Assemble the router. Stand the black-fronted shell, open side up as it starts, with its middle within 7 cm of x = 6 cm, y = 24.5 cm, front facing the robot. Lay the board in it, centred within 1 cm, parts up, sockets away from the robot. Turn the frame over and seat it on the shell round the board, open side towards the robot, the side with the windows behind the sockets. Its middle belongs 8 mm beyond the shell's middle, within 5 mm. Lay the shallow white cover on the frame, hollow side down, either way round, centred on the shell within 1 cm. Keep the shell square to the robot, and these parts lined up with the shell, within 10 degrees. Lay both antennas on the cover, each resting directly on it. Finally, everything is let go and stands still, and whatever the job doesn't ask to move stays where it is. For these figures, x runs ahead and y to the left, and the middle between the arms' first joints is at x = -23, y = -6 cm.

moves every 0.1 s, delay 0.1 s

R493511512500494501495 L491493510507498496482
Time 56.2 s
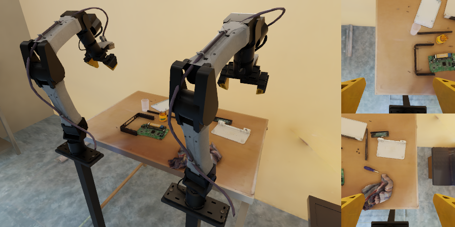C529 R563570413525587543588498452094 L424572489522588542589500454094

R487522525500489502495 L482487521514497492482
R478534543501481504489 L475478533522498487467
R473540555503476504491 L476471536528501484475
R471544563504472505487 L487469532528506485476
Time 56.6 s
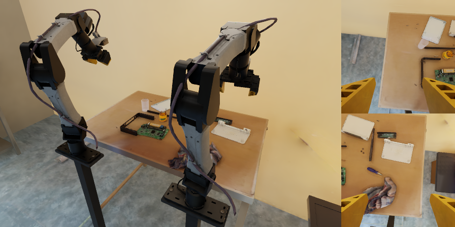C529 R560577423519586547593499463083 L416568500525577559592501461059

R470545565504470505491 L497472525524510486487
R469543566505470505488 L507478512516512490494
R468542566506469505491 L511483503511511493500
R467542566506468504487 L511489498506508495500
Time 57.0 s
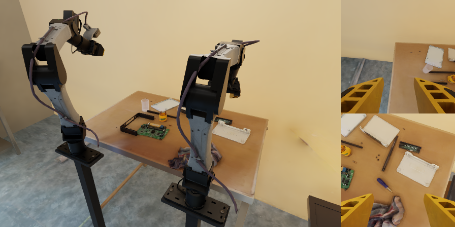C529 R553591446502583556600503491066 L413560511535555575590500457041

R466542566507467504491 L507493496504505497500
R465541567508467504488 L503495495503503498500
R466535570509466503492 L502495496502502499500
R468527575512466503488 L501494496502502499500
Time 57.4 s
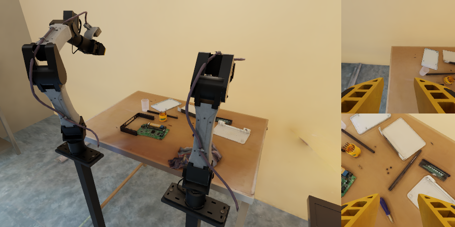C529 R545608468481580557597507522050 L415559511540553575589499454041

R468522577515466502491 L501494496503502499500
R469521573515467502488 L500494496
R468520569515468502492 L501496497
R470515553513471502493
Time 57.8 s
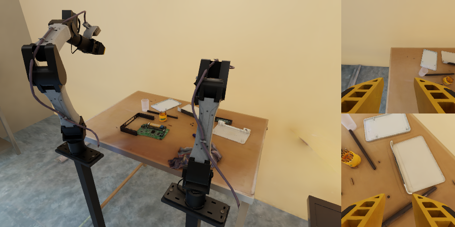C529 R538621492462574555586505552034 L415557510542551575588499452041

R471512539511473503500
R479502522509481502500 L500502501
R486494514509488502500
R490491506506493502500
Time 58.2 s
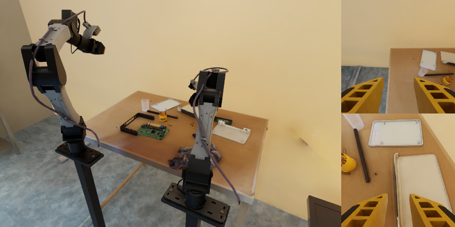C529 R532627503450571550572503569029 L415557510542550575588499452041

R492491505505495502500
R492494504503496502500
R493495504503496502500
R494497503502497501500
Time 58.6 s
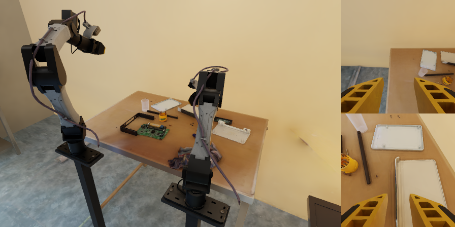C529 R531625504448568551570501571029 L415557510542550575588499452041

R495501501
R497503500
R499502500
hold
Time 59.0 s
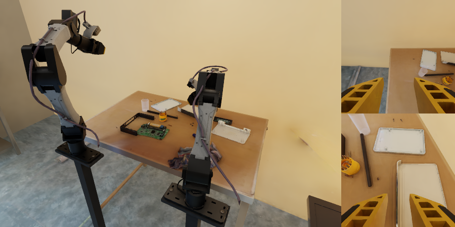C529 R530625505446567550568500573029 L415557510542550575588499452041

hold
hold
R496515500499500500500
R491531500497500501500
R489543500496500501500
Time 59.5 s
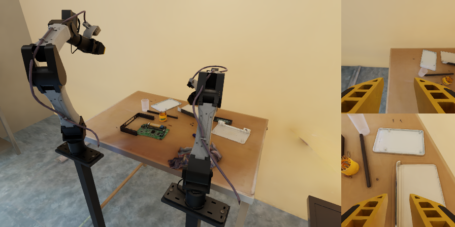C529 R530625506446567552568498573029 L415557510542550575588499452041

R488552497494500502500
R493546496495501501500
R498536496496502501500
R500525496496502501500
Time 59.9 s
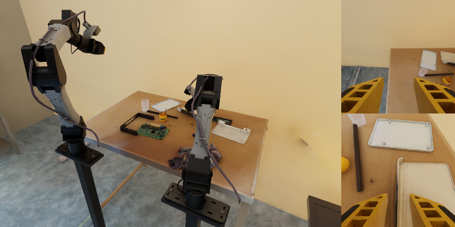C529 R526637508445566551566498575029 L415557510542550575588499452041

R501521496497502501500
R501518495497502501500
R500516494496502501500
R500514493495502501500
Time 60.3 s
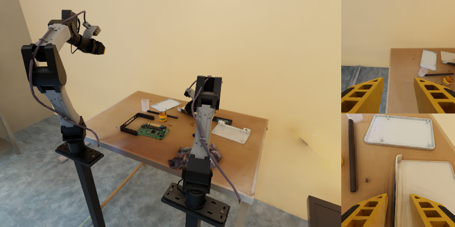C529 R527639508445566552566497575029 L415557510542550575588499452041

R500514494496502501500
R500513494496502501500
R500513494496502501500
R500511495496502501500
R501506497
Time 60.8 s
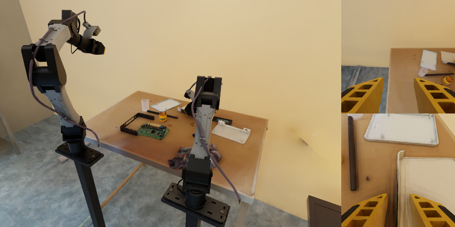C529 R526642507445566550567499574029 L415557510542550575588499452041

R501503499
R502502500
hold
hold
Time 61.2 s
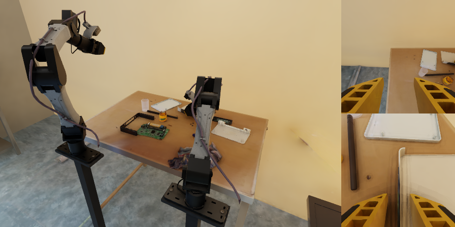C529 R526643507445567550568501574029 L415557510542550575588499452041

R501501500500500499472
R501501500500500499472
R501500500500500499492
hold
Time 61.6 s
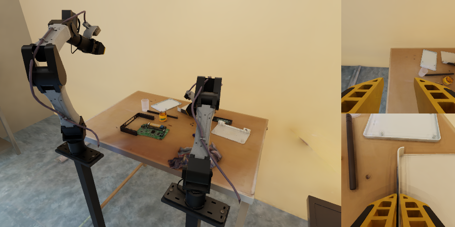C529 R526643507445567550568501573002 L415557510542550575588499452041

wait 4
R501493501501500499499
R501486502503500499499
R501479503504500499499
R501472504505500499499
R502455506507500498499
R502439508508500498499
R497418509509500498499
R491401511512499498499
R463406504512496499499
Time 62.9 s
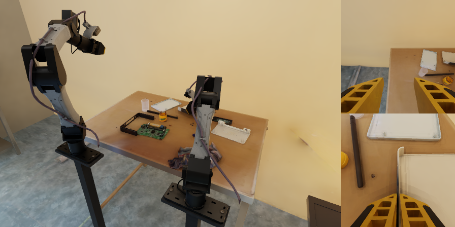C529 R526638505446570547568504573002 L415557510542550575588499452041

R436419495510493500499
R415440487506492501499
R409461484504493502499
R415473485503495502499
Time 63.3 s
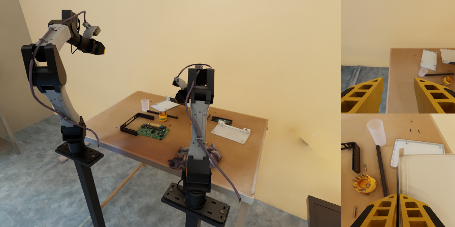C529 R506623504443568546562499579002 L415557510542550575588499452041

R421474486502498502499
R424469489504499502499
R423464489505499503499
R421462489506498503499
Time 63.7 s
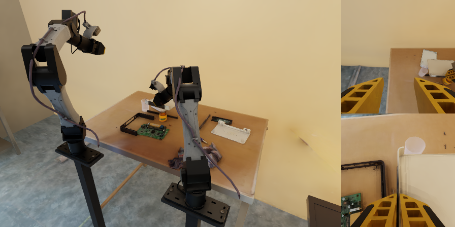C529 R477625499440569540556500583002 L415557510542550575588499452041

R421463489505498504499
R420463491505498504499
R419462495506499505499
R419466499506499505499
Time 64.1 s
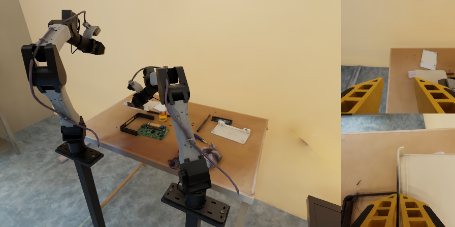C529 R449622493437569537550499586002 L415557510542550575588499452041

R420479497504499504499
R432495496501500503499
R443502497500501502499
R464512499499502501499
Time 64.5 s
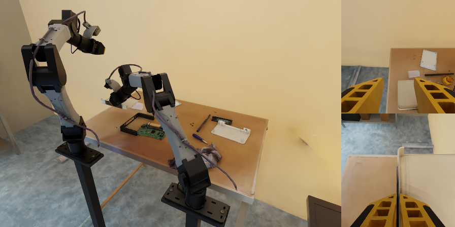C529 R423621490434567535546498589002 L415557510542550575588499452041

R479518501499503500499
R491521504500503501499
R495522506501503501499
R498525503
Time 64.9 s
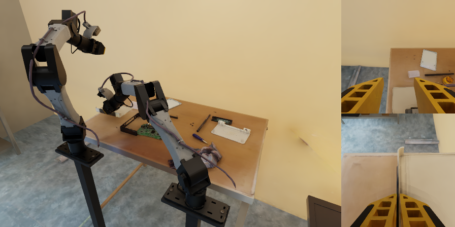C529 R415631489436569534547500588002 L415557510542550575588499452041

R499533500
R499529499
R499521500
R498508500
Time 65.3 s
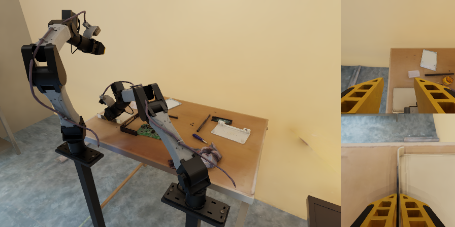C529 R415641490437569535548500588002 L415557510542550575588499452041

R499505498501500502499
R500505497
R501504495
R501504495
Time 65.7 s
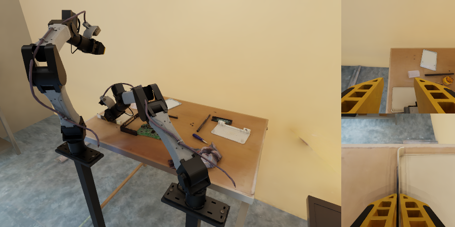C529 R415642491435567537548498588002 L415557510542550575588499452041

R501503495
R501504495
R502504495
R501503495
R501504495
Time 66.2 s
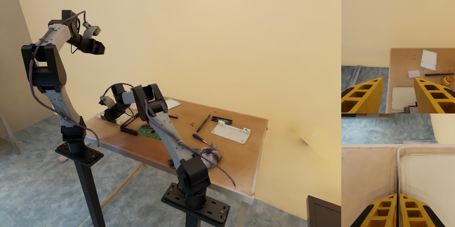C529 R415642491435567537548498588002 L415557510542550575588499452041

R501503495497500499529
R501503495497500499529
R500501497499500500517
R498495501
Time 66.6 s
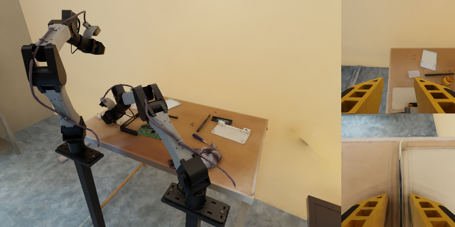C529 R416645489436569535548500588030 L415557510542550575588499452041

R498495501
R498495500
R498494500
R498495500
R498488501
R498481502503500502500
R497474503504500503500
R497467503504500503500
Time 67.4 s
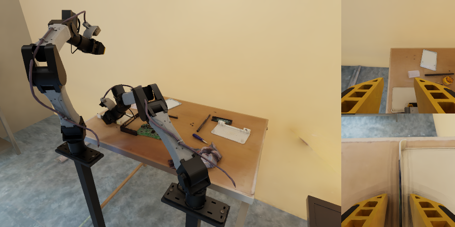C529 R416645489436568535548500587030 L415557510542550575588499452041

R501453501505500504500
R505440501505500504500
R528439491503506502500
R549447483500511500500
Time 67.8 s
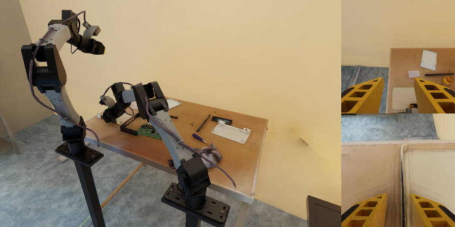C529 R417640487436569535549501587030 L415557510542550575588499452041

R567455481499517500500
R577458488501523500500
R584462492501526500500 L512509494498505504500
R584463491501527499500 L524519489496511508500
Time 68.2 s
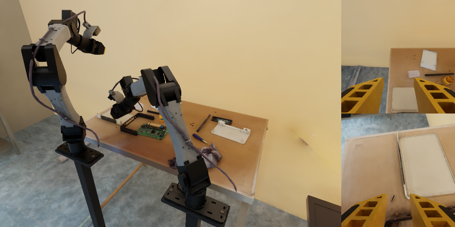C529 R435629477443571541561503580030 L415557510542551575588499452041

R583463490501527499505 L539533480494519514500
R583464489501528499505 L546541475494524519500
R584466488501528499500 L549547471494528523500
R585469486500528499500 L547548471495529526500
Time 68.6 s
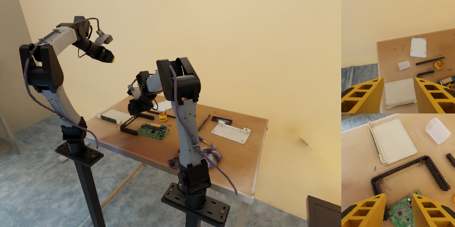C529 R461621470457573552579504561034 L430569503550562560574504433041

R586471485499527499500 L545551473495529527500
R585472483499527498500 L544553474495529528500
R585472482499527498500 L543553474495529528500
R584473481500527497500 L542552475496528527500
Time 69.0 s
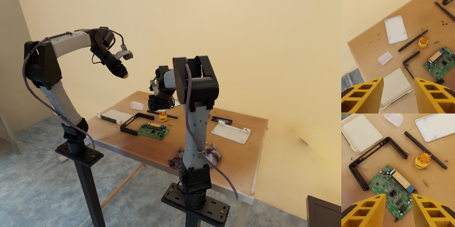C529 R488614463474577558593505536034 L448585492549580536544513411041

R585474481500526497500 L542551476496528527500
R585476479499526497500 L542551476496528527500
R581478478498524497505 L543547478496528525500
R576479478498523497505 L547539481498528523500
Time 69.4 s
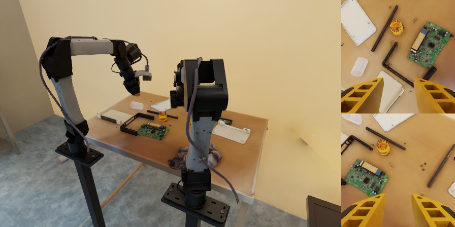C529 R515608455492580560600504508035 L464605481530595512507510401041

R562481482499518497500 L545533484499527520500
R551479487500515496500 L544532486499526518500
R531479494502508496500 L532525490499521515500
R518478500504504496500 L525519492499518513500
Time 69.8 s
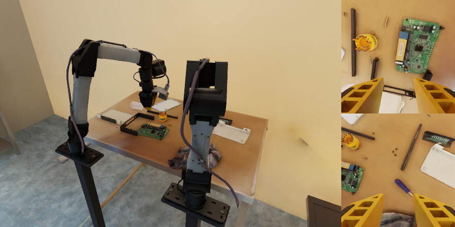C529 R533608447504585553599502488039 L479620473508600500476502403041

R511478503505502497500 L514506497501512507500
R510479504505501497500 L509499503502507502500
R510479505505501497500 L504494504503503500500
R509479505505501497500 L504494505
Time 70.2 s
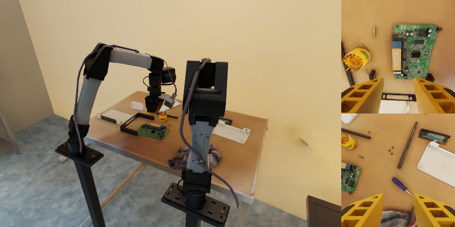C529 R534608447505585552599502486039 L483625471499600498464498407041

R509479505506501497500 L503495504
R507483504505501497500 L503495504
R505490502503500498500 L502496503
R503496502 L501498501
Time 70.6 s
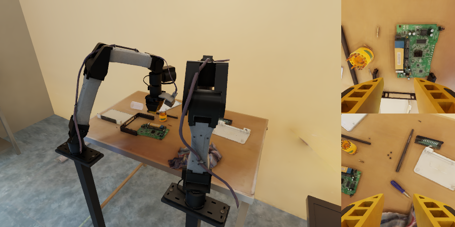C529 R536603447507583556599501485039 L484623472499600500464499407041

hold
hold
hold
hold
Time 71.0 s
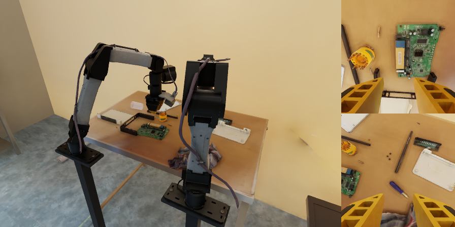C529 R537603448508582556599500486039 L484623472499600500464500407041

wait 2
L497517497499500501500
L493534494498500503500
L490547492497500504500
L490550492497500504500
L494541494498500502500
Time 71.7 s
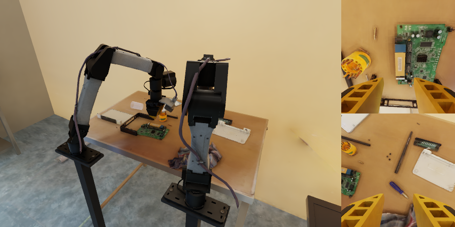C529 R537603448508582557599500486039 L484632472499600500464500407041

L495533495
L497524495499500501500
L497520496
L495515495
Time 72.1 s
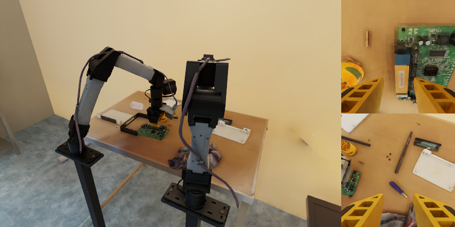C529 R537603448508582557599500486039 L485641472500600500463500407041

L494511495
L494509495
L494508495
L494508495
L494508495
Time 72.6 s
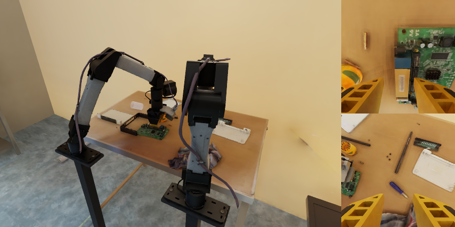C529 R537603448508582557599500486039 L485642472500600500463500407041

L495506496
L498503497
L499502498
hold
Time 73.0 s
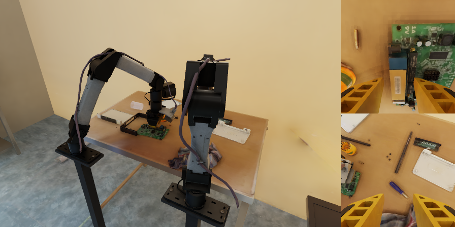C529 R537603448508582557599500486039 L483644471498600499463499407041

hold
hold
hold
L501500500500499499467
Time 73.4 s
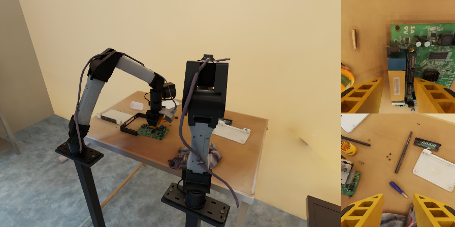C529 R537603448508582557599500486039 L483644471498600499463499407041

L501499500500499499467
L500499500500499499485
L500499499500499499489
L500499499500499499489
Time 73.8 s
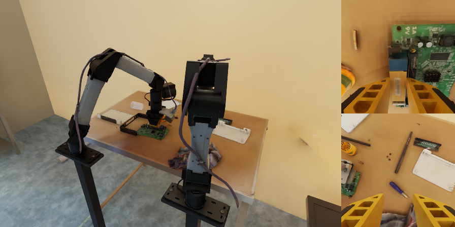C529 R537603448508582557599500486039 L483644471498600500463499407020

L499499499500499500489
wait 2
L501492501501499498490
L503485502502500496490
L504479502503500494490
L506472503504500493490
L510458506504500491490
L513447508505500491490
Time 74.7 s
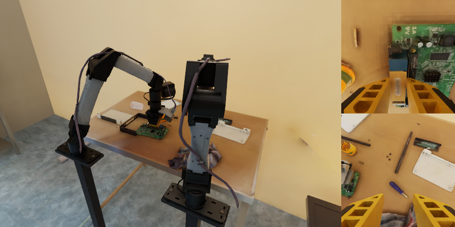C529 R537603448508582557599500486039 L483642471500600500464500407020

L503441523505500492490
L493439538505499492490
L470452553504500495490
L454466562504502497490
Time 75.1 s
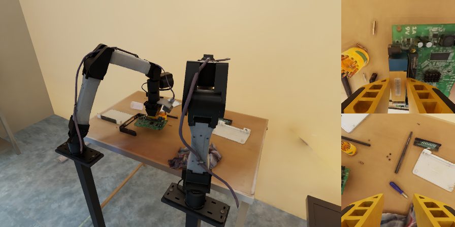C529 R537603448508582557599500486039 L480631475501600500466500406020

L443475561503506499490
L440478558504510499490
L437477553504513498490
L434477548504514498490
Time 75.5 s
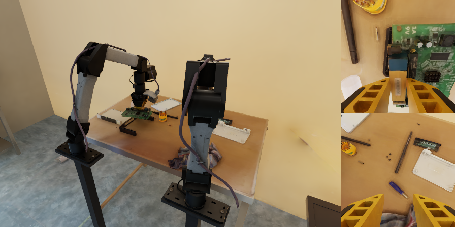C529 R537603448508582557599500486039 L459629494499600497470497405020

L433478539504514498490
L434480533504514498490
L450494519502515499490
L464508507500515500490
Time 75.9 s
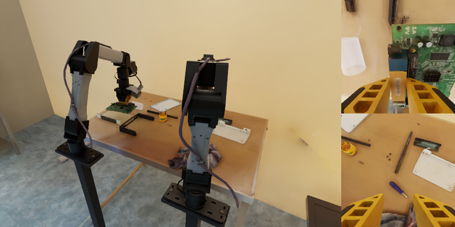C529 R537603448508582557599500486039 L437628506499600496465496407020

L483519503501514500490
L494521507504511499490
L497512507504507499490
L495503503501504500490
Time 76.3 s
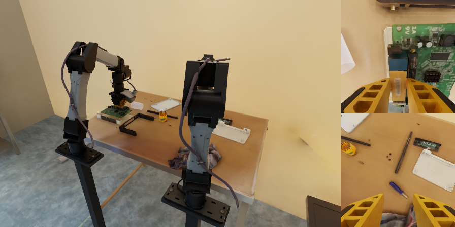C529 R537603448508582557599500486039 L432635507500600498455498411020

L495498503501503501490
L496497504
L496497504
L496496505
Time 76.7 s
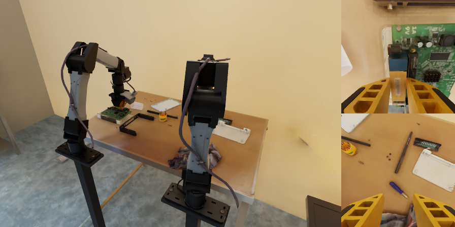C529 R537603448508582557599500486039 L432636507500600497454498411020

L496497505
L497497504
L498497504
L500497503
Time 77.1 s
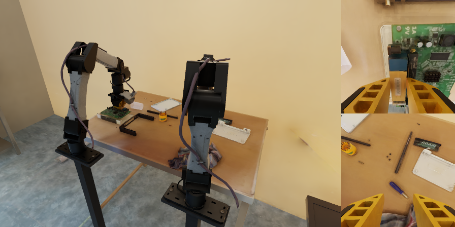C529 R537603448508582557599500486039 L431636507499600498452497412020

L500497503
L501497503
L501497503
L501497503
L501497502
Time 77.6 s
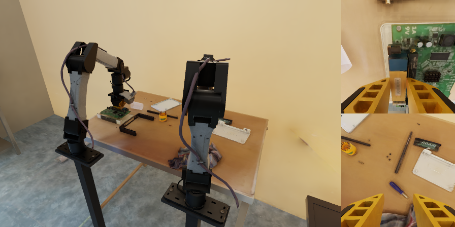C529 R537603448508582557599500486039 L430636508499600498452498412020

L501498501
hold
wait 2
R483504503498494499500 L498499504
R466508506496488499500 L497500508
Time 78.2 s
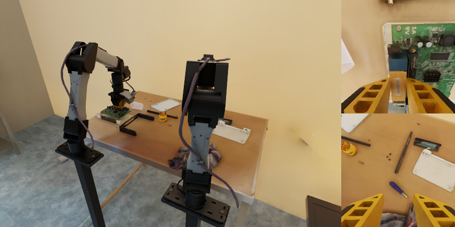C529 R536603448508582557599500486039 L431635508499600499452499412020

R444513509494479497500 L496501507
R430515511493473496500 L497504502499501501490
R424514512493470495500 L498512497497501502490
R424512514494469494500 L498517495496501502490
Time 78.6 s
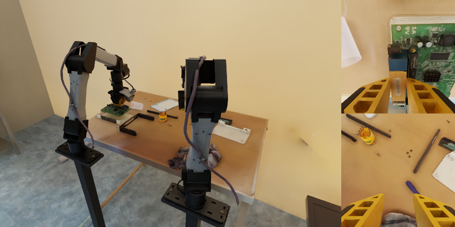C529 R518609451497586551600499508039 L430634511500600502453502412020

R424512514495469494500 L498522494496501502490
R424512513495468494500 L498525494496501501490
R423513513494468494500 L498526491496501502490
R422513513494467495500 L497527488495501502490
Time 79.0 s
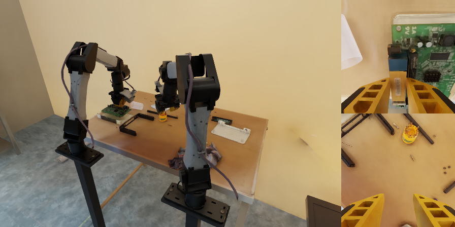C529 R493614456486590540591496541039 L430636513500600503453503412020

R420513514495467496495 L497525488495501502490
R418513513495466497495 L497523489494501502490
R421512511495467497500 L497520489495501502490
R425512510496468498500 L498517490495501502490
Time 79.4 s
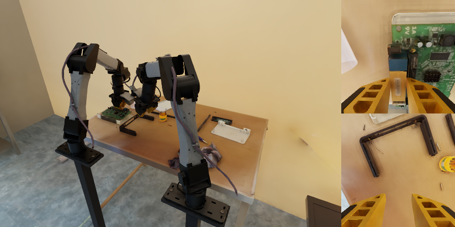C529 R468620461480594527572496569034 L430639513500600503453503412020

R440510503495472498500 L498515490495501501490
R453509497494475498500 L498514489495501501490
R471504495497483500500 L498514489495501501490
R482500497499489501500 L498513489495501501490
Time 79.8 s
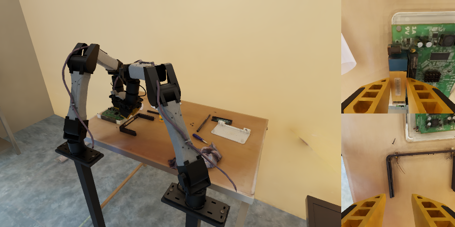C529 R450625463478597514552499585034 L430640512500600503453502412020

R491497496500494501500 L498512491496501501490
R492498496500496501500 L499507494
R493500495499496501500 L500503497
R493500495499497501500
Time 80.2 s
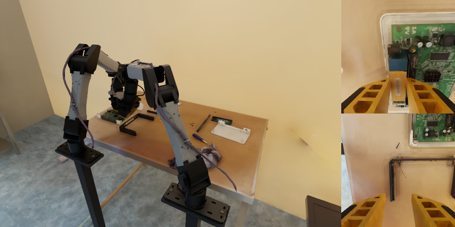C529 R449625464478597513548499588034 L429643510498600499452499412020

R493500496499497501500
R495500496
R497501498
hold
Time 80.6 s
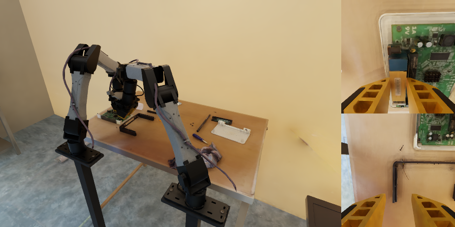C529 R447624463476596512546500589034 L429643510498600499452498412020

hold
hold
hold
hold
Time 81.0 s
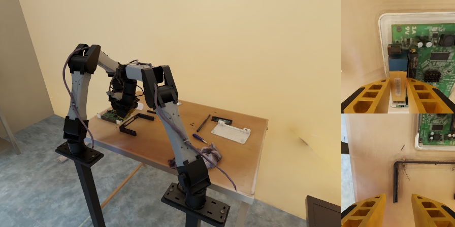C529 R447625462476596512545500589034 L429643510498600499452498412020

R499517496499501499500 L501500500500500500514
R497535492497501498500 L501500500500500500511
R497548490496502497500 L501500500500500500508
R497551490496503497500
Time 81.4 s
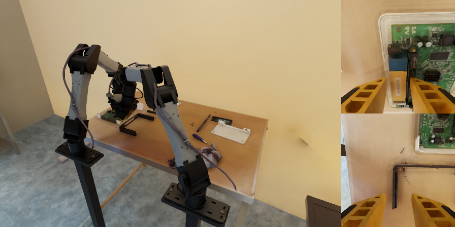C529 R445629463475596513545500589034 L429643510498600499452498412030

R500544494497504498500 L501493502502500499500
R503536495498504498500 L501486504504500499500
R505526496499504498500 L502480505506500498500
R505521496499503498500 L502474507508500497500
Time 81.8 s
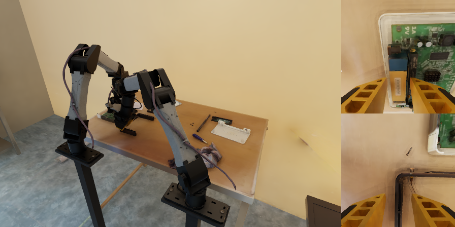C529 R443640463475596513545500589034 L429643510498600499452499412030

R505517496498503498500 L503463509509500497500
R505514497498503498500 L504456509508500497500
R505512496498503498500 L508453510507491494500
R505510496499503498500 L513450514509482490500
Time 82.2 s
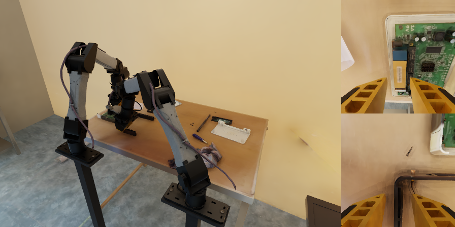C529 R443643463475596513546500589034 L430636511500600503452503412030

R505509496499503498500 L519452513509470485500
R506509496498502498500 L523456511507461481500
R506509496498502498500 L526458511506455478500
R505507497 L527459511505451477500
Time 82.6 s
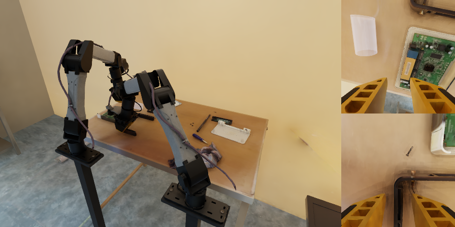C529 R443644463475596513546500589034 L434627513510599509477512403030

R504505498 L529457513506449476506
R502502500 L530457511505449475506
L529459510504449475505
L526463507502448475500
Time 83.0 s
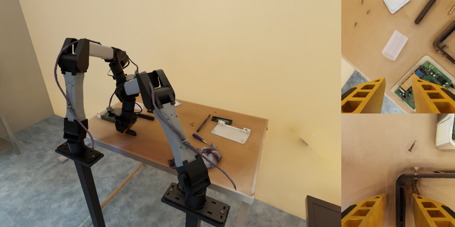C529 R444645462476596512547501588034 L443617518524594525526519405036

L522468505500450476500
L519471505500451477500
L511474507500454480500
L505476508500457482500
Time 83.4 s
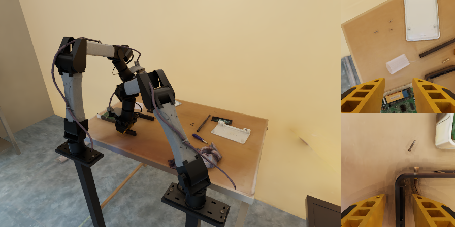C529 R444645462476596512547501588034 L452609520531587539568509427037

L498481506500469488500
L495486504501480493500
L495487502502488496500
L496487502503492498500
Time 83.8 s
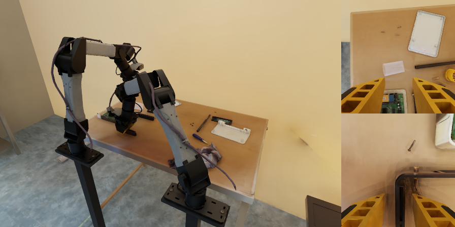C529 R444645462476596512547501588034 L454607522529584545585499447037

L496488501503494499500
L496488501504496499500
L497489501503497500500
L498493500
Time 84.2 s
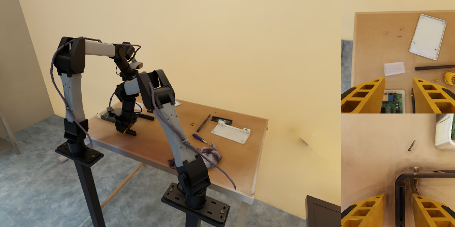C529 R444645462476596512547501588034 L453604522528583548587499451037

L499498500
hold
hold
hold
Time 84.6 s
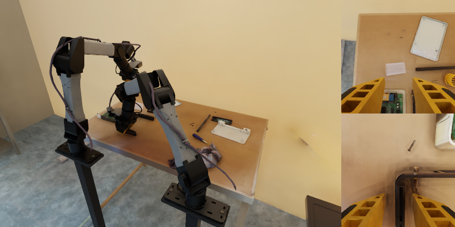C529 R444645462476596512547501588034 L453604522527583549588500453037

hold
L501498501
L501498501
R500500500501500500466 L501498501
R500500500501500500466 L501498501
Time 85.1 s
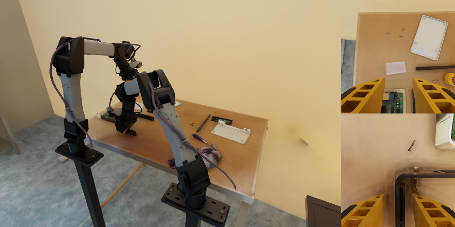C529 R444645462476596512548501588023 L453604522527583549588500453037

R501501499500500500490 L501498501
R501500498499500500490 L501498501
R501500498499500500490 L501498501
R501500498 L501499501
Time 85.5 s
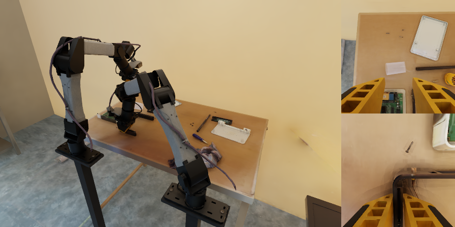C529 R444645462476596513548500588011 L453604522527583549588500453037

R501500498
R500494499501500500490
R500487500502500501490
R499480502503500502490
R498473502504500503490
R497459505506500504490
R495444508507500505490
R492423512509500506490
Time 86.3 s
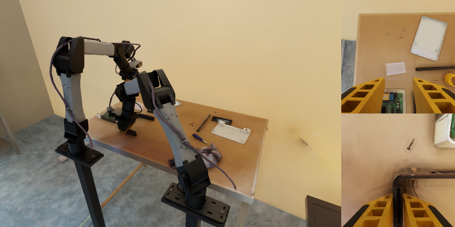C529 R445644461477597511548501588011 L453603522527583549588500453037

R488405519512500508490
R494396523512503512490
R503397521509505515490
R519407519503511523490
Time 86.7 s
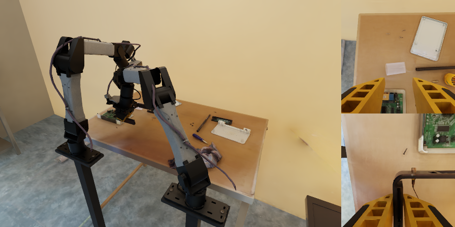C529 R444626462476596512548501588011 L453603522527583549588500453037

R535414523498518531490
R543425521492522538490
R539430518490523544490
R529433513490521549490 L505504500500498493500
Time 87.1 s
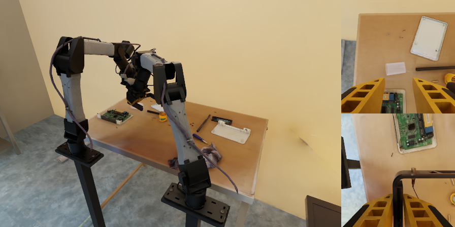C529 R457608471455588514562519576011 L453603522527583549588500453037

R524437508488520551490 L509508500499495486500
R522438506487519551490 L516513495495492474500
R523437504486518550490 L520518488491491464500
R520437501486515547490 L524510483488492456500
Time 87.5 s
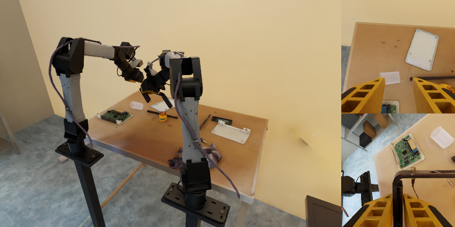C529 R469598480425561525562554556011 L458603525539574555588488455037

R518439498486512543490 L523504478484494451500
R515445496485509538490 L521499468480498449500
R516450495484508534490 L519497459477503449500
R518455496484508531490 L513496445473510451500
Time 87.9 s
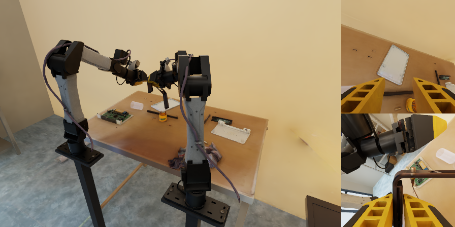C529 R476586485411528537543579544011 L467601523568548555573445459037

R520459498484508529490 L508495436470516453505
R522460500483508528490 L502495427469522459505
R524461502482509528490 L498496421468526465500
R524457503483509529490 L495496424471528474500
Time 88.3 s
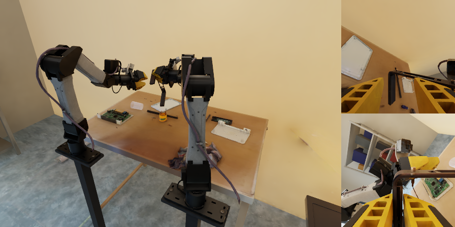C529 R482578488411504545523590537011 L470595507591514539530413460041

R524455506484509530490 L493495431474528482500
R518467505485507522490 L494501453479520490500
R513481505486505514490 L494506471484512497500
R510489504492504508490 L495510485488506500500
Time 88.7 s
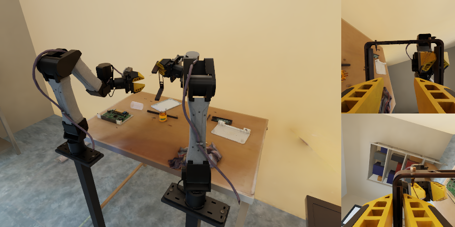C529 R486568489414488550502597526011 L469590490599499515503404471041

R509488503498504504490 L494509490492503501500
R508489502500503502490 L494509493494501501500
R508488502501503501490 L494509494495501501500
R507489501502503501490 L496508496496500500500
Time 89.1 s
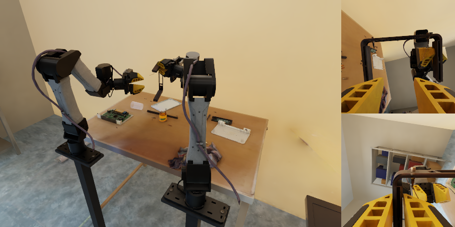C529 R487568489415488552498598519011 L469591488599499511502403476041

R504489500503502500490 L498505497
R501489499503501500490 L499503499
R500490498503500500490
R500490498503500500490
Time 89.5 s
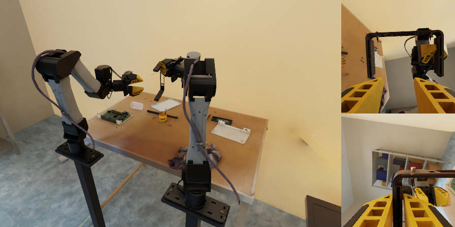C529 R488568490416488554498598519011 L468592487599500511502402479041

R500490497503500500490
R500491498
R500493498
R500496500
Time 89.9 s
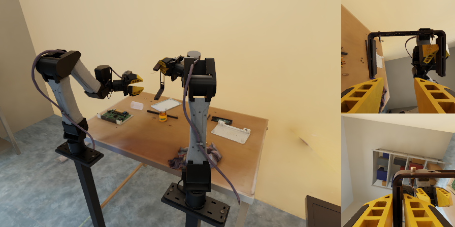C529 R488566490416487553498598520011 L468592487599499511502402479041

R500498500
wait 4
L506515503498500502500
L512528504496501503500
L518539506496500503500
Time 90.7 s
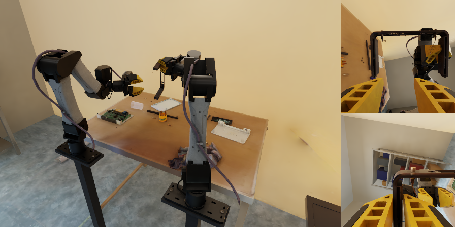C529 R488566489416486553497598521011 L468594488599500511502402480041

L522541507498500502500
L524531506500499502500
L525521505502499501500
L527505503506498500500
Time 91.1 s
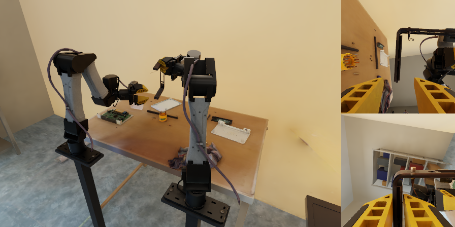C529 R488566489416486553497598521011 L474607489599503510504401485041

L528498505506498499500
L524493507506498499500
L520493509506497499500
L517494508505497499500
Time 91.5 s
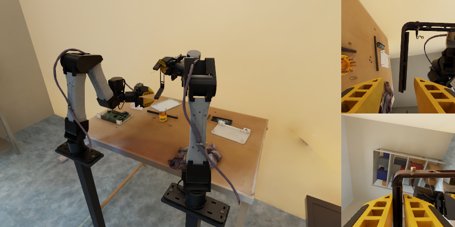C529 R488566489416486553497598521011 L481609488599503510505401484041

L517495507504497499500
L513495506504498499500
L510493506504499499500
L508493506504499499500
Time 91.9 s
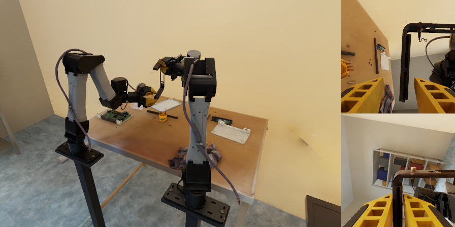C529 R488566489416486553497598521011 L484610489599503512505401484041

L508493505504500499500
L507494504504500499500
L507494503504500499500
L505496502503500499500
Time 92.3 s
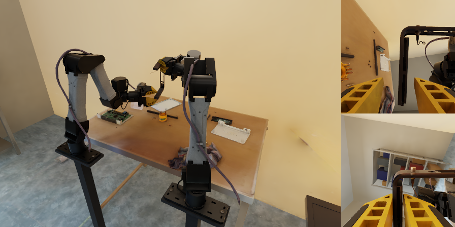C529 R488566489416486553497598521011 L485609489599503512505402483041

L503497502
L502499502
L501499501
hold
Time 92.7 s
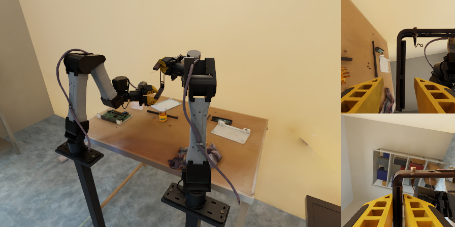C529 R488566489416486553497598521011 L486608490599502513504402481041

hold
hold
L500500499500500500460
L500500499500500500460
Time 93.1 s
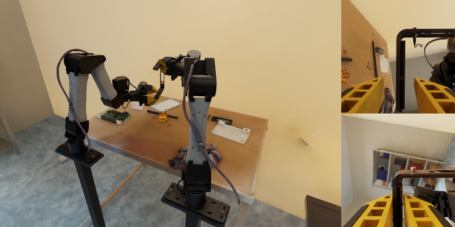C529 R488566489416486553497598521011 L486608490599502513504402480030

L500500500500500500482
L499502500499500501491
L499502500499500501491
L499502500499500501491
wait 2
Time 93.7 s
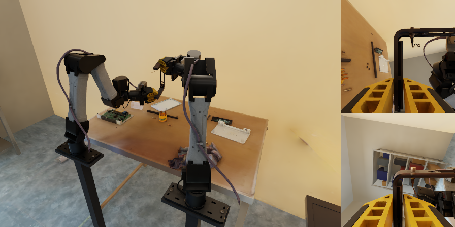C529 R489566490417486553497598521011 L486608490599501512504402479011

hold
hold
R499500500500500499522
R499500500500499499522
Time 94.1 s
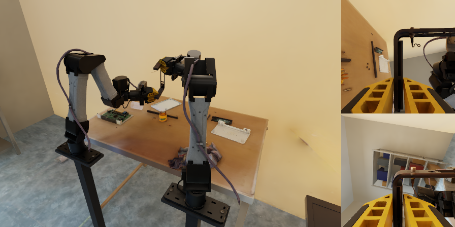C529 R489566490417486554497598521014 L486608490599502512504402480011

R499500499501500499516
R499502499 L500496499
R499503499 L500497499
R499503499 L500497499
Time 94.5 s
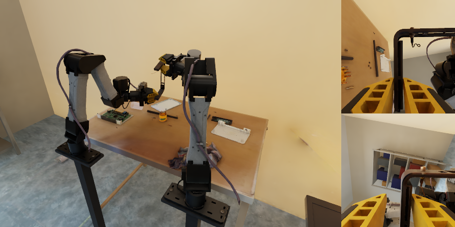C529 R489565490417486554498597522032 L486609490599503512505402481011

R500503499 L499498499
R500503500
R506504499
R511505497
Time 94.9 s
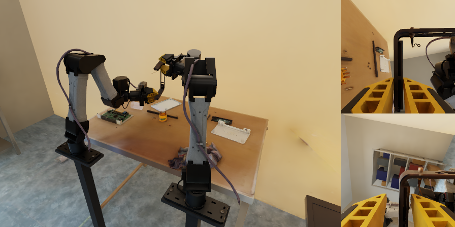C529 R489565490417486554498597523032 L486608490599502512505402480011

R520507493498500500500
R529509489
R526500484503504497500
R517492481508508493500
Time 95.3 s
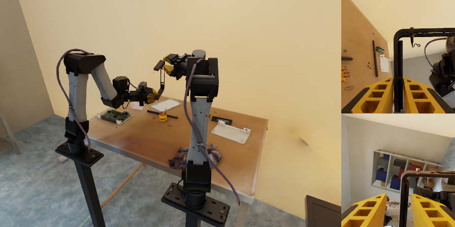C529 R495565488418486556500597524032 L486608490599502512505402480011

R502484482516513485500
R494481488523519478500
R495488493526524470500
R494498495526526464500
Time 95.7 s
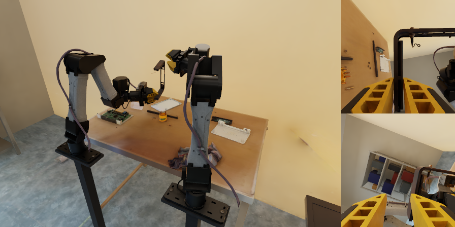C529 R497558482424489564517592535032 L486608490599502512505402480011

R499508494524525458500 L488496505503499504491
R504513493522524454500 L477492511506498507491
R508518489519520451500 L468493514510498511490
R510522486516516448500 L466496512513500514490
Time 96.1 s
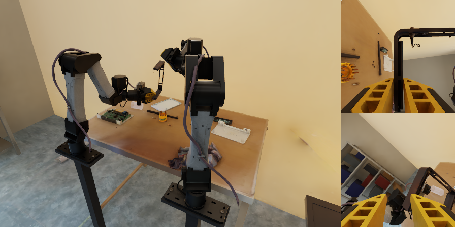C529 R495557476438503578558569543032 L482609492598510515512402484011

R510527484513511446500 L468499510514503515490
R508530483511507445500 L470494512518505514491
R506533483508504445500 L470490516521506514491
R504536483506502445500 L468490517521506515490
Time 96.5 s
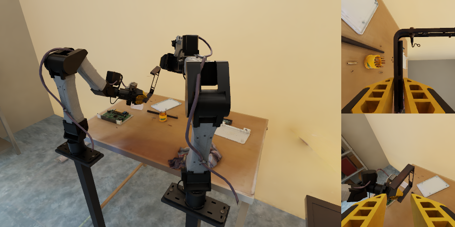C529 R497562468453523585587526541032 L469615494594531516533407486011

R504537484504500445500 L462492520522507518491
R504538485502499445500 L457494523523507521490
R504539487500497445500 L447497528526507526491
R503539488499496445500 L438502531527507531491
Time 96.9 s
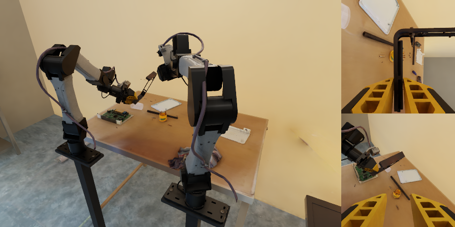C529 R496570460468541585587476544032 L455618497585551515553418480011

R501539490498495445500 L430508530526508536491
R500539491497494445500 L426515528523508540490
R498538494496493445505 L423521525520509542491
R496539498494493445505 L420524524516508544490
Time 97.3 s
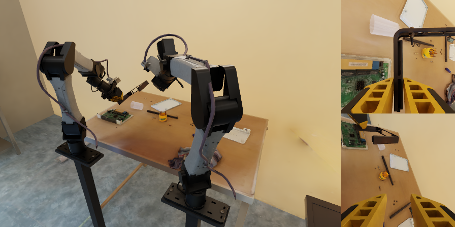C529 R492578455486553584558436550033 L433621503563574524577446465011

R491539500493492445500 L425526521512507541491
R488533502494492445500 L431526517509506538491
R486521501496490446500 L450529512505506529491
R484512500498490447500 L467534505502505520491
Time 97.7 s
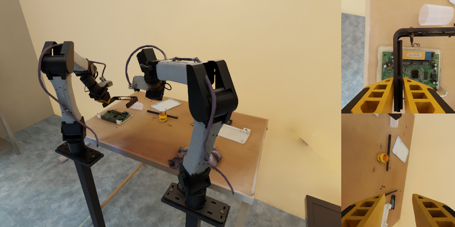C529 R487588453507561579510420560036 L411628509531589534589486456011

R485504499499490450505 L482529500498503512491
R485502498500491452505 L489520498497501506491
R491499499500494458500 L493509501499500503491
R495497499500496462500 L496508500
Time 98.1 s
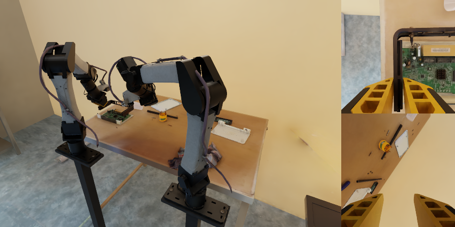C529 R480591450524555580464428559041 L406633511520591537588500453011

R499497502501499474500 L497508497
R499498504502500484500 L498508497497500500491
R499501504501501491500 L498507498497500499491
R497503504501501495500 L498507498497500499491
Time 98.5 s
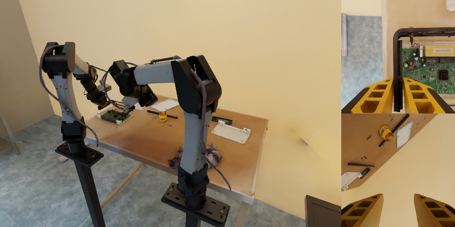C529 R481589449533548581446439558041 L405634511519591537588501453011

R495504504500501497500 L498507498
R495505504 L500504498
R495504503 L501502499
R498503502
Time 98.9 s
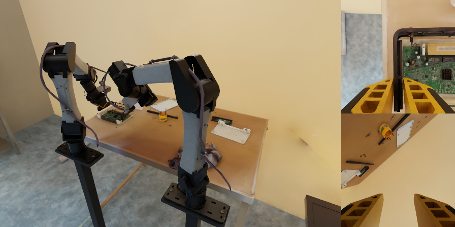C529 R480589450535546581444441558041 L405635510519592535588500453011

hold
hold
hold
hold
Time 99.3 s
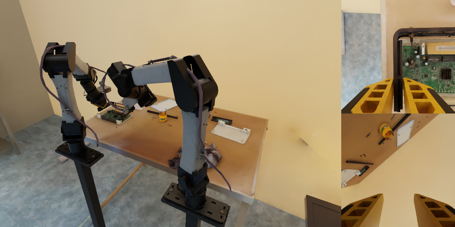C529 R480590450536546581444441558041 L405636510519592535588499453011

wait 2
L500503499
L499507497499501501491
L499511496
L500515496
L500514498
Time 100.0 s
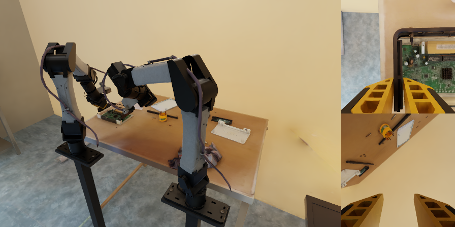C529 R480590450536546581444441558041 L405637510520592534588499452011

L500512499
L499510500
L500509500
L500507499
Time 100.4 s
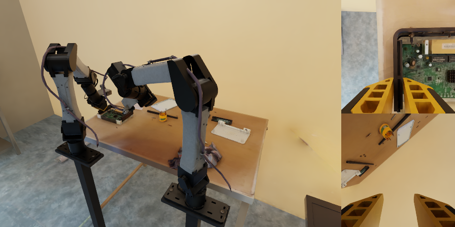C529 R480590450536546581444441558041 L405640510520592534588499452011

L500504498
L500503498
L500502499
hold
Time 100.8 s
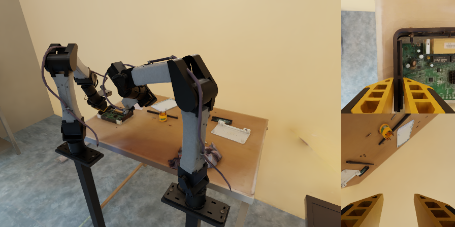C529 R480590450536546581444441558041 L405642510520592533588499452011

hold
hold
L500501500501500501519
L500500500501500501519
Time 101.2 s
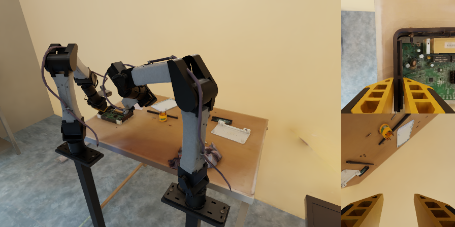C529 R480590450536546581444441558041 L405642510520592534588499452012

L499500499500500500514
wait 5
L500492502503500501500
L499485504505500501500
L499478505507500501500
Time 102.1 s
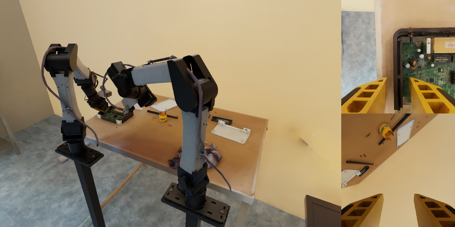C529 R480590450536546581444441558041 L405642510519592534588499452028

L499475506508500501500
L499466506508500501500
L498459507507500501500
L514456525506503500500
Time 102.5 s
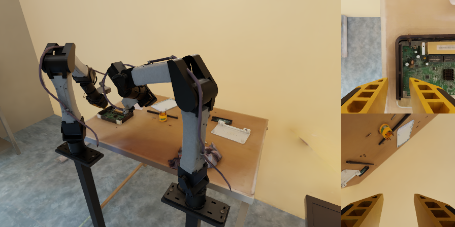C529 R480590450536546581444441558041 L405636509519590538588502452028

L530454547506506500500
L549462557504508500500
L560476555500507499500
L566485548499504499500
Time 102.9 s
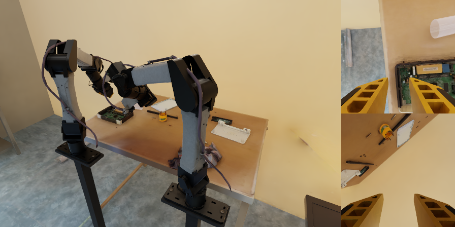C529 R480590450536546581444441558041 L415623522522589540583504444028

L569487545499503499500
L573489539499502499500
L575491535500502499500
L578496526500502499500
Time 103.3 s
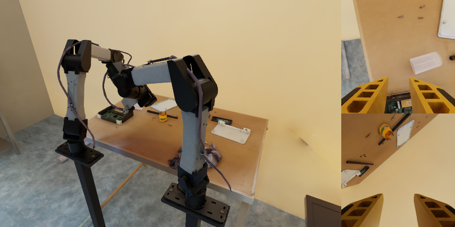C529 R480590450536546581444441558041 L439619535526590535576503436028

L580499519499502499500
L581502511499501499500
L581505506500501498500
L580508497500501498500
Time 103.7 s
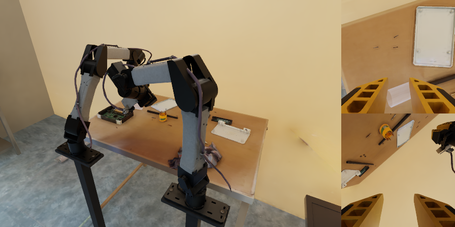C529 R480590450536546581444441558041 L467619539529591531571502429028

L580510490499501499500
L574512484499501499500
L569514481500500499500
L552513481499499500500
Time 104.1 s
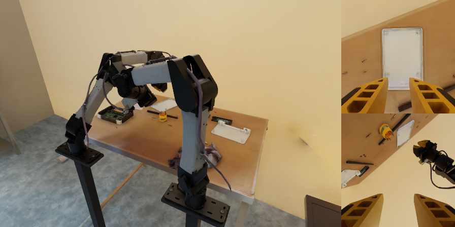C529 R480590450536546581444441558041 L493623534532591528565500424028

L539512484499497500500
L522508493500496500500
L509504501501495500500
L503502505501495500500
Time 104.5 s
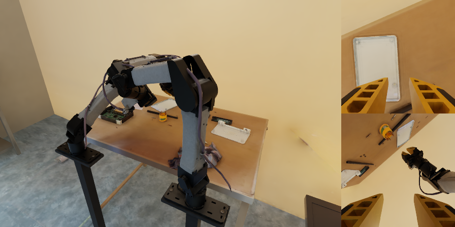C529 R480590450536546581444441558041 L506626527532591525563499423028

L502502504501496499500
L502503504500497499500
L501504502500497500500
L501504502
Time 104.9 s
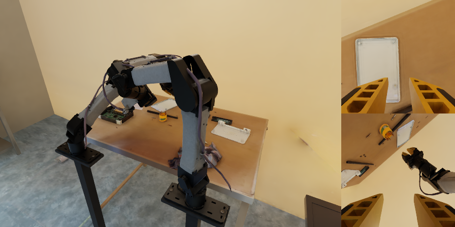C529 R480590450536546581444441558041 L506626528532591527565500424028

L501503502
L501502501
hold
L501498500
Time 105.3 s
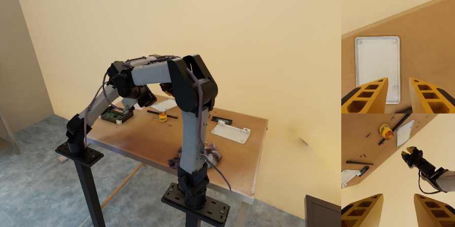C529 R480590450536546581444441558041 L506627528531591527567500425028

L501498499
L501498499
L501498500
hold
L501498500
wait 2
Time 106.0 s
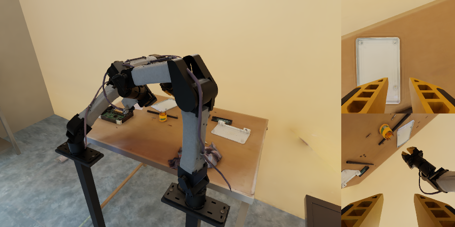C529 R480590450536546581444441558041 L506626528531591527567500425028

L500517500498500501500
L501535500497500503500
L503548500496500503500
L501558499495499504500
L499552498496499504500
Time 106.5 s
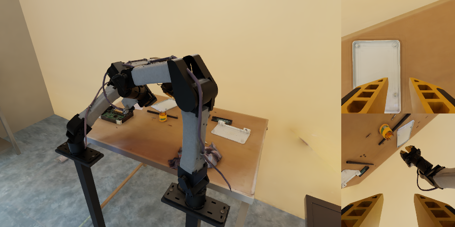C529 R480590450536546581444441558041 L508633530532591528567500425028

L497540497497499503500
L498527497
L499521498499500501500
L499517498
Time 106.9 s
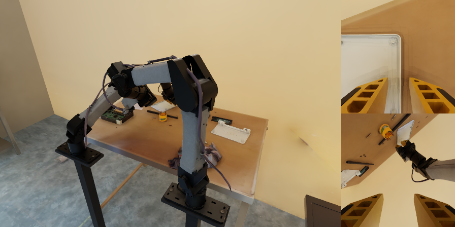C529 R480590450536546581444441558041 L508642531531591527567500426028

L497516496498500502500
L497511496
L497510496
L497510496
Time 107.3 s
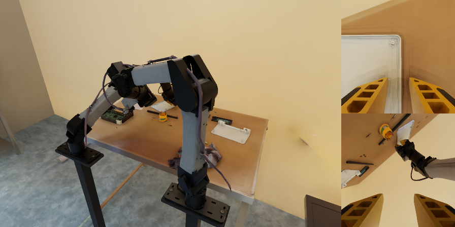C529 R480590450536546581444441558041 L508644531531591528567500426028

L497510496
L498506497
L500503498
L500502499
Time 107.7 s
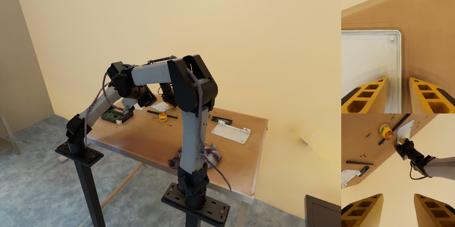C529 R480590450536546581444441558041 L508646530530592527567500426028

L500502499
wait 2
L500501499499500500472
L500501499499500500472
L500501500499500500491
hold
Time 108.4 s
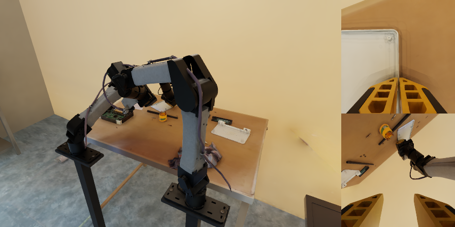C529 R480590450536546581444441558041 L508646530529592527567500426001

hold
hold
hold
hold
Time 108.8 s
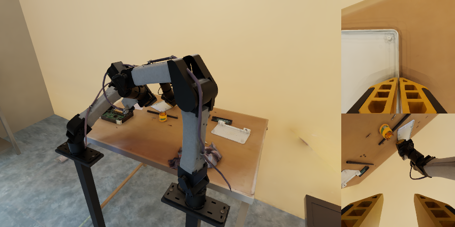C529 R480590450536546581444441558041 L508646530529592526567500426001

L501494501501500499500
L502488502502500498500
L502482502503500497500
L503476503504500496500
L503464503505500495500
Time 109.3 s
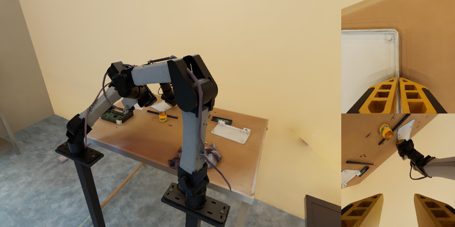C529 R480590450536546581444441558041 L508646530529592526567500426001

L503453503506500494500
L504433504508500492500
L504413505511500490500
L506397504512500486500
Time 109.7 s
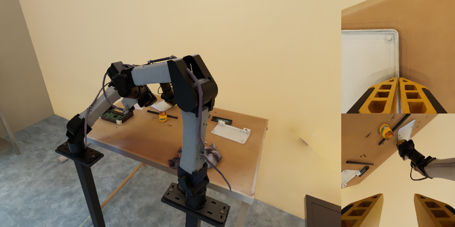C529 R480590450536546581444441558041 L507644530529592526568500426001

L507387503512499484500
L504388488504497482500
L501394475496495480500
L496410455484492478500
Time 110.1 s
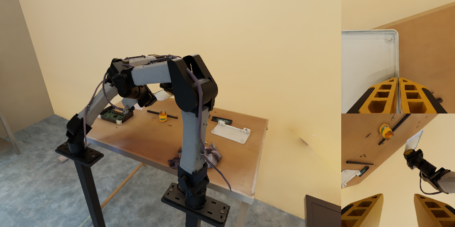C529 R480590450536546581444441558041 L507623527535589528569496428001

L494421442475489476500
L492432429467487475500
L492441423462486475500
L493448425461487476500
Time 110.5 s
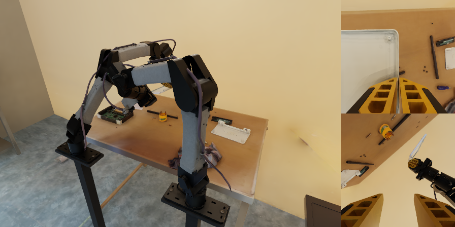C529 R480590450536546581444441558041 L504606510548587509574466442001

L495450429462487476500
L499450441467489477500
L501451450470491479500
L502459466480494484500
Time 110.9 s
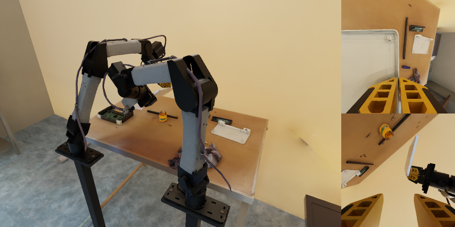C529 R480590450536546581444441558041 L502598491563577486572436472001

L500468478489497489500
L499475486496499492500
L498477490499501493500
L497476491501501493500
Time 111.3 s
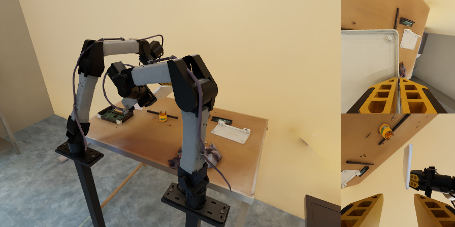C529 R480590450536546581444441558041 L503595486568570479569429485001

L497476492502502494500
L497478493503501495500
L498485496502501496500
L499493498
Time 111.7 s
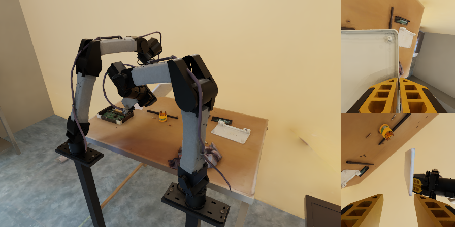C529 R480590450536546581444441558041 L503589484571567479565426484001

hold
L500504501
L500503501
L500503501
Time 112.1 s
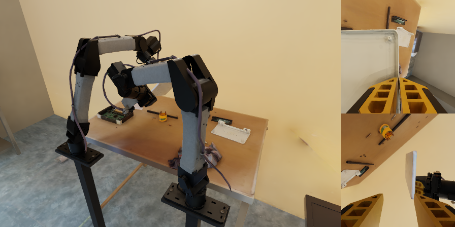C529 R480590450536546581444441558041 L503588484572566479564425484001

L500503501
L500502501
L500501501
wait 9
R498496512
R497492524501501501500
R497494531
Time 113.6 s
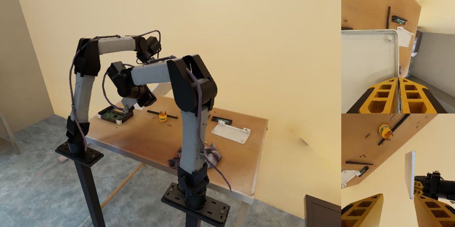C529 R479589452535546581444440558041 L503588484572566479564425484001

R502498530499500500500
R505505525497499499500
R506509523497498499500
R504508519498498499500
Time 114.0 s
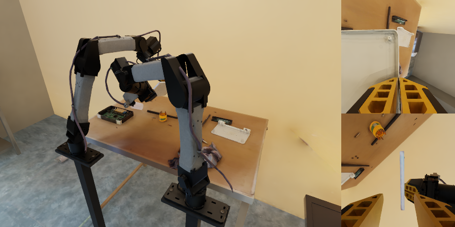C529 R480589461536546581446439559041 L502588484572566479564425484001

R503507515498497499500
R501506512499497499500
R501505511
R502506507498498499500
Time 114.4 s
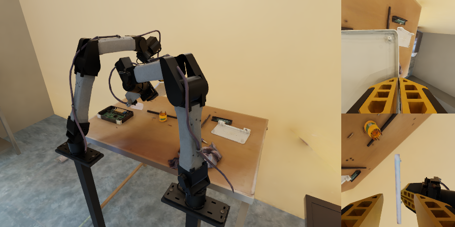C529 R481591466535546582446438557041 L502588484572566479564425484001

R502507504497499498500
R501505502
R500503502
R501502502
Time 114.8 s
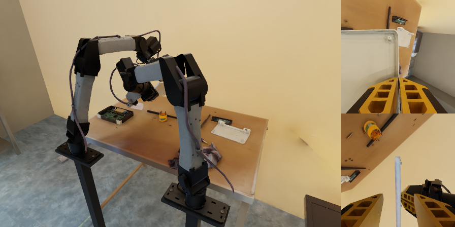C529 R481592467535546581445440558041 L502588484572566479564425484001

R501502502
R501501502
R500500501
hold
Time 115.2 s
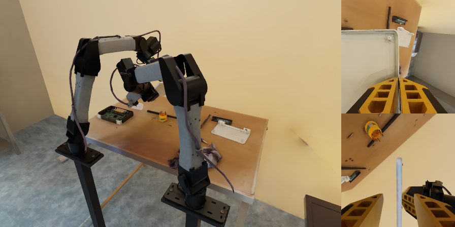C529 R481592468535547581445441558041 L503588484572566479564425484001

hold
hold
hold
hold
R500500500500500500460
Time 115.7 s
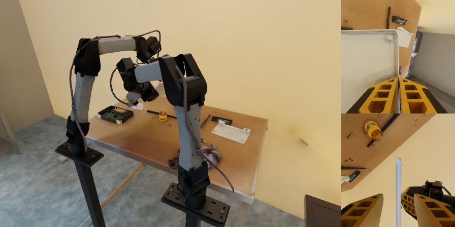C529 R481592468535547581445441558041 L503588484572566479564425484001

R500500500500500500460
R500500500500500500484
R500500500500500500495
R500500500500500500495
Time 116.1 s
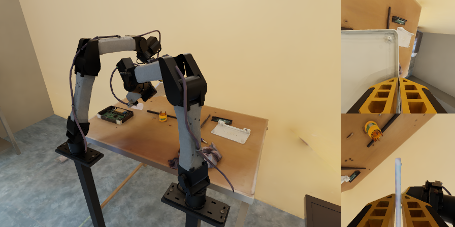C529 R481592468535547581445441558006 L503588484572566479564425484001

R500500500500500500495
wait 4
L500501500500500500524
L500500500500500500524
L500501500500500500515
hold
hold
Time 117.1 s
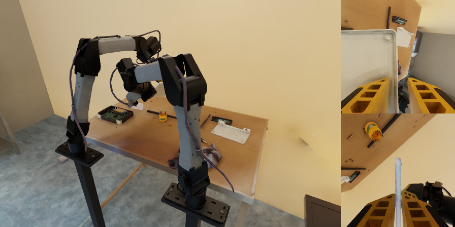C529 R481593468534547581444441558006 L503588484572566479564425484023

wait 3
L497497505
L495493509501499499500
L489485515
L484479517
L472478523505500500500
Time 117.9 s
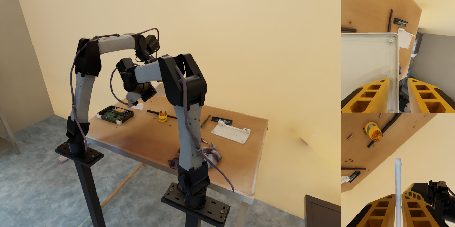C529 R481593468534547581444441558006 L500586487572567480565426486023

L463481527508501501500
R498500502503502507495 L448493530512502505500
R496500505505503514495 L439506532516503509500
R491502509507506526495 L433515533520504513507
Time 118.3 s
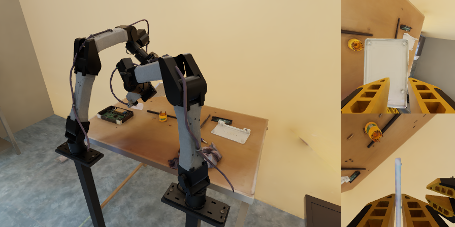C529 R481592468534547581446439558006 L486581495569571485569429486023

R486504512509508536495 L429516533523505515507
R480504514510510545495 L426517530524505517506
R476504515510511550495 L423515528525505518500
R474504515509511553495 L422512528525506518500
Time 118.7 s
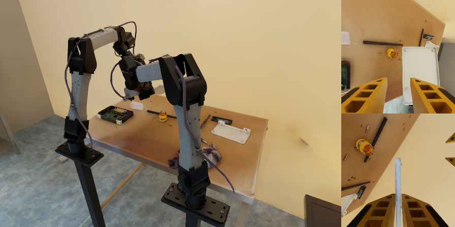C529 R478592471526549583473421555006 L464589508558582499579444475031

R474503515508511555495 L422511529525506519500
R473502514506511556495 L423513529524506520505
R472500513504511557495 L424514527523506520505
R471498513502510557495 L428512525521505520505
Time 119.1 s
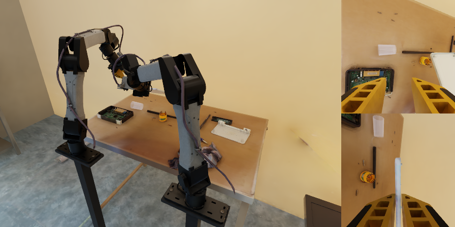C529 R472593476511550586521415547006 L439594521543588520586466463035

R471495513500510558495 L431510522519505519500
R471496513497510558495 L445507517517506517500
R470498512495509558495 L456504513514506515500
R469501511493508558495 L474498506510506511500
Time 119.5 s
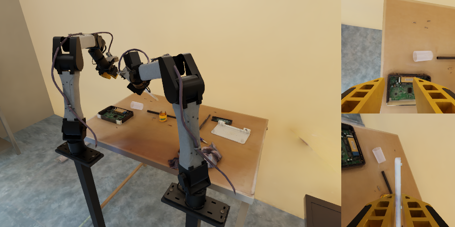C529 R466591481495550586567437541007 L418600531529588537590488457038

R469503510491508557495 L486493501508505508500
R468506510489507557495 L494493497505504505500
R468507511488506557495 L496493494503503503500
R468511511486506557495 L497493494502502502500
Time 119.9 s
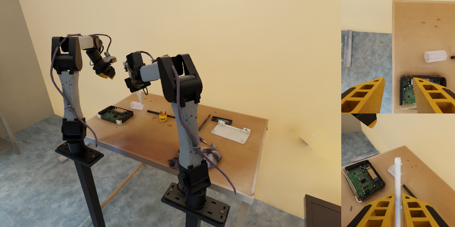C529 R459592485477547585592483534007 L414600534525588541588497453038

R468516510484505556495 L497493494502501502500
R468525509481503555495 L497493494
R468533508479502554495 L497494494
R470546506476500553495 L498497496
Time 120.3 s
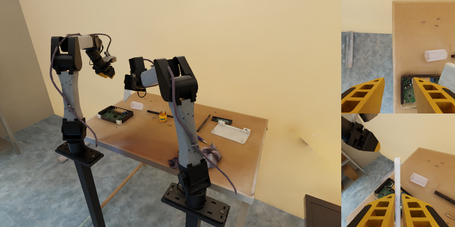C529 R451594492460536584589536527007 L414599533525587542588498452038

R471557504473499552495 L499500498
R475567498469497550495 L499502499
R478571494466495548495
R481565489467493544495
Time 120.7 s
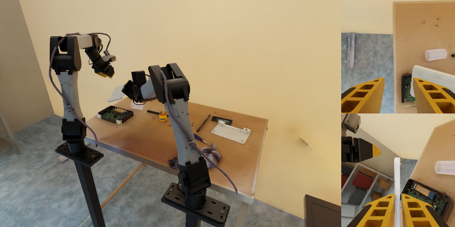C529 R444606497445524580559579516007 L413598533524587543588499452038

R483558485469492540495
R486547484476492531495
R489540484482492523495
R492529485487493513495
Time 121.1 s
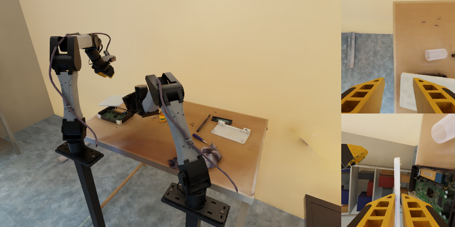C529 R440619497434517573524597500007 L413598533524587543588499452038

R496522486490495507495
R497516488493496504495
R498514489495496502495
R498514489495496501495
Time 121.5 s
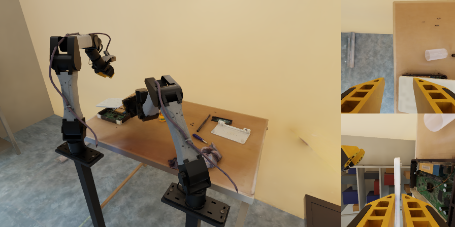C529 R439622496431516571516598494007 L413598532524587543588499452038

R499515489496496501495
R499512492497497501495
R499508495498498500495
R500504498
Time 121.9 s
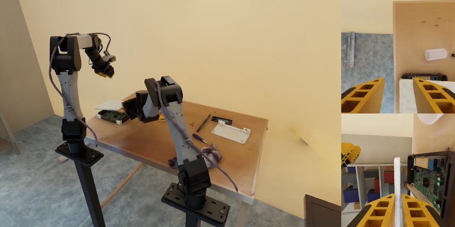C529 R438625494429517569516598492007 L413598532524587543588499452038

R500502499
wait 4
R506500502
R511501504500501500495
R509500503
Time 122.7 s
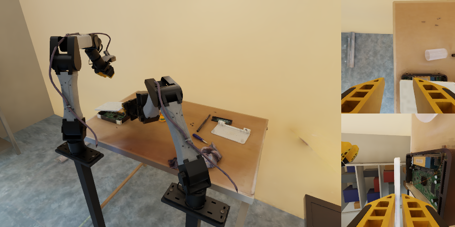C529 R439626493429518568516598491007 L413598532524587543588499452038

R504498502
R499503499
R498508498
R498511498
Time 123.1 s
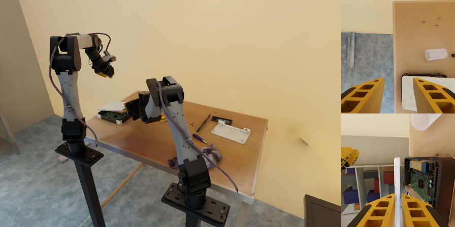C529 R441627495430517569515598491007 L413598532524587543588499452038

R498513498
R497509499
R497505499
R497502500
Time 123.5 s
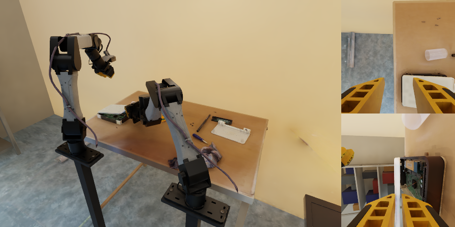C529 R441631494430518569516598490006 L413598532524587543588499452038

R497501499
R497500499
R497501499
R497500499
R497500499
R497500499
R498500500
hold
R497495501500499498515
R495490501499499496515
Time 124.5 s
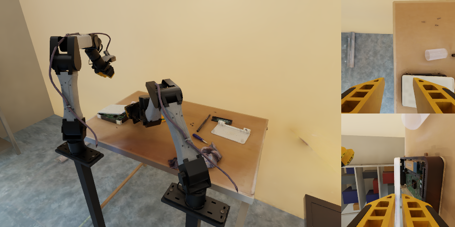C529 R441631494430518569516598490008 L413598532524587543588499452038

R495488503498500493515
R495478506501500492500
R494473506501500490500
R495475505501500489500
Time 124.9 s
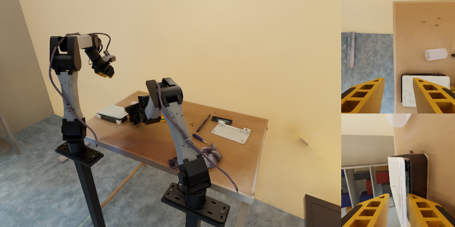C529 R441635494431530565523595481024 L413598532524587543588499452038

R495476505502500489500
R495476505503500488500
R495478505502501488500
R495480505502501487500
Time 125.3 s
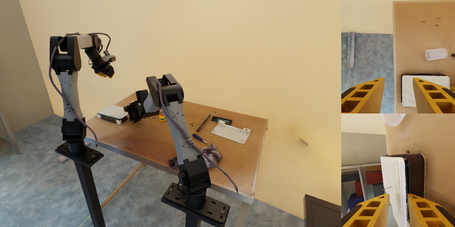C529 R441636494434543562535590475024 L413598532524587543588499452038

R497482504501501487500
R499484503501501488500
R504487500502501489500
R508489498502501490500
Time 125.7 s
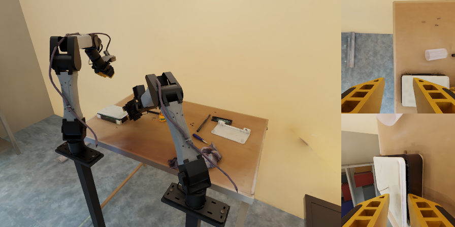C529 R441636494439553559545584470024 L413598532524587543588499452038

R511487496502501492500
R513484496502501493500
R517472495504502496500 L517505503499508502500
R521462493505502497500 L533509506498516505500
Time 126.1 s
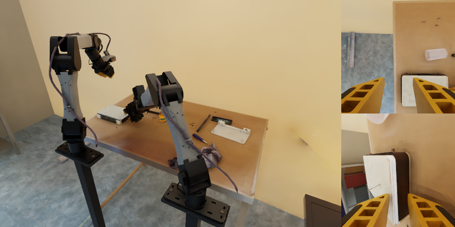C529 R443640491443561556552579467024 L413598532524587542588499452038

R519439494507502499500 L556515506498528508500
R520423496509502500500 L573514507500538511500
R539426497509504494500 L578514501501544512500
R558438494508505488500 L577515497502547513500
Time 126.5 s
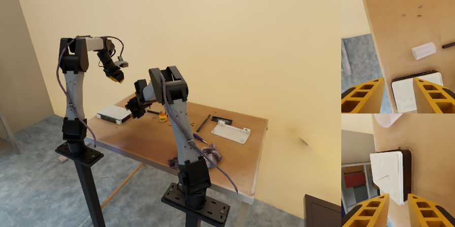C529 R448629487445561556553578467024 L431606532528592527571500429038

R578460494507507480500 L574518490502548513494
R588475494506508474500 L572519486503548512494
R591482493506508470500 L570520480503549511494
R591482493507507468500 L569521476502549510500
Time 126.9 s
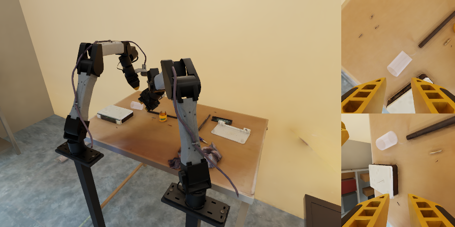C529 R471621485460570559564567463024 L456615526525597508528501404033

R592480492508506466500 L562521473502547508500
R593480491507506465500 L557520472502545507500
R594481489506506465500 L543515475502538505500
R595482488504506464500 L534511480503532503500
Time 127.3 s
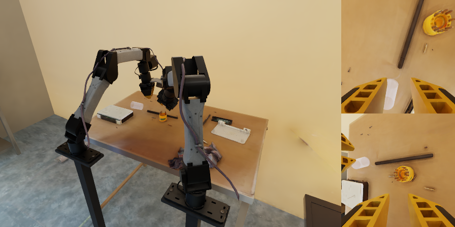C529 R498620482487577563579547460024 L475624514516599494481498402031

R596484485503506464500 L520504489503521502500
R595484484502506464500 L509499497503513501500
R583498484501505467500 L504496503504507500500
R570511484499504470500 L504496503504505499500
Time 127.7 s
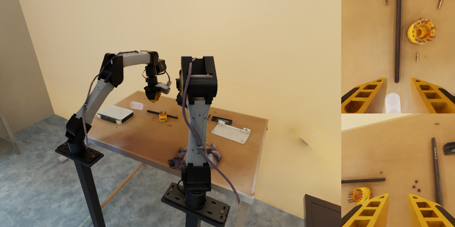C529 R527621480515575564587521455024 L481627509511599491460496408031

R545516488499502477500 L505496503503503499500
R526516495501500483500 L504496502502502499500
R514511497500500489500 L504496502502502499500
R510510493497501493500 L505496502502502499500
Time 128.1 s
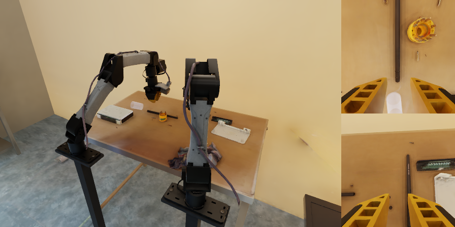C529 R540625479530568567589506455024 L481627509511599491459497409031

R508503494498502495500 L504496502
R508498496499502496500 L504497502
R507499495499502497500
R507499495499502497500
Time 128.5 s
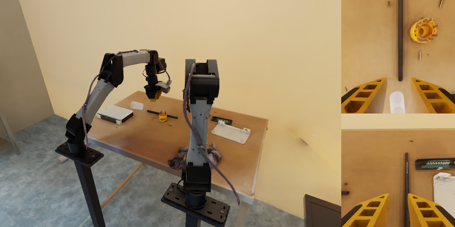C529 R540627479531568567589502455024 L482626511513599493458499409031

R506499496499502497500 L500502499
R505498497
R503497498
R502497499
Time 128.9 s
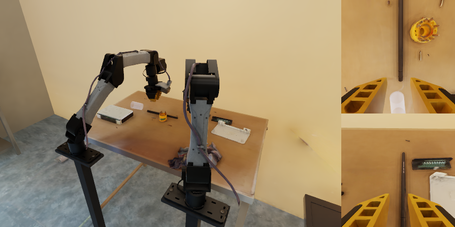C529 R542627478534568565589500454024 L482626511512599493458499409031

R500497500
R500497500
R499497500
R499497500
R499497500
R499497500
R499497500
R499497500
R499497500
R499497500
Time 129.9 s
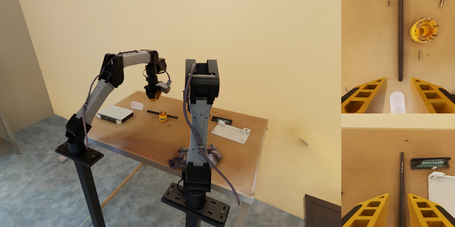C529 R542627477535568565589499454024 L482626511512599493458499409031

R500498500
hold
R500501500
R500501500
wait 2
R504517502499501501500 L496518494499500502500
R509534504497502501500 L493535489497500503500
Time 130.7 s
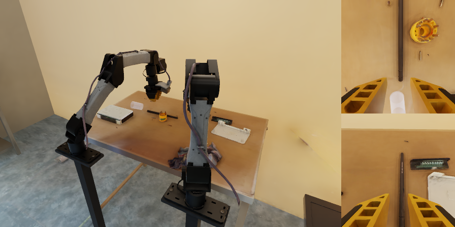C529 R542627477535567565589499454024 L482627511512599493458499409031

R511546506497502501500 L491544488496500503500
R510557505495501501500 L494535492
R505549502496500501500 L499522499502500498500
R501539501497499501500 L500516500503500498500
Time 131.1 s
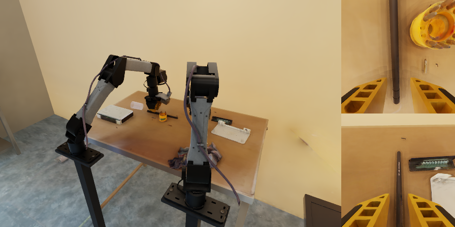C529 R546636480537566565587500451024 L481643509509599490457495410031

R499529501 L500509500503500498500
R498526502498499501500 L499506499
R499523500 L499502499
R498521499497499501500 L497502497
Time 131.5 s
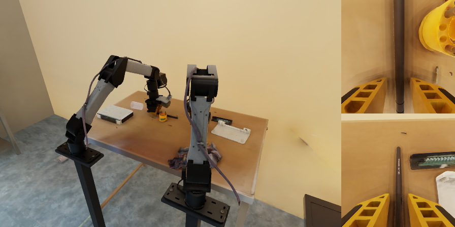C529 R546640481537565566587500451024 L482647510511599493457498410031

R498519498497499501500 L497502497
R499517499497499501500 L497501497
R498518499497499501500 L497502497
R498518499497499501500 L497501497
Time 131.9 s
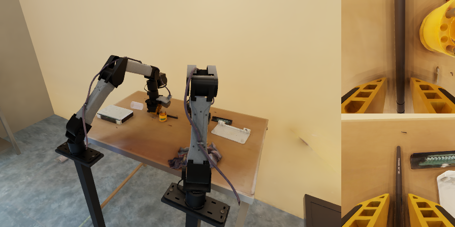C529 R546641481537565566587500451024 L482647510512599493457499410031

R499514499497499501500 L497501497
R499507499 L497501497
L497501497
L497501497
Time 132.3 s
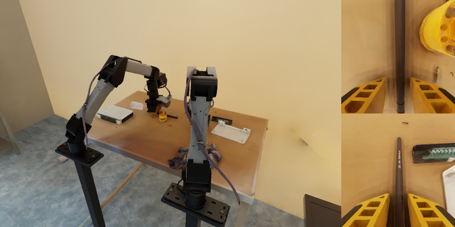C529 R546645480536567565588500452024 L482647510512599493457499410031

L497501497
L497501497
L497501497
L498501498
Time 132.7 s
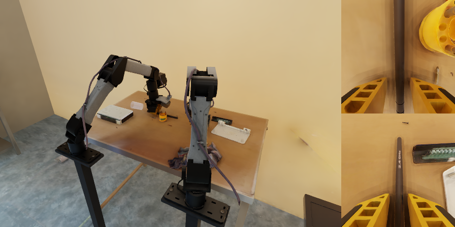C529 R546645480536568565588500452024 L482647510512599494457499410031

L498501499
hold
L499501499500499500469
L499501499500500500469
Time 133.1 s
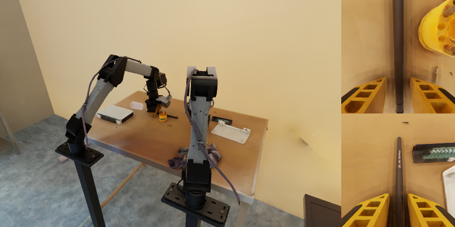C529 R546645480536568565588500452024 L482647510512599494457500410021

L499501499499500500490
L500501500499499500490
L500501500500499500490
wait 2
L501496501501500499490
L501491502
L502486503502500498490
L504482506504499497490
L504477507505499496490
L505471508505500495490
L506457510507500494490
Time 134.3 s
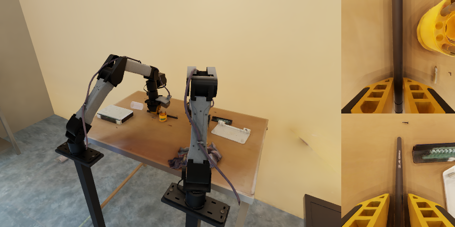C529 R546645480536568565588500452024 L481647509512599493457499410011

L509444512508500493490
L513430516511500491490
L515421518513500489490
L509420516512500489490
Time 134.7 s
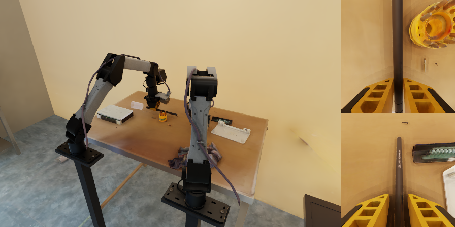C529 R546645480536568565588500452024 L481638509511599493457499410011

L504422514511500490490
L488428512509500492490
L473434511508500493490
L448447511505499495490
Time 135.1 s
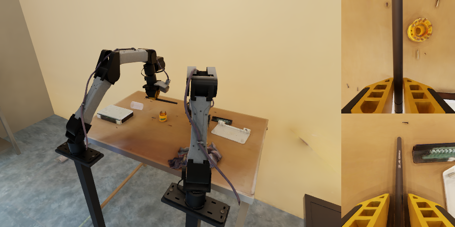C529 R546645480536568565588500452024 L479622509514599496458502409011

L431459510504500496490
L420473506501502498490
L419482505501505498490
L422486505501507498490
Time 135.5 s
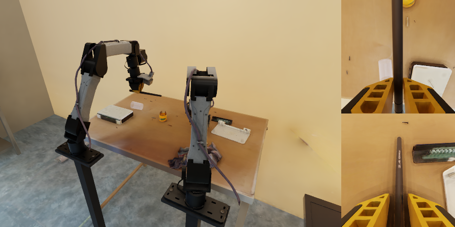C529 R546645480536568565588500452024 L455614512513599495463500407011

L423486505502508498490
L432490503502509497490
L439496501502510498490
L457507498502511498490
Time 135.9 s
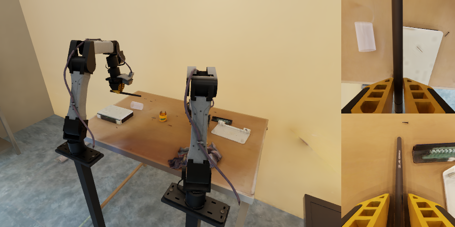C529 R546645480536568565588500452024 L428616512511599490462495408011

L470515498503511498490
L484521500504510498490
L491523501504508499490
L496524503505505499490
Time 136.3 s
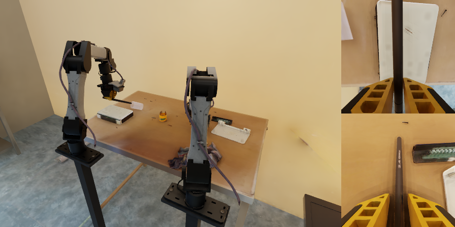C529 R546645480536568565588500452024 L419626510511598485456492411011

L497525505505503499490
L498519507505502499490
L498513509505502499490
L498509510505502499490
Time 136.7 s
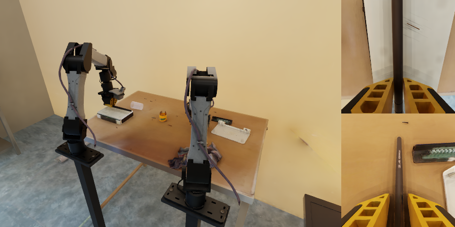C529 R546645480536568565588500452024 L418635510511599488454494412011

L498508509504502499490
L498505508503502499490
L498502507503501499490
L498500507
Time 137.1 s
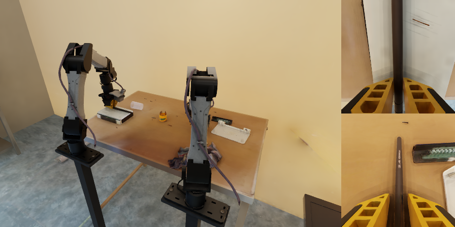C529 R546645480536568565588500452024 L418638511511599490453497412011

L498500506
L498499506
L498499506
L498499506
L498499505
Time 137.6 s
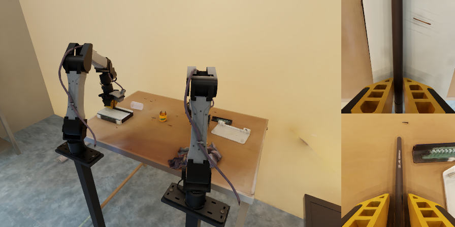C529 R546645480536568565588500452024 L418638511511599491453497412011

L499499504
L500499503
L500499502
L500499502
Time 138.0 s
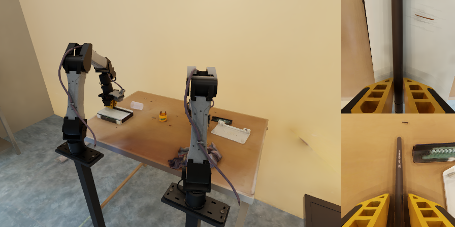C529 R546645480536568565588500452024 L418638512512599492452499412011

L500499502
L500499502
L500499502
L500499502
L500499502
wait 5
R500500501500500500476 L501499500500500500514
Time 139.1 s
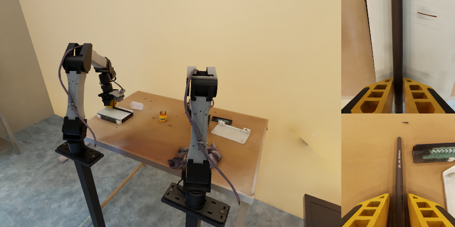C529 R546645480536568565588500452024 L418638512512599492452499412011

R500500501500500500476 L501499499500500500512
R500501500500500500490 L501500499500500500510
R500501500500500500490
R500500500500500500490
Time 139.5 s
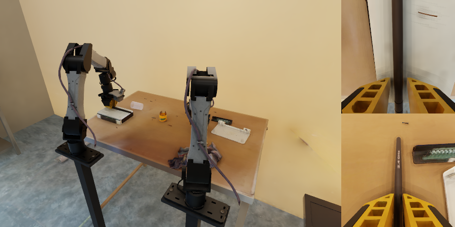C529 R546645481536568565588500452011 L418638513512599493452499412022

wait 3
R500493501502500500490 L501493500502501500500
R500487502503500500490 L501486502504501499500
R500480504505500500490 L501480503506500499500
R500473505506500500491 L501473505508500499500
R501457507508500499491 L501461508509500499500
R501442509509500499491 L501454510509499499500
R501422512511500499491 L500455514505489498500
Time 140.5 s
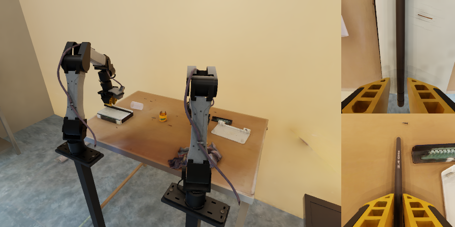C529 R546643480536568564588500452011 L418633514512599497452503412022

R501410513512500499491 L499458515501479496500
R492410510510497499491 L498467515496465495507
R482415508508494499491 L498477514491456493507
R458439506505486500491 L500486513487450491508
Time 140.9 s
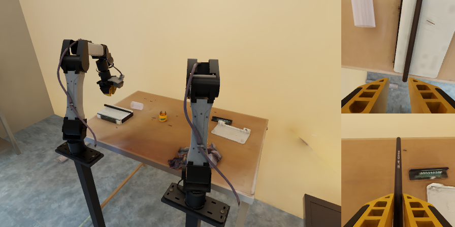C529 R546622482536565567588501452011 L417619518515599500470504405027

R434459506503478500491 L501488513487447491505
R415479507502470500491 L503485513487446490506
R409488507502467500491 L503483513487445490500
R410489508503467500491 L503484513487444490506
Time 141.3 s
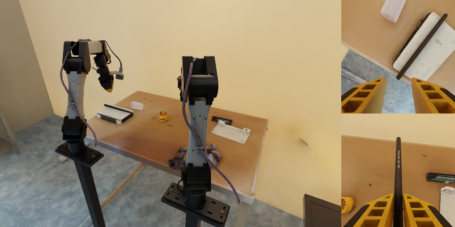C529 R528614484522566572596500471011 L417615522522597497518493402035

R410491509503466500491 L503485513486444490505
R409493510503466500491 L504484513485444490506
R408497512502465500491 L504484513485444490500
R407501511501465500491 L503484513485444490506
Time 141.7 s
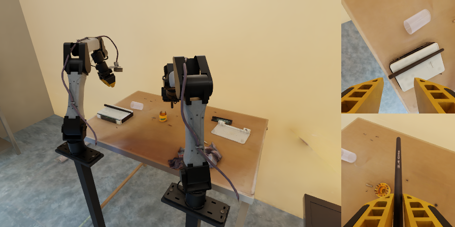C529 R500612488497565576600500504011 L417609526530595500564480426042

R407501509501465500491 L503483512484444489505
R407501507501465500491 L502483513484444489507
R406500506502464501491 L502484513484444489505
R406500506502464501491 L502485513484446490505
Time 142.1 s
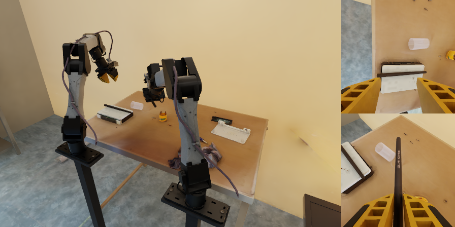C529 R472614493473565571593499536011 L418604531537593507590467471050

R406500504502464501491 L501486511484448490500
R406499503503464501491 L500489510485454491500
R407498502503464501491 L500491509487460492500
R417501500503467501491 L499495506490470493500
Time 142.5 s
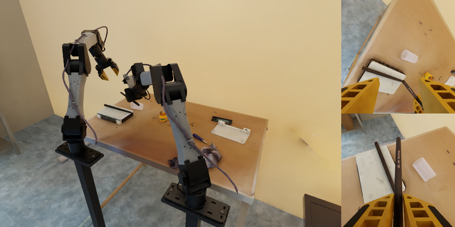C529 R445616497451565558576498565011 L419599534539591514590459518053

R427504497503470502491 L498499502492479495500
R448518491500476501491 L498500501494487496500
R464530487498481500491 L498500501496492497500
R479538485496487499491 L498500501498495498500
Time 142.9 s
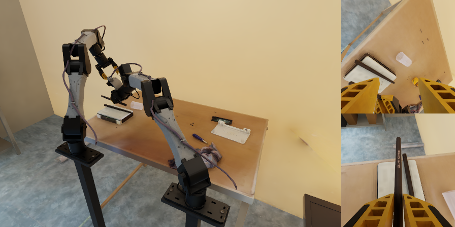C529 R425621499439566544557498582011 L419598535539591515583458537053

R486540486495491499491 L498501501498497498500
R488529488497493500491 L498501501499497499500
R489525489498494501491 L498501501
R490524489497495501491
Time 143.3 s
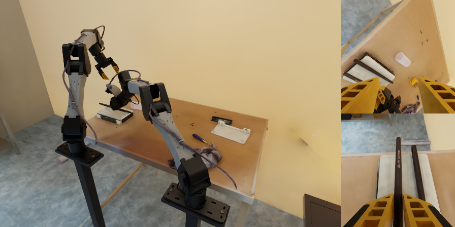C529 R423630498438567540552498585011 L419598535540591515581458540053

R491524488497496501491
R491519488497496501491
R492516487496496500491
R491509488497496501491
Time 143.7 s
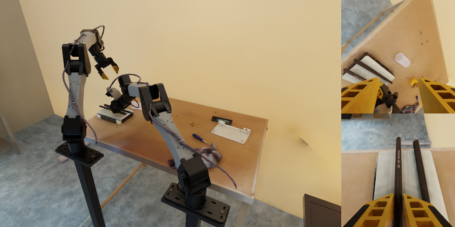C529 R423634498437567539551498586011 L419598535540590515581458541053

R491509489497496501491
R491509488497496501491
R491509488497496501491
R492509489497496500491
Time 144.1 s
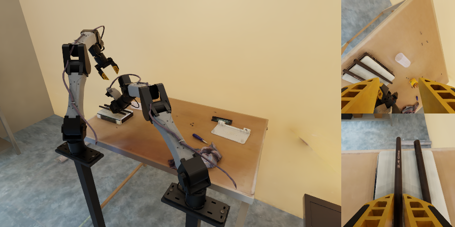C529 R423634498437567538551499586011 L419599535540591515581458541053

R494505493498497500491
R497503496
hold
hold
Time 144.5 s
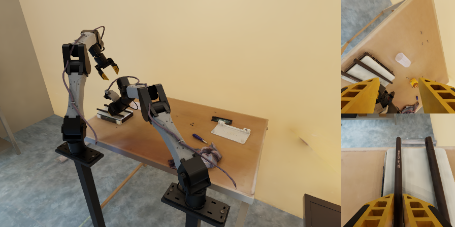C529 R420636495435568535548501588011 L419599535540591515581458542053

R502499501
R501499501
R501499501
R501499501
R501499501
R501499501
R501499502
R501499502
R501499502
R501499502
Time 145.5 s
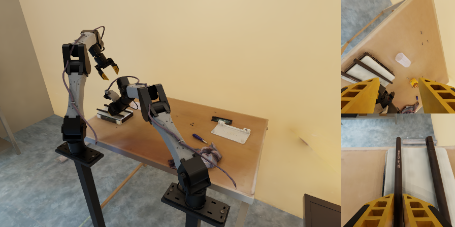C529 R420636495435568534548501588011 L419599535540591515581458542053

R501499502
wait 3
R500499501501501500514
R500500501501501500513
R501500501500501500509
R502502499
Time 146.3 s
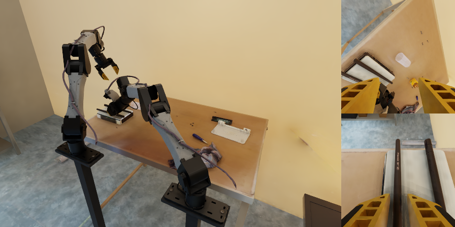C529 R420635495435567535548500588023 L419599535540591515581458542053

R501502499
R501502499
R501502499
R501502499
R501495500500500500500
R500487500501500501500
R500480501503500502500
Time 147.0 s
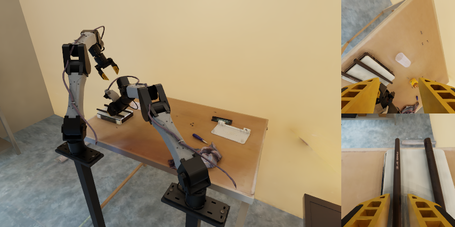C529 R420636495435568535548500588022 L419599535540591515581458542053

R499472502504500503500
R502458500504500503500
R505441500506501503500
R522441489503505502500
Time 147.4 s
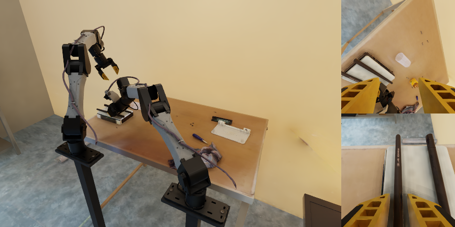C529 R421636494436569534548501588022 L419599535540591515581458541053

R537445480501508501500
R555450477500515501500
R567455480501520501500
R574459481501524501505
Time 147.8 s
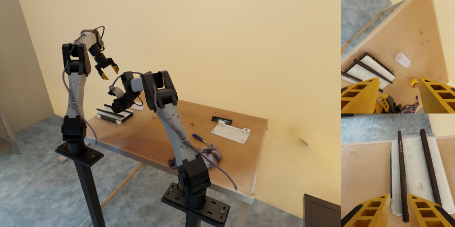C529 R433627486440571537555503584022 L419599535540591515581458541053

R576461481501526501505
R576462480501527501505 L511509496494496499500
R576463479501527500500 L522518492489492498500
R577464479501527500500 L533528490483485498500
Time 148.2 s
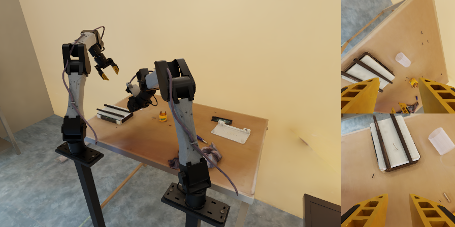C529 R458621477453574548574504567029 L419600535540591514580458544053

R578465479501527500500 L541532488479481497500
R579469476500527500505 L543533488477476497500
R579471475500527499505 L540535489476473498500
R578473474499527499500 L540538489474471497500
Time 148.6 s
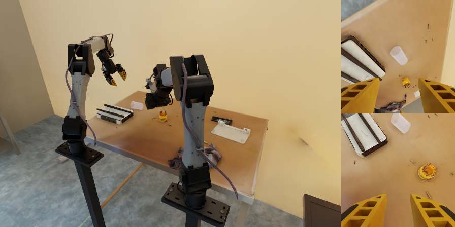C529 R483614469469576557590504544033 L431608532540591504570466563053

R578473474500527499500 L541541489473470497500
R579474473500527499500 L538542490473472497500
R579476472499526498500 L534542491474475497500
R574478472499525498506 L523533494480480498500
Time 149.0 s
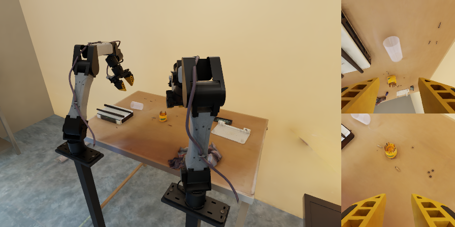C529 R510609459488579559599503516034 L442615529543590498550478584053

R569480473499523498506 L514524496485486498500
R555484475499518498500 L508518497489491499500
R544486478499515498500 L507517498492495499500
R525488486500508498500 L506518498493497500500
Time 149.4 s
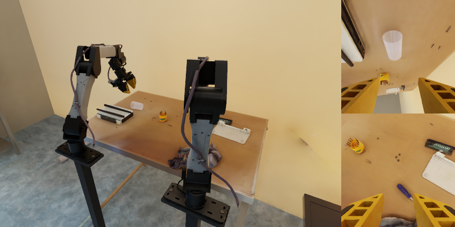C529 R532606450503583556600502491039 L445618529545589495538485591053

R512487494502504498500 L506518497493499500500
R504486499504502498500 L505518496493499500500
R503486499504501499500 L505516497495500500500
R503486499504501499500 L504509498497500500500
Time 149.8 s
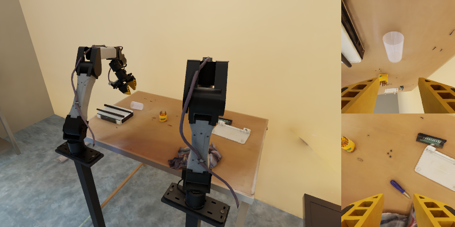C529 R536606448506584553599501487039 L446621529545589493536489593053

R502486499504501499500 L503504498
R502488500503501499500
R502492501
R502495502
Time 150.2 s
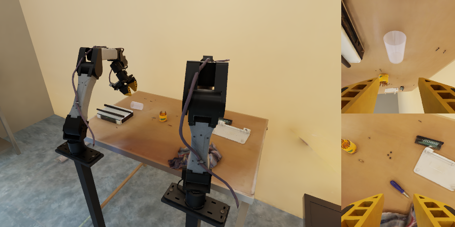C529 R536604447507583555599501486039 L447622528546589491536491593053

R502495502
R501495502
R501496502
R500497502
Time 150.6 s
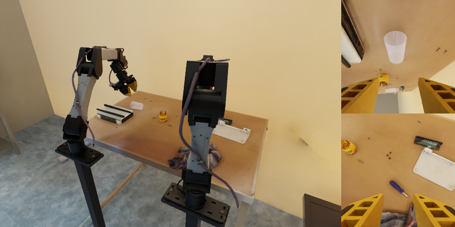C529 R536603448508583556599500486039 L447622528546589491536491593053

hold
hold
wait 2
L502517495498501501500
L505534490496502501500
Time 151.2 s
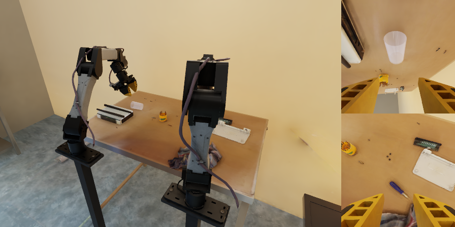C529 R536603448508582556599500485039 L447623528546589491536490593053

L507543489496502501506
L508543493498501501506
L505534498
L502525500500499500500
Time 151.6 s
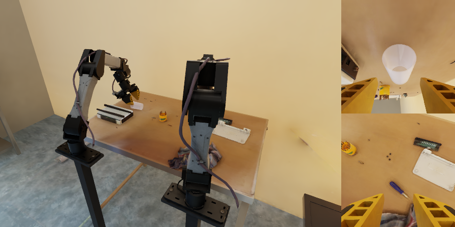C529 R536603448508582556599500485039 L450637526545589489538492592059

L500516503
L500511503502499500500
L500506502
L499502500
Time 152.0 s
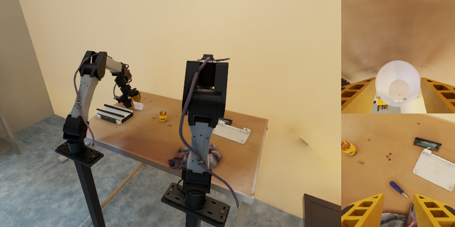C529 R536603448508582556599500485039 L450644527545589490538491592059

hold
hold
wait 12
L500499501500500500487
L500499501500500500487
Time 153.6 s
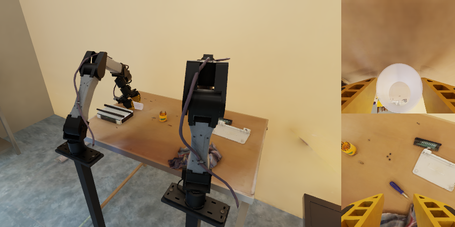C529 R536603448508582556599500485039 L450644527545589490538491592056

L500499501500500500493
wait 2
L500499502
L500499502501500500490
L501499502501500500490
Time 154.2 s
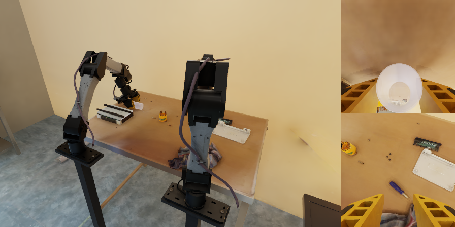C529 R536603448508582556599500485039 L450644527545589490538491592045

L501499501500500500494
L500499501500500500495
L500499502501500500495
L500500501500500500505
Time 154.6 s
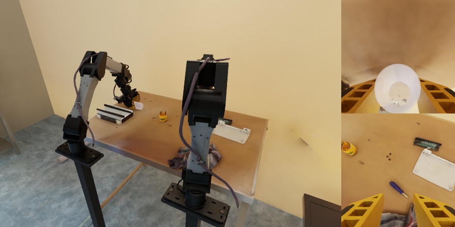C529 R536603448508582556599500485039 L450644527545589491538490592042

hold
L501492502501500499500
L501485502
L503478500503501502500
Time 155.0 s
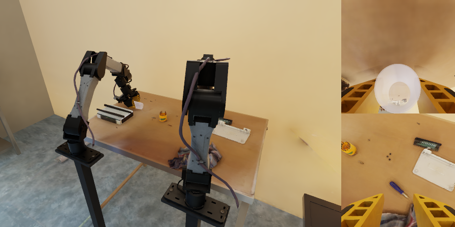C529 R536603448508582556599500485039 L450643527545589491538491592042

L506474500505503504500
L509470496510505511500
L513464496516507516500
L512464497520508521500
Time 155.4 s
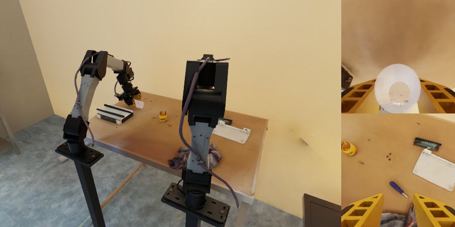C529 R536603448508582556599500485039 L452640526538592491542491590042

L508469497522507525500
L501480498522506529500
L496488498522505532500
L494494498523505533500
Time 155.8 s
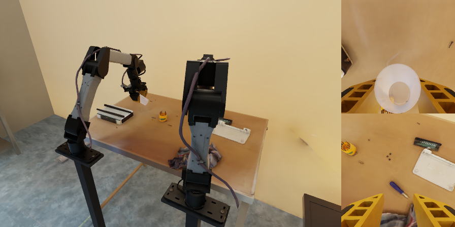C529 R536603448508582556599500485039 L459632524516598508555485582042

L492496498523505534500
L491495499524505534500
L490493501525505534500
L490493502526505534500
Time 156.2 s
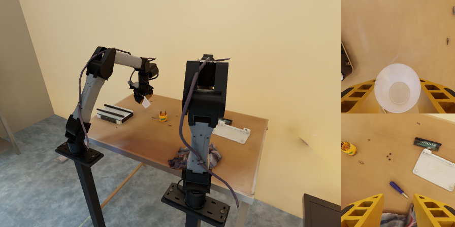C529 R536603448508582556599500485039 L462633521487595528567487573042

L490495503526506534500
L490497503525506534500
L489501502524505535500
L488500503522504534500
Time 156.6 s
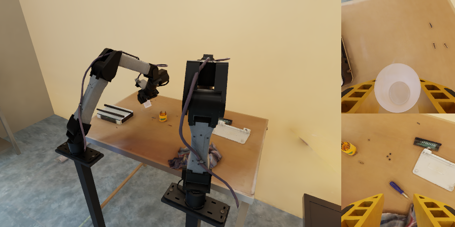C529 R536603448508582556599500485039 L465631522466577553576489564042

L487497504521503532500
L486494505516501523500
L487495504510500516500
L489498501505500511500
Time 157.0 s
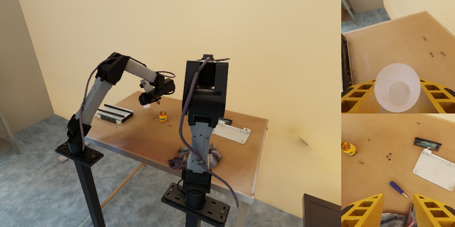C529 R537603448508582556599500485039 L464631522452557567580496560042

L491503500503500508500
L492505499501500507500
L492506498500500506500
L494506498500501505500
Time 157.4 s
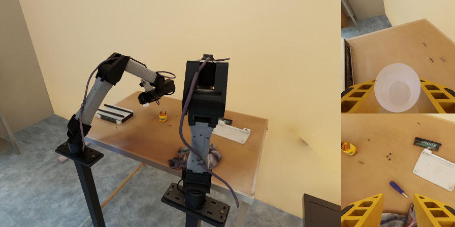C529 R537603448508582556599500485039 L463630523449552569580498561042

L496504499500501503500
L498501500
hold
hold
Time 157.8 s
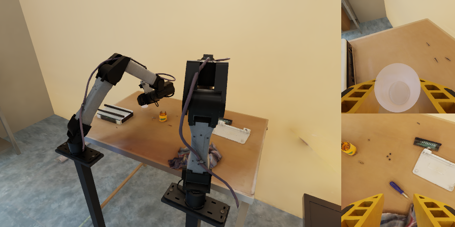C529 R537603448508582556599500485039 L462631523448550569580500560042

hold
L502505499
L502510499499500500500
L502513499
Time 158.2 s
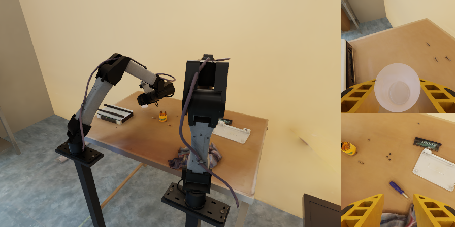C529 R537603448508582556599500485039 L462631523448550569580500560042

L503515499
L503512499
L503509500
L503507500
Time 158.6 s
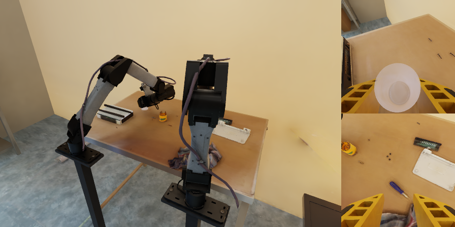C529 R537603448508582556599500485039 L462635523447550569580502560042

L502507499
L502506499
L501505499
L502504499
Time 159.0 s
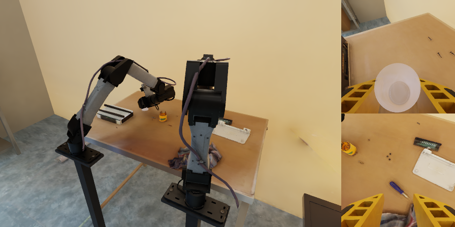C529 R537603448508582556599500485039 L462636523447550569580502560042

L501503499
L501503499
L501503499
L501503499
L501503499
L501502499
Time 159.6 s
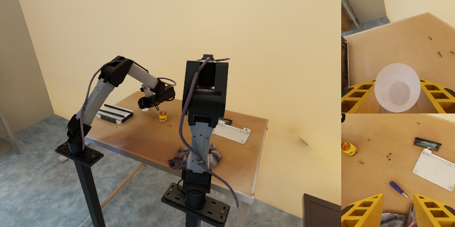C529 R537603448508582556599500485039 L462637523447550569580502560042

hold
hold
hold
L501501499500500499514
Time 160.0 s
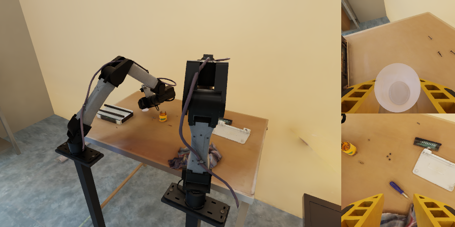C529 R537603448508582556599500485039 L462637523447550569580502560042

L501501499500500500509
L500500500
hold
hold
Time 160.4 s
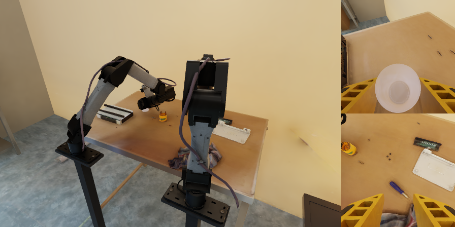C529 R537603448508582556599500485039 L463637523448550569580501560051

hold
hold
L500499500500500500521
L500499500500500500521
L500499500500500500511
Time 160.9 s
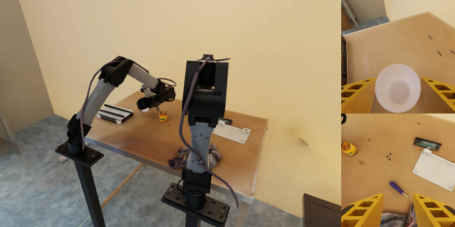C529 R537603448508582556599500485039 L463637523448550569580501560066

hold
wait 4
L503491499501500499500
L506482498
L509473497502500498500
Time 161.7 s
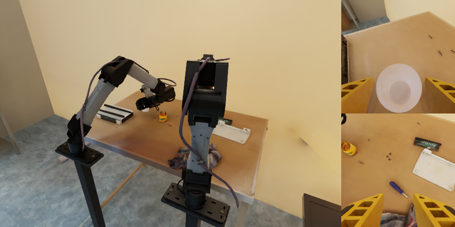C529 R537603448508582556599500485039 L462637522447550568580503560071

L513466498504500495500
L512462498505500494500
L511459499505500494500
L511448500506500493500
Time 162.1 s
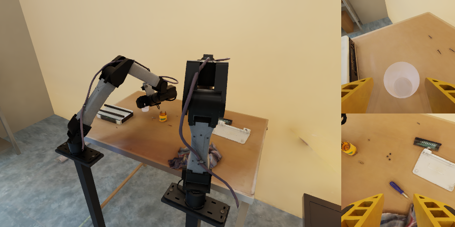C529 R537603448508582556599500485039 L463633520446550567580507560071

L512439501507500492500
L508431497506499490500
L503427493506499489500
L491435483502499488500
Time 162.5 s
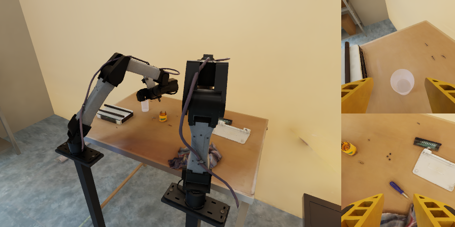C529 R537603448508582556599500485039 L465621518445551567580508560071

L481444474499499488500
L478459470495499489500
L480474470493499490500
L489488480495499492500
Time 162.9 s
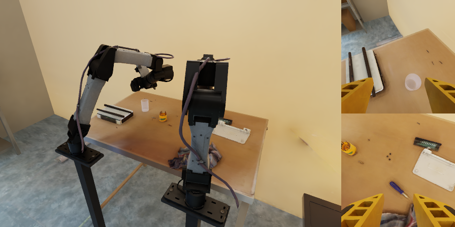C529 R537603448508582556599500485039 L459605511449557565580503560071

L495494488497500494500
L498495493499500496500
L498493495500500497500
L499490496501500497500
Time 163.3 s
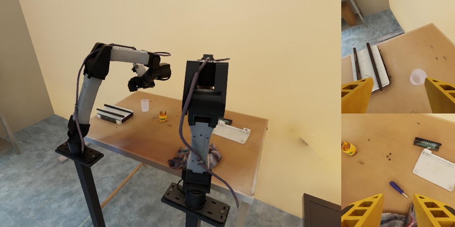C529 R537603448508582556599500485039 L457605508450561562579503561071

L499490497501500497500
L499490497501500497500
L498493498
L499497499
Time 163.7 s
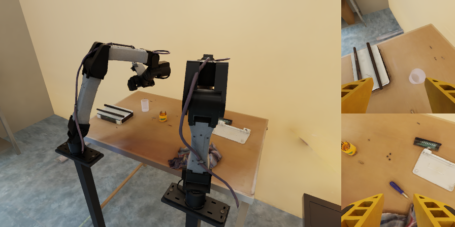C529 R537603448508582556599500485039 L457603507452562562579501561071

hold
hold
hold
hold
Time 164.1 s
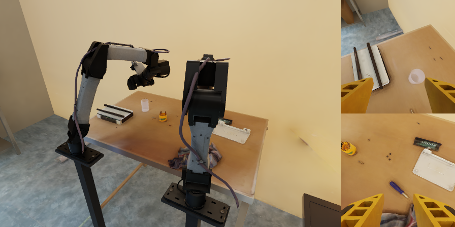C529 R537603448508582556599500485039 L457602507453562562579500561071

hold
hold
hold
hold
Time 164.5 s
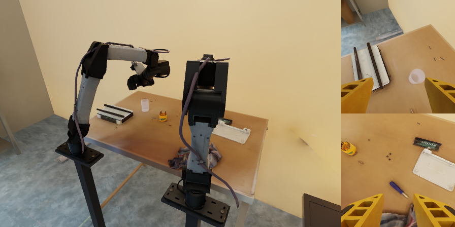C529 R537603448508582556599500485039 L457602507452562562579500561071

hold
hold
hold
hold
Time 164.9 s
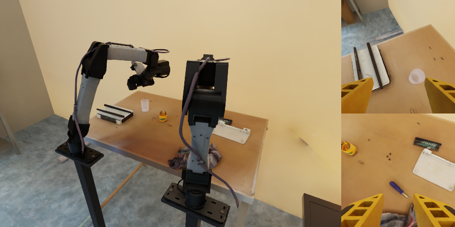C529 R537603448508582556599500485039 L457602507452562562579500561071

hold
hold
hold
hold
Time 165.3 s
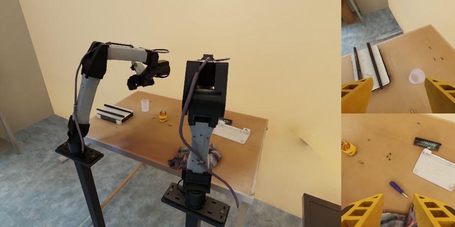C529 R537603448508582556599500485039 L457602507452562562579500561071

done
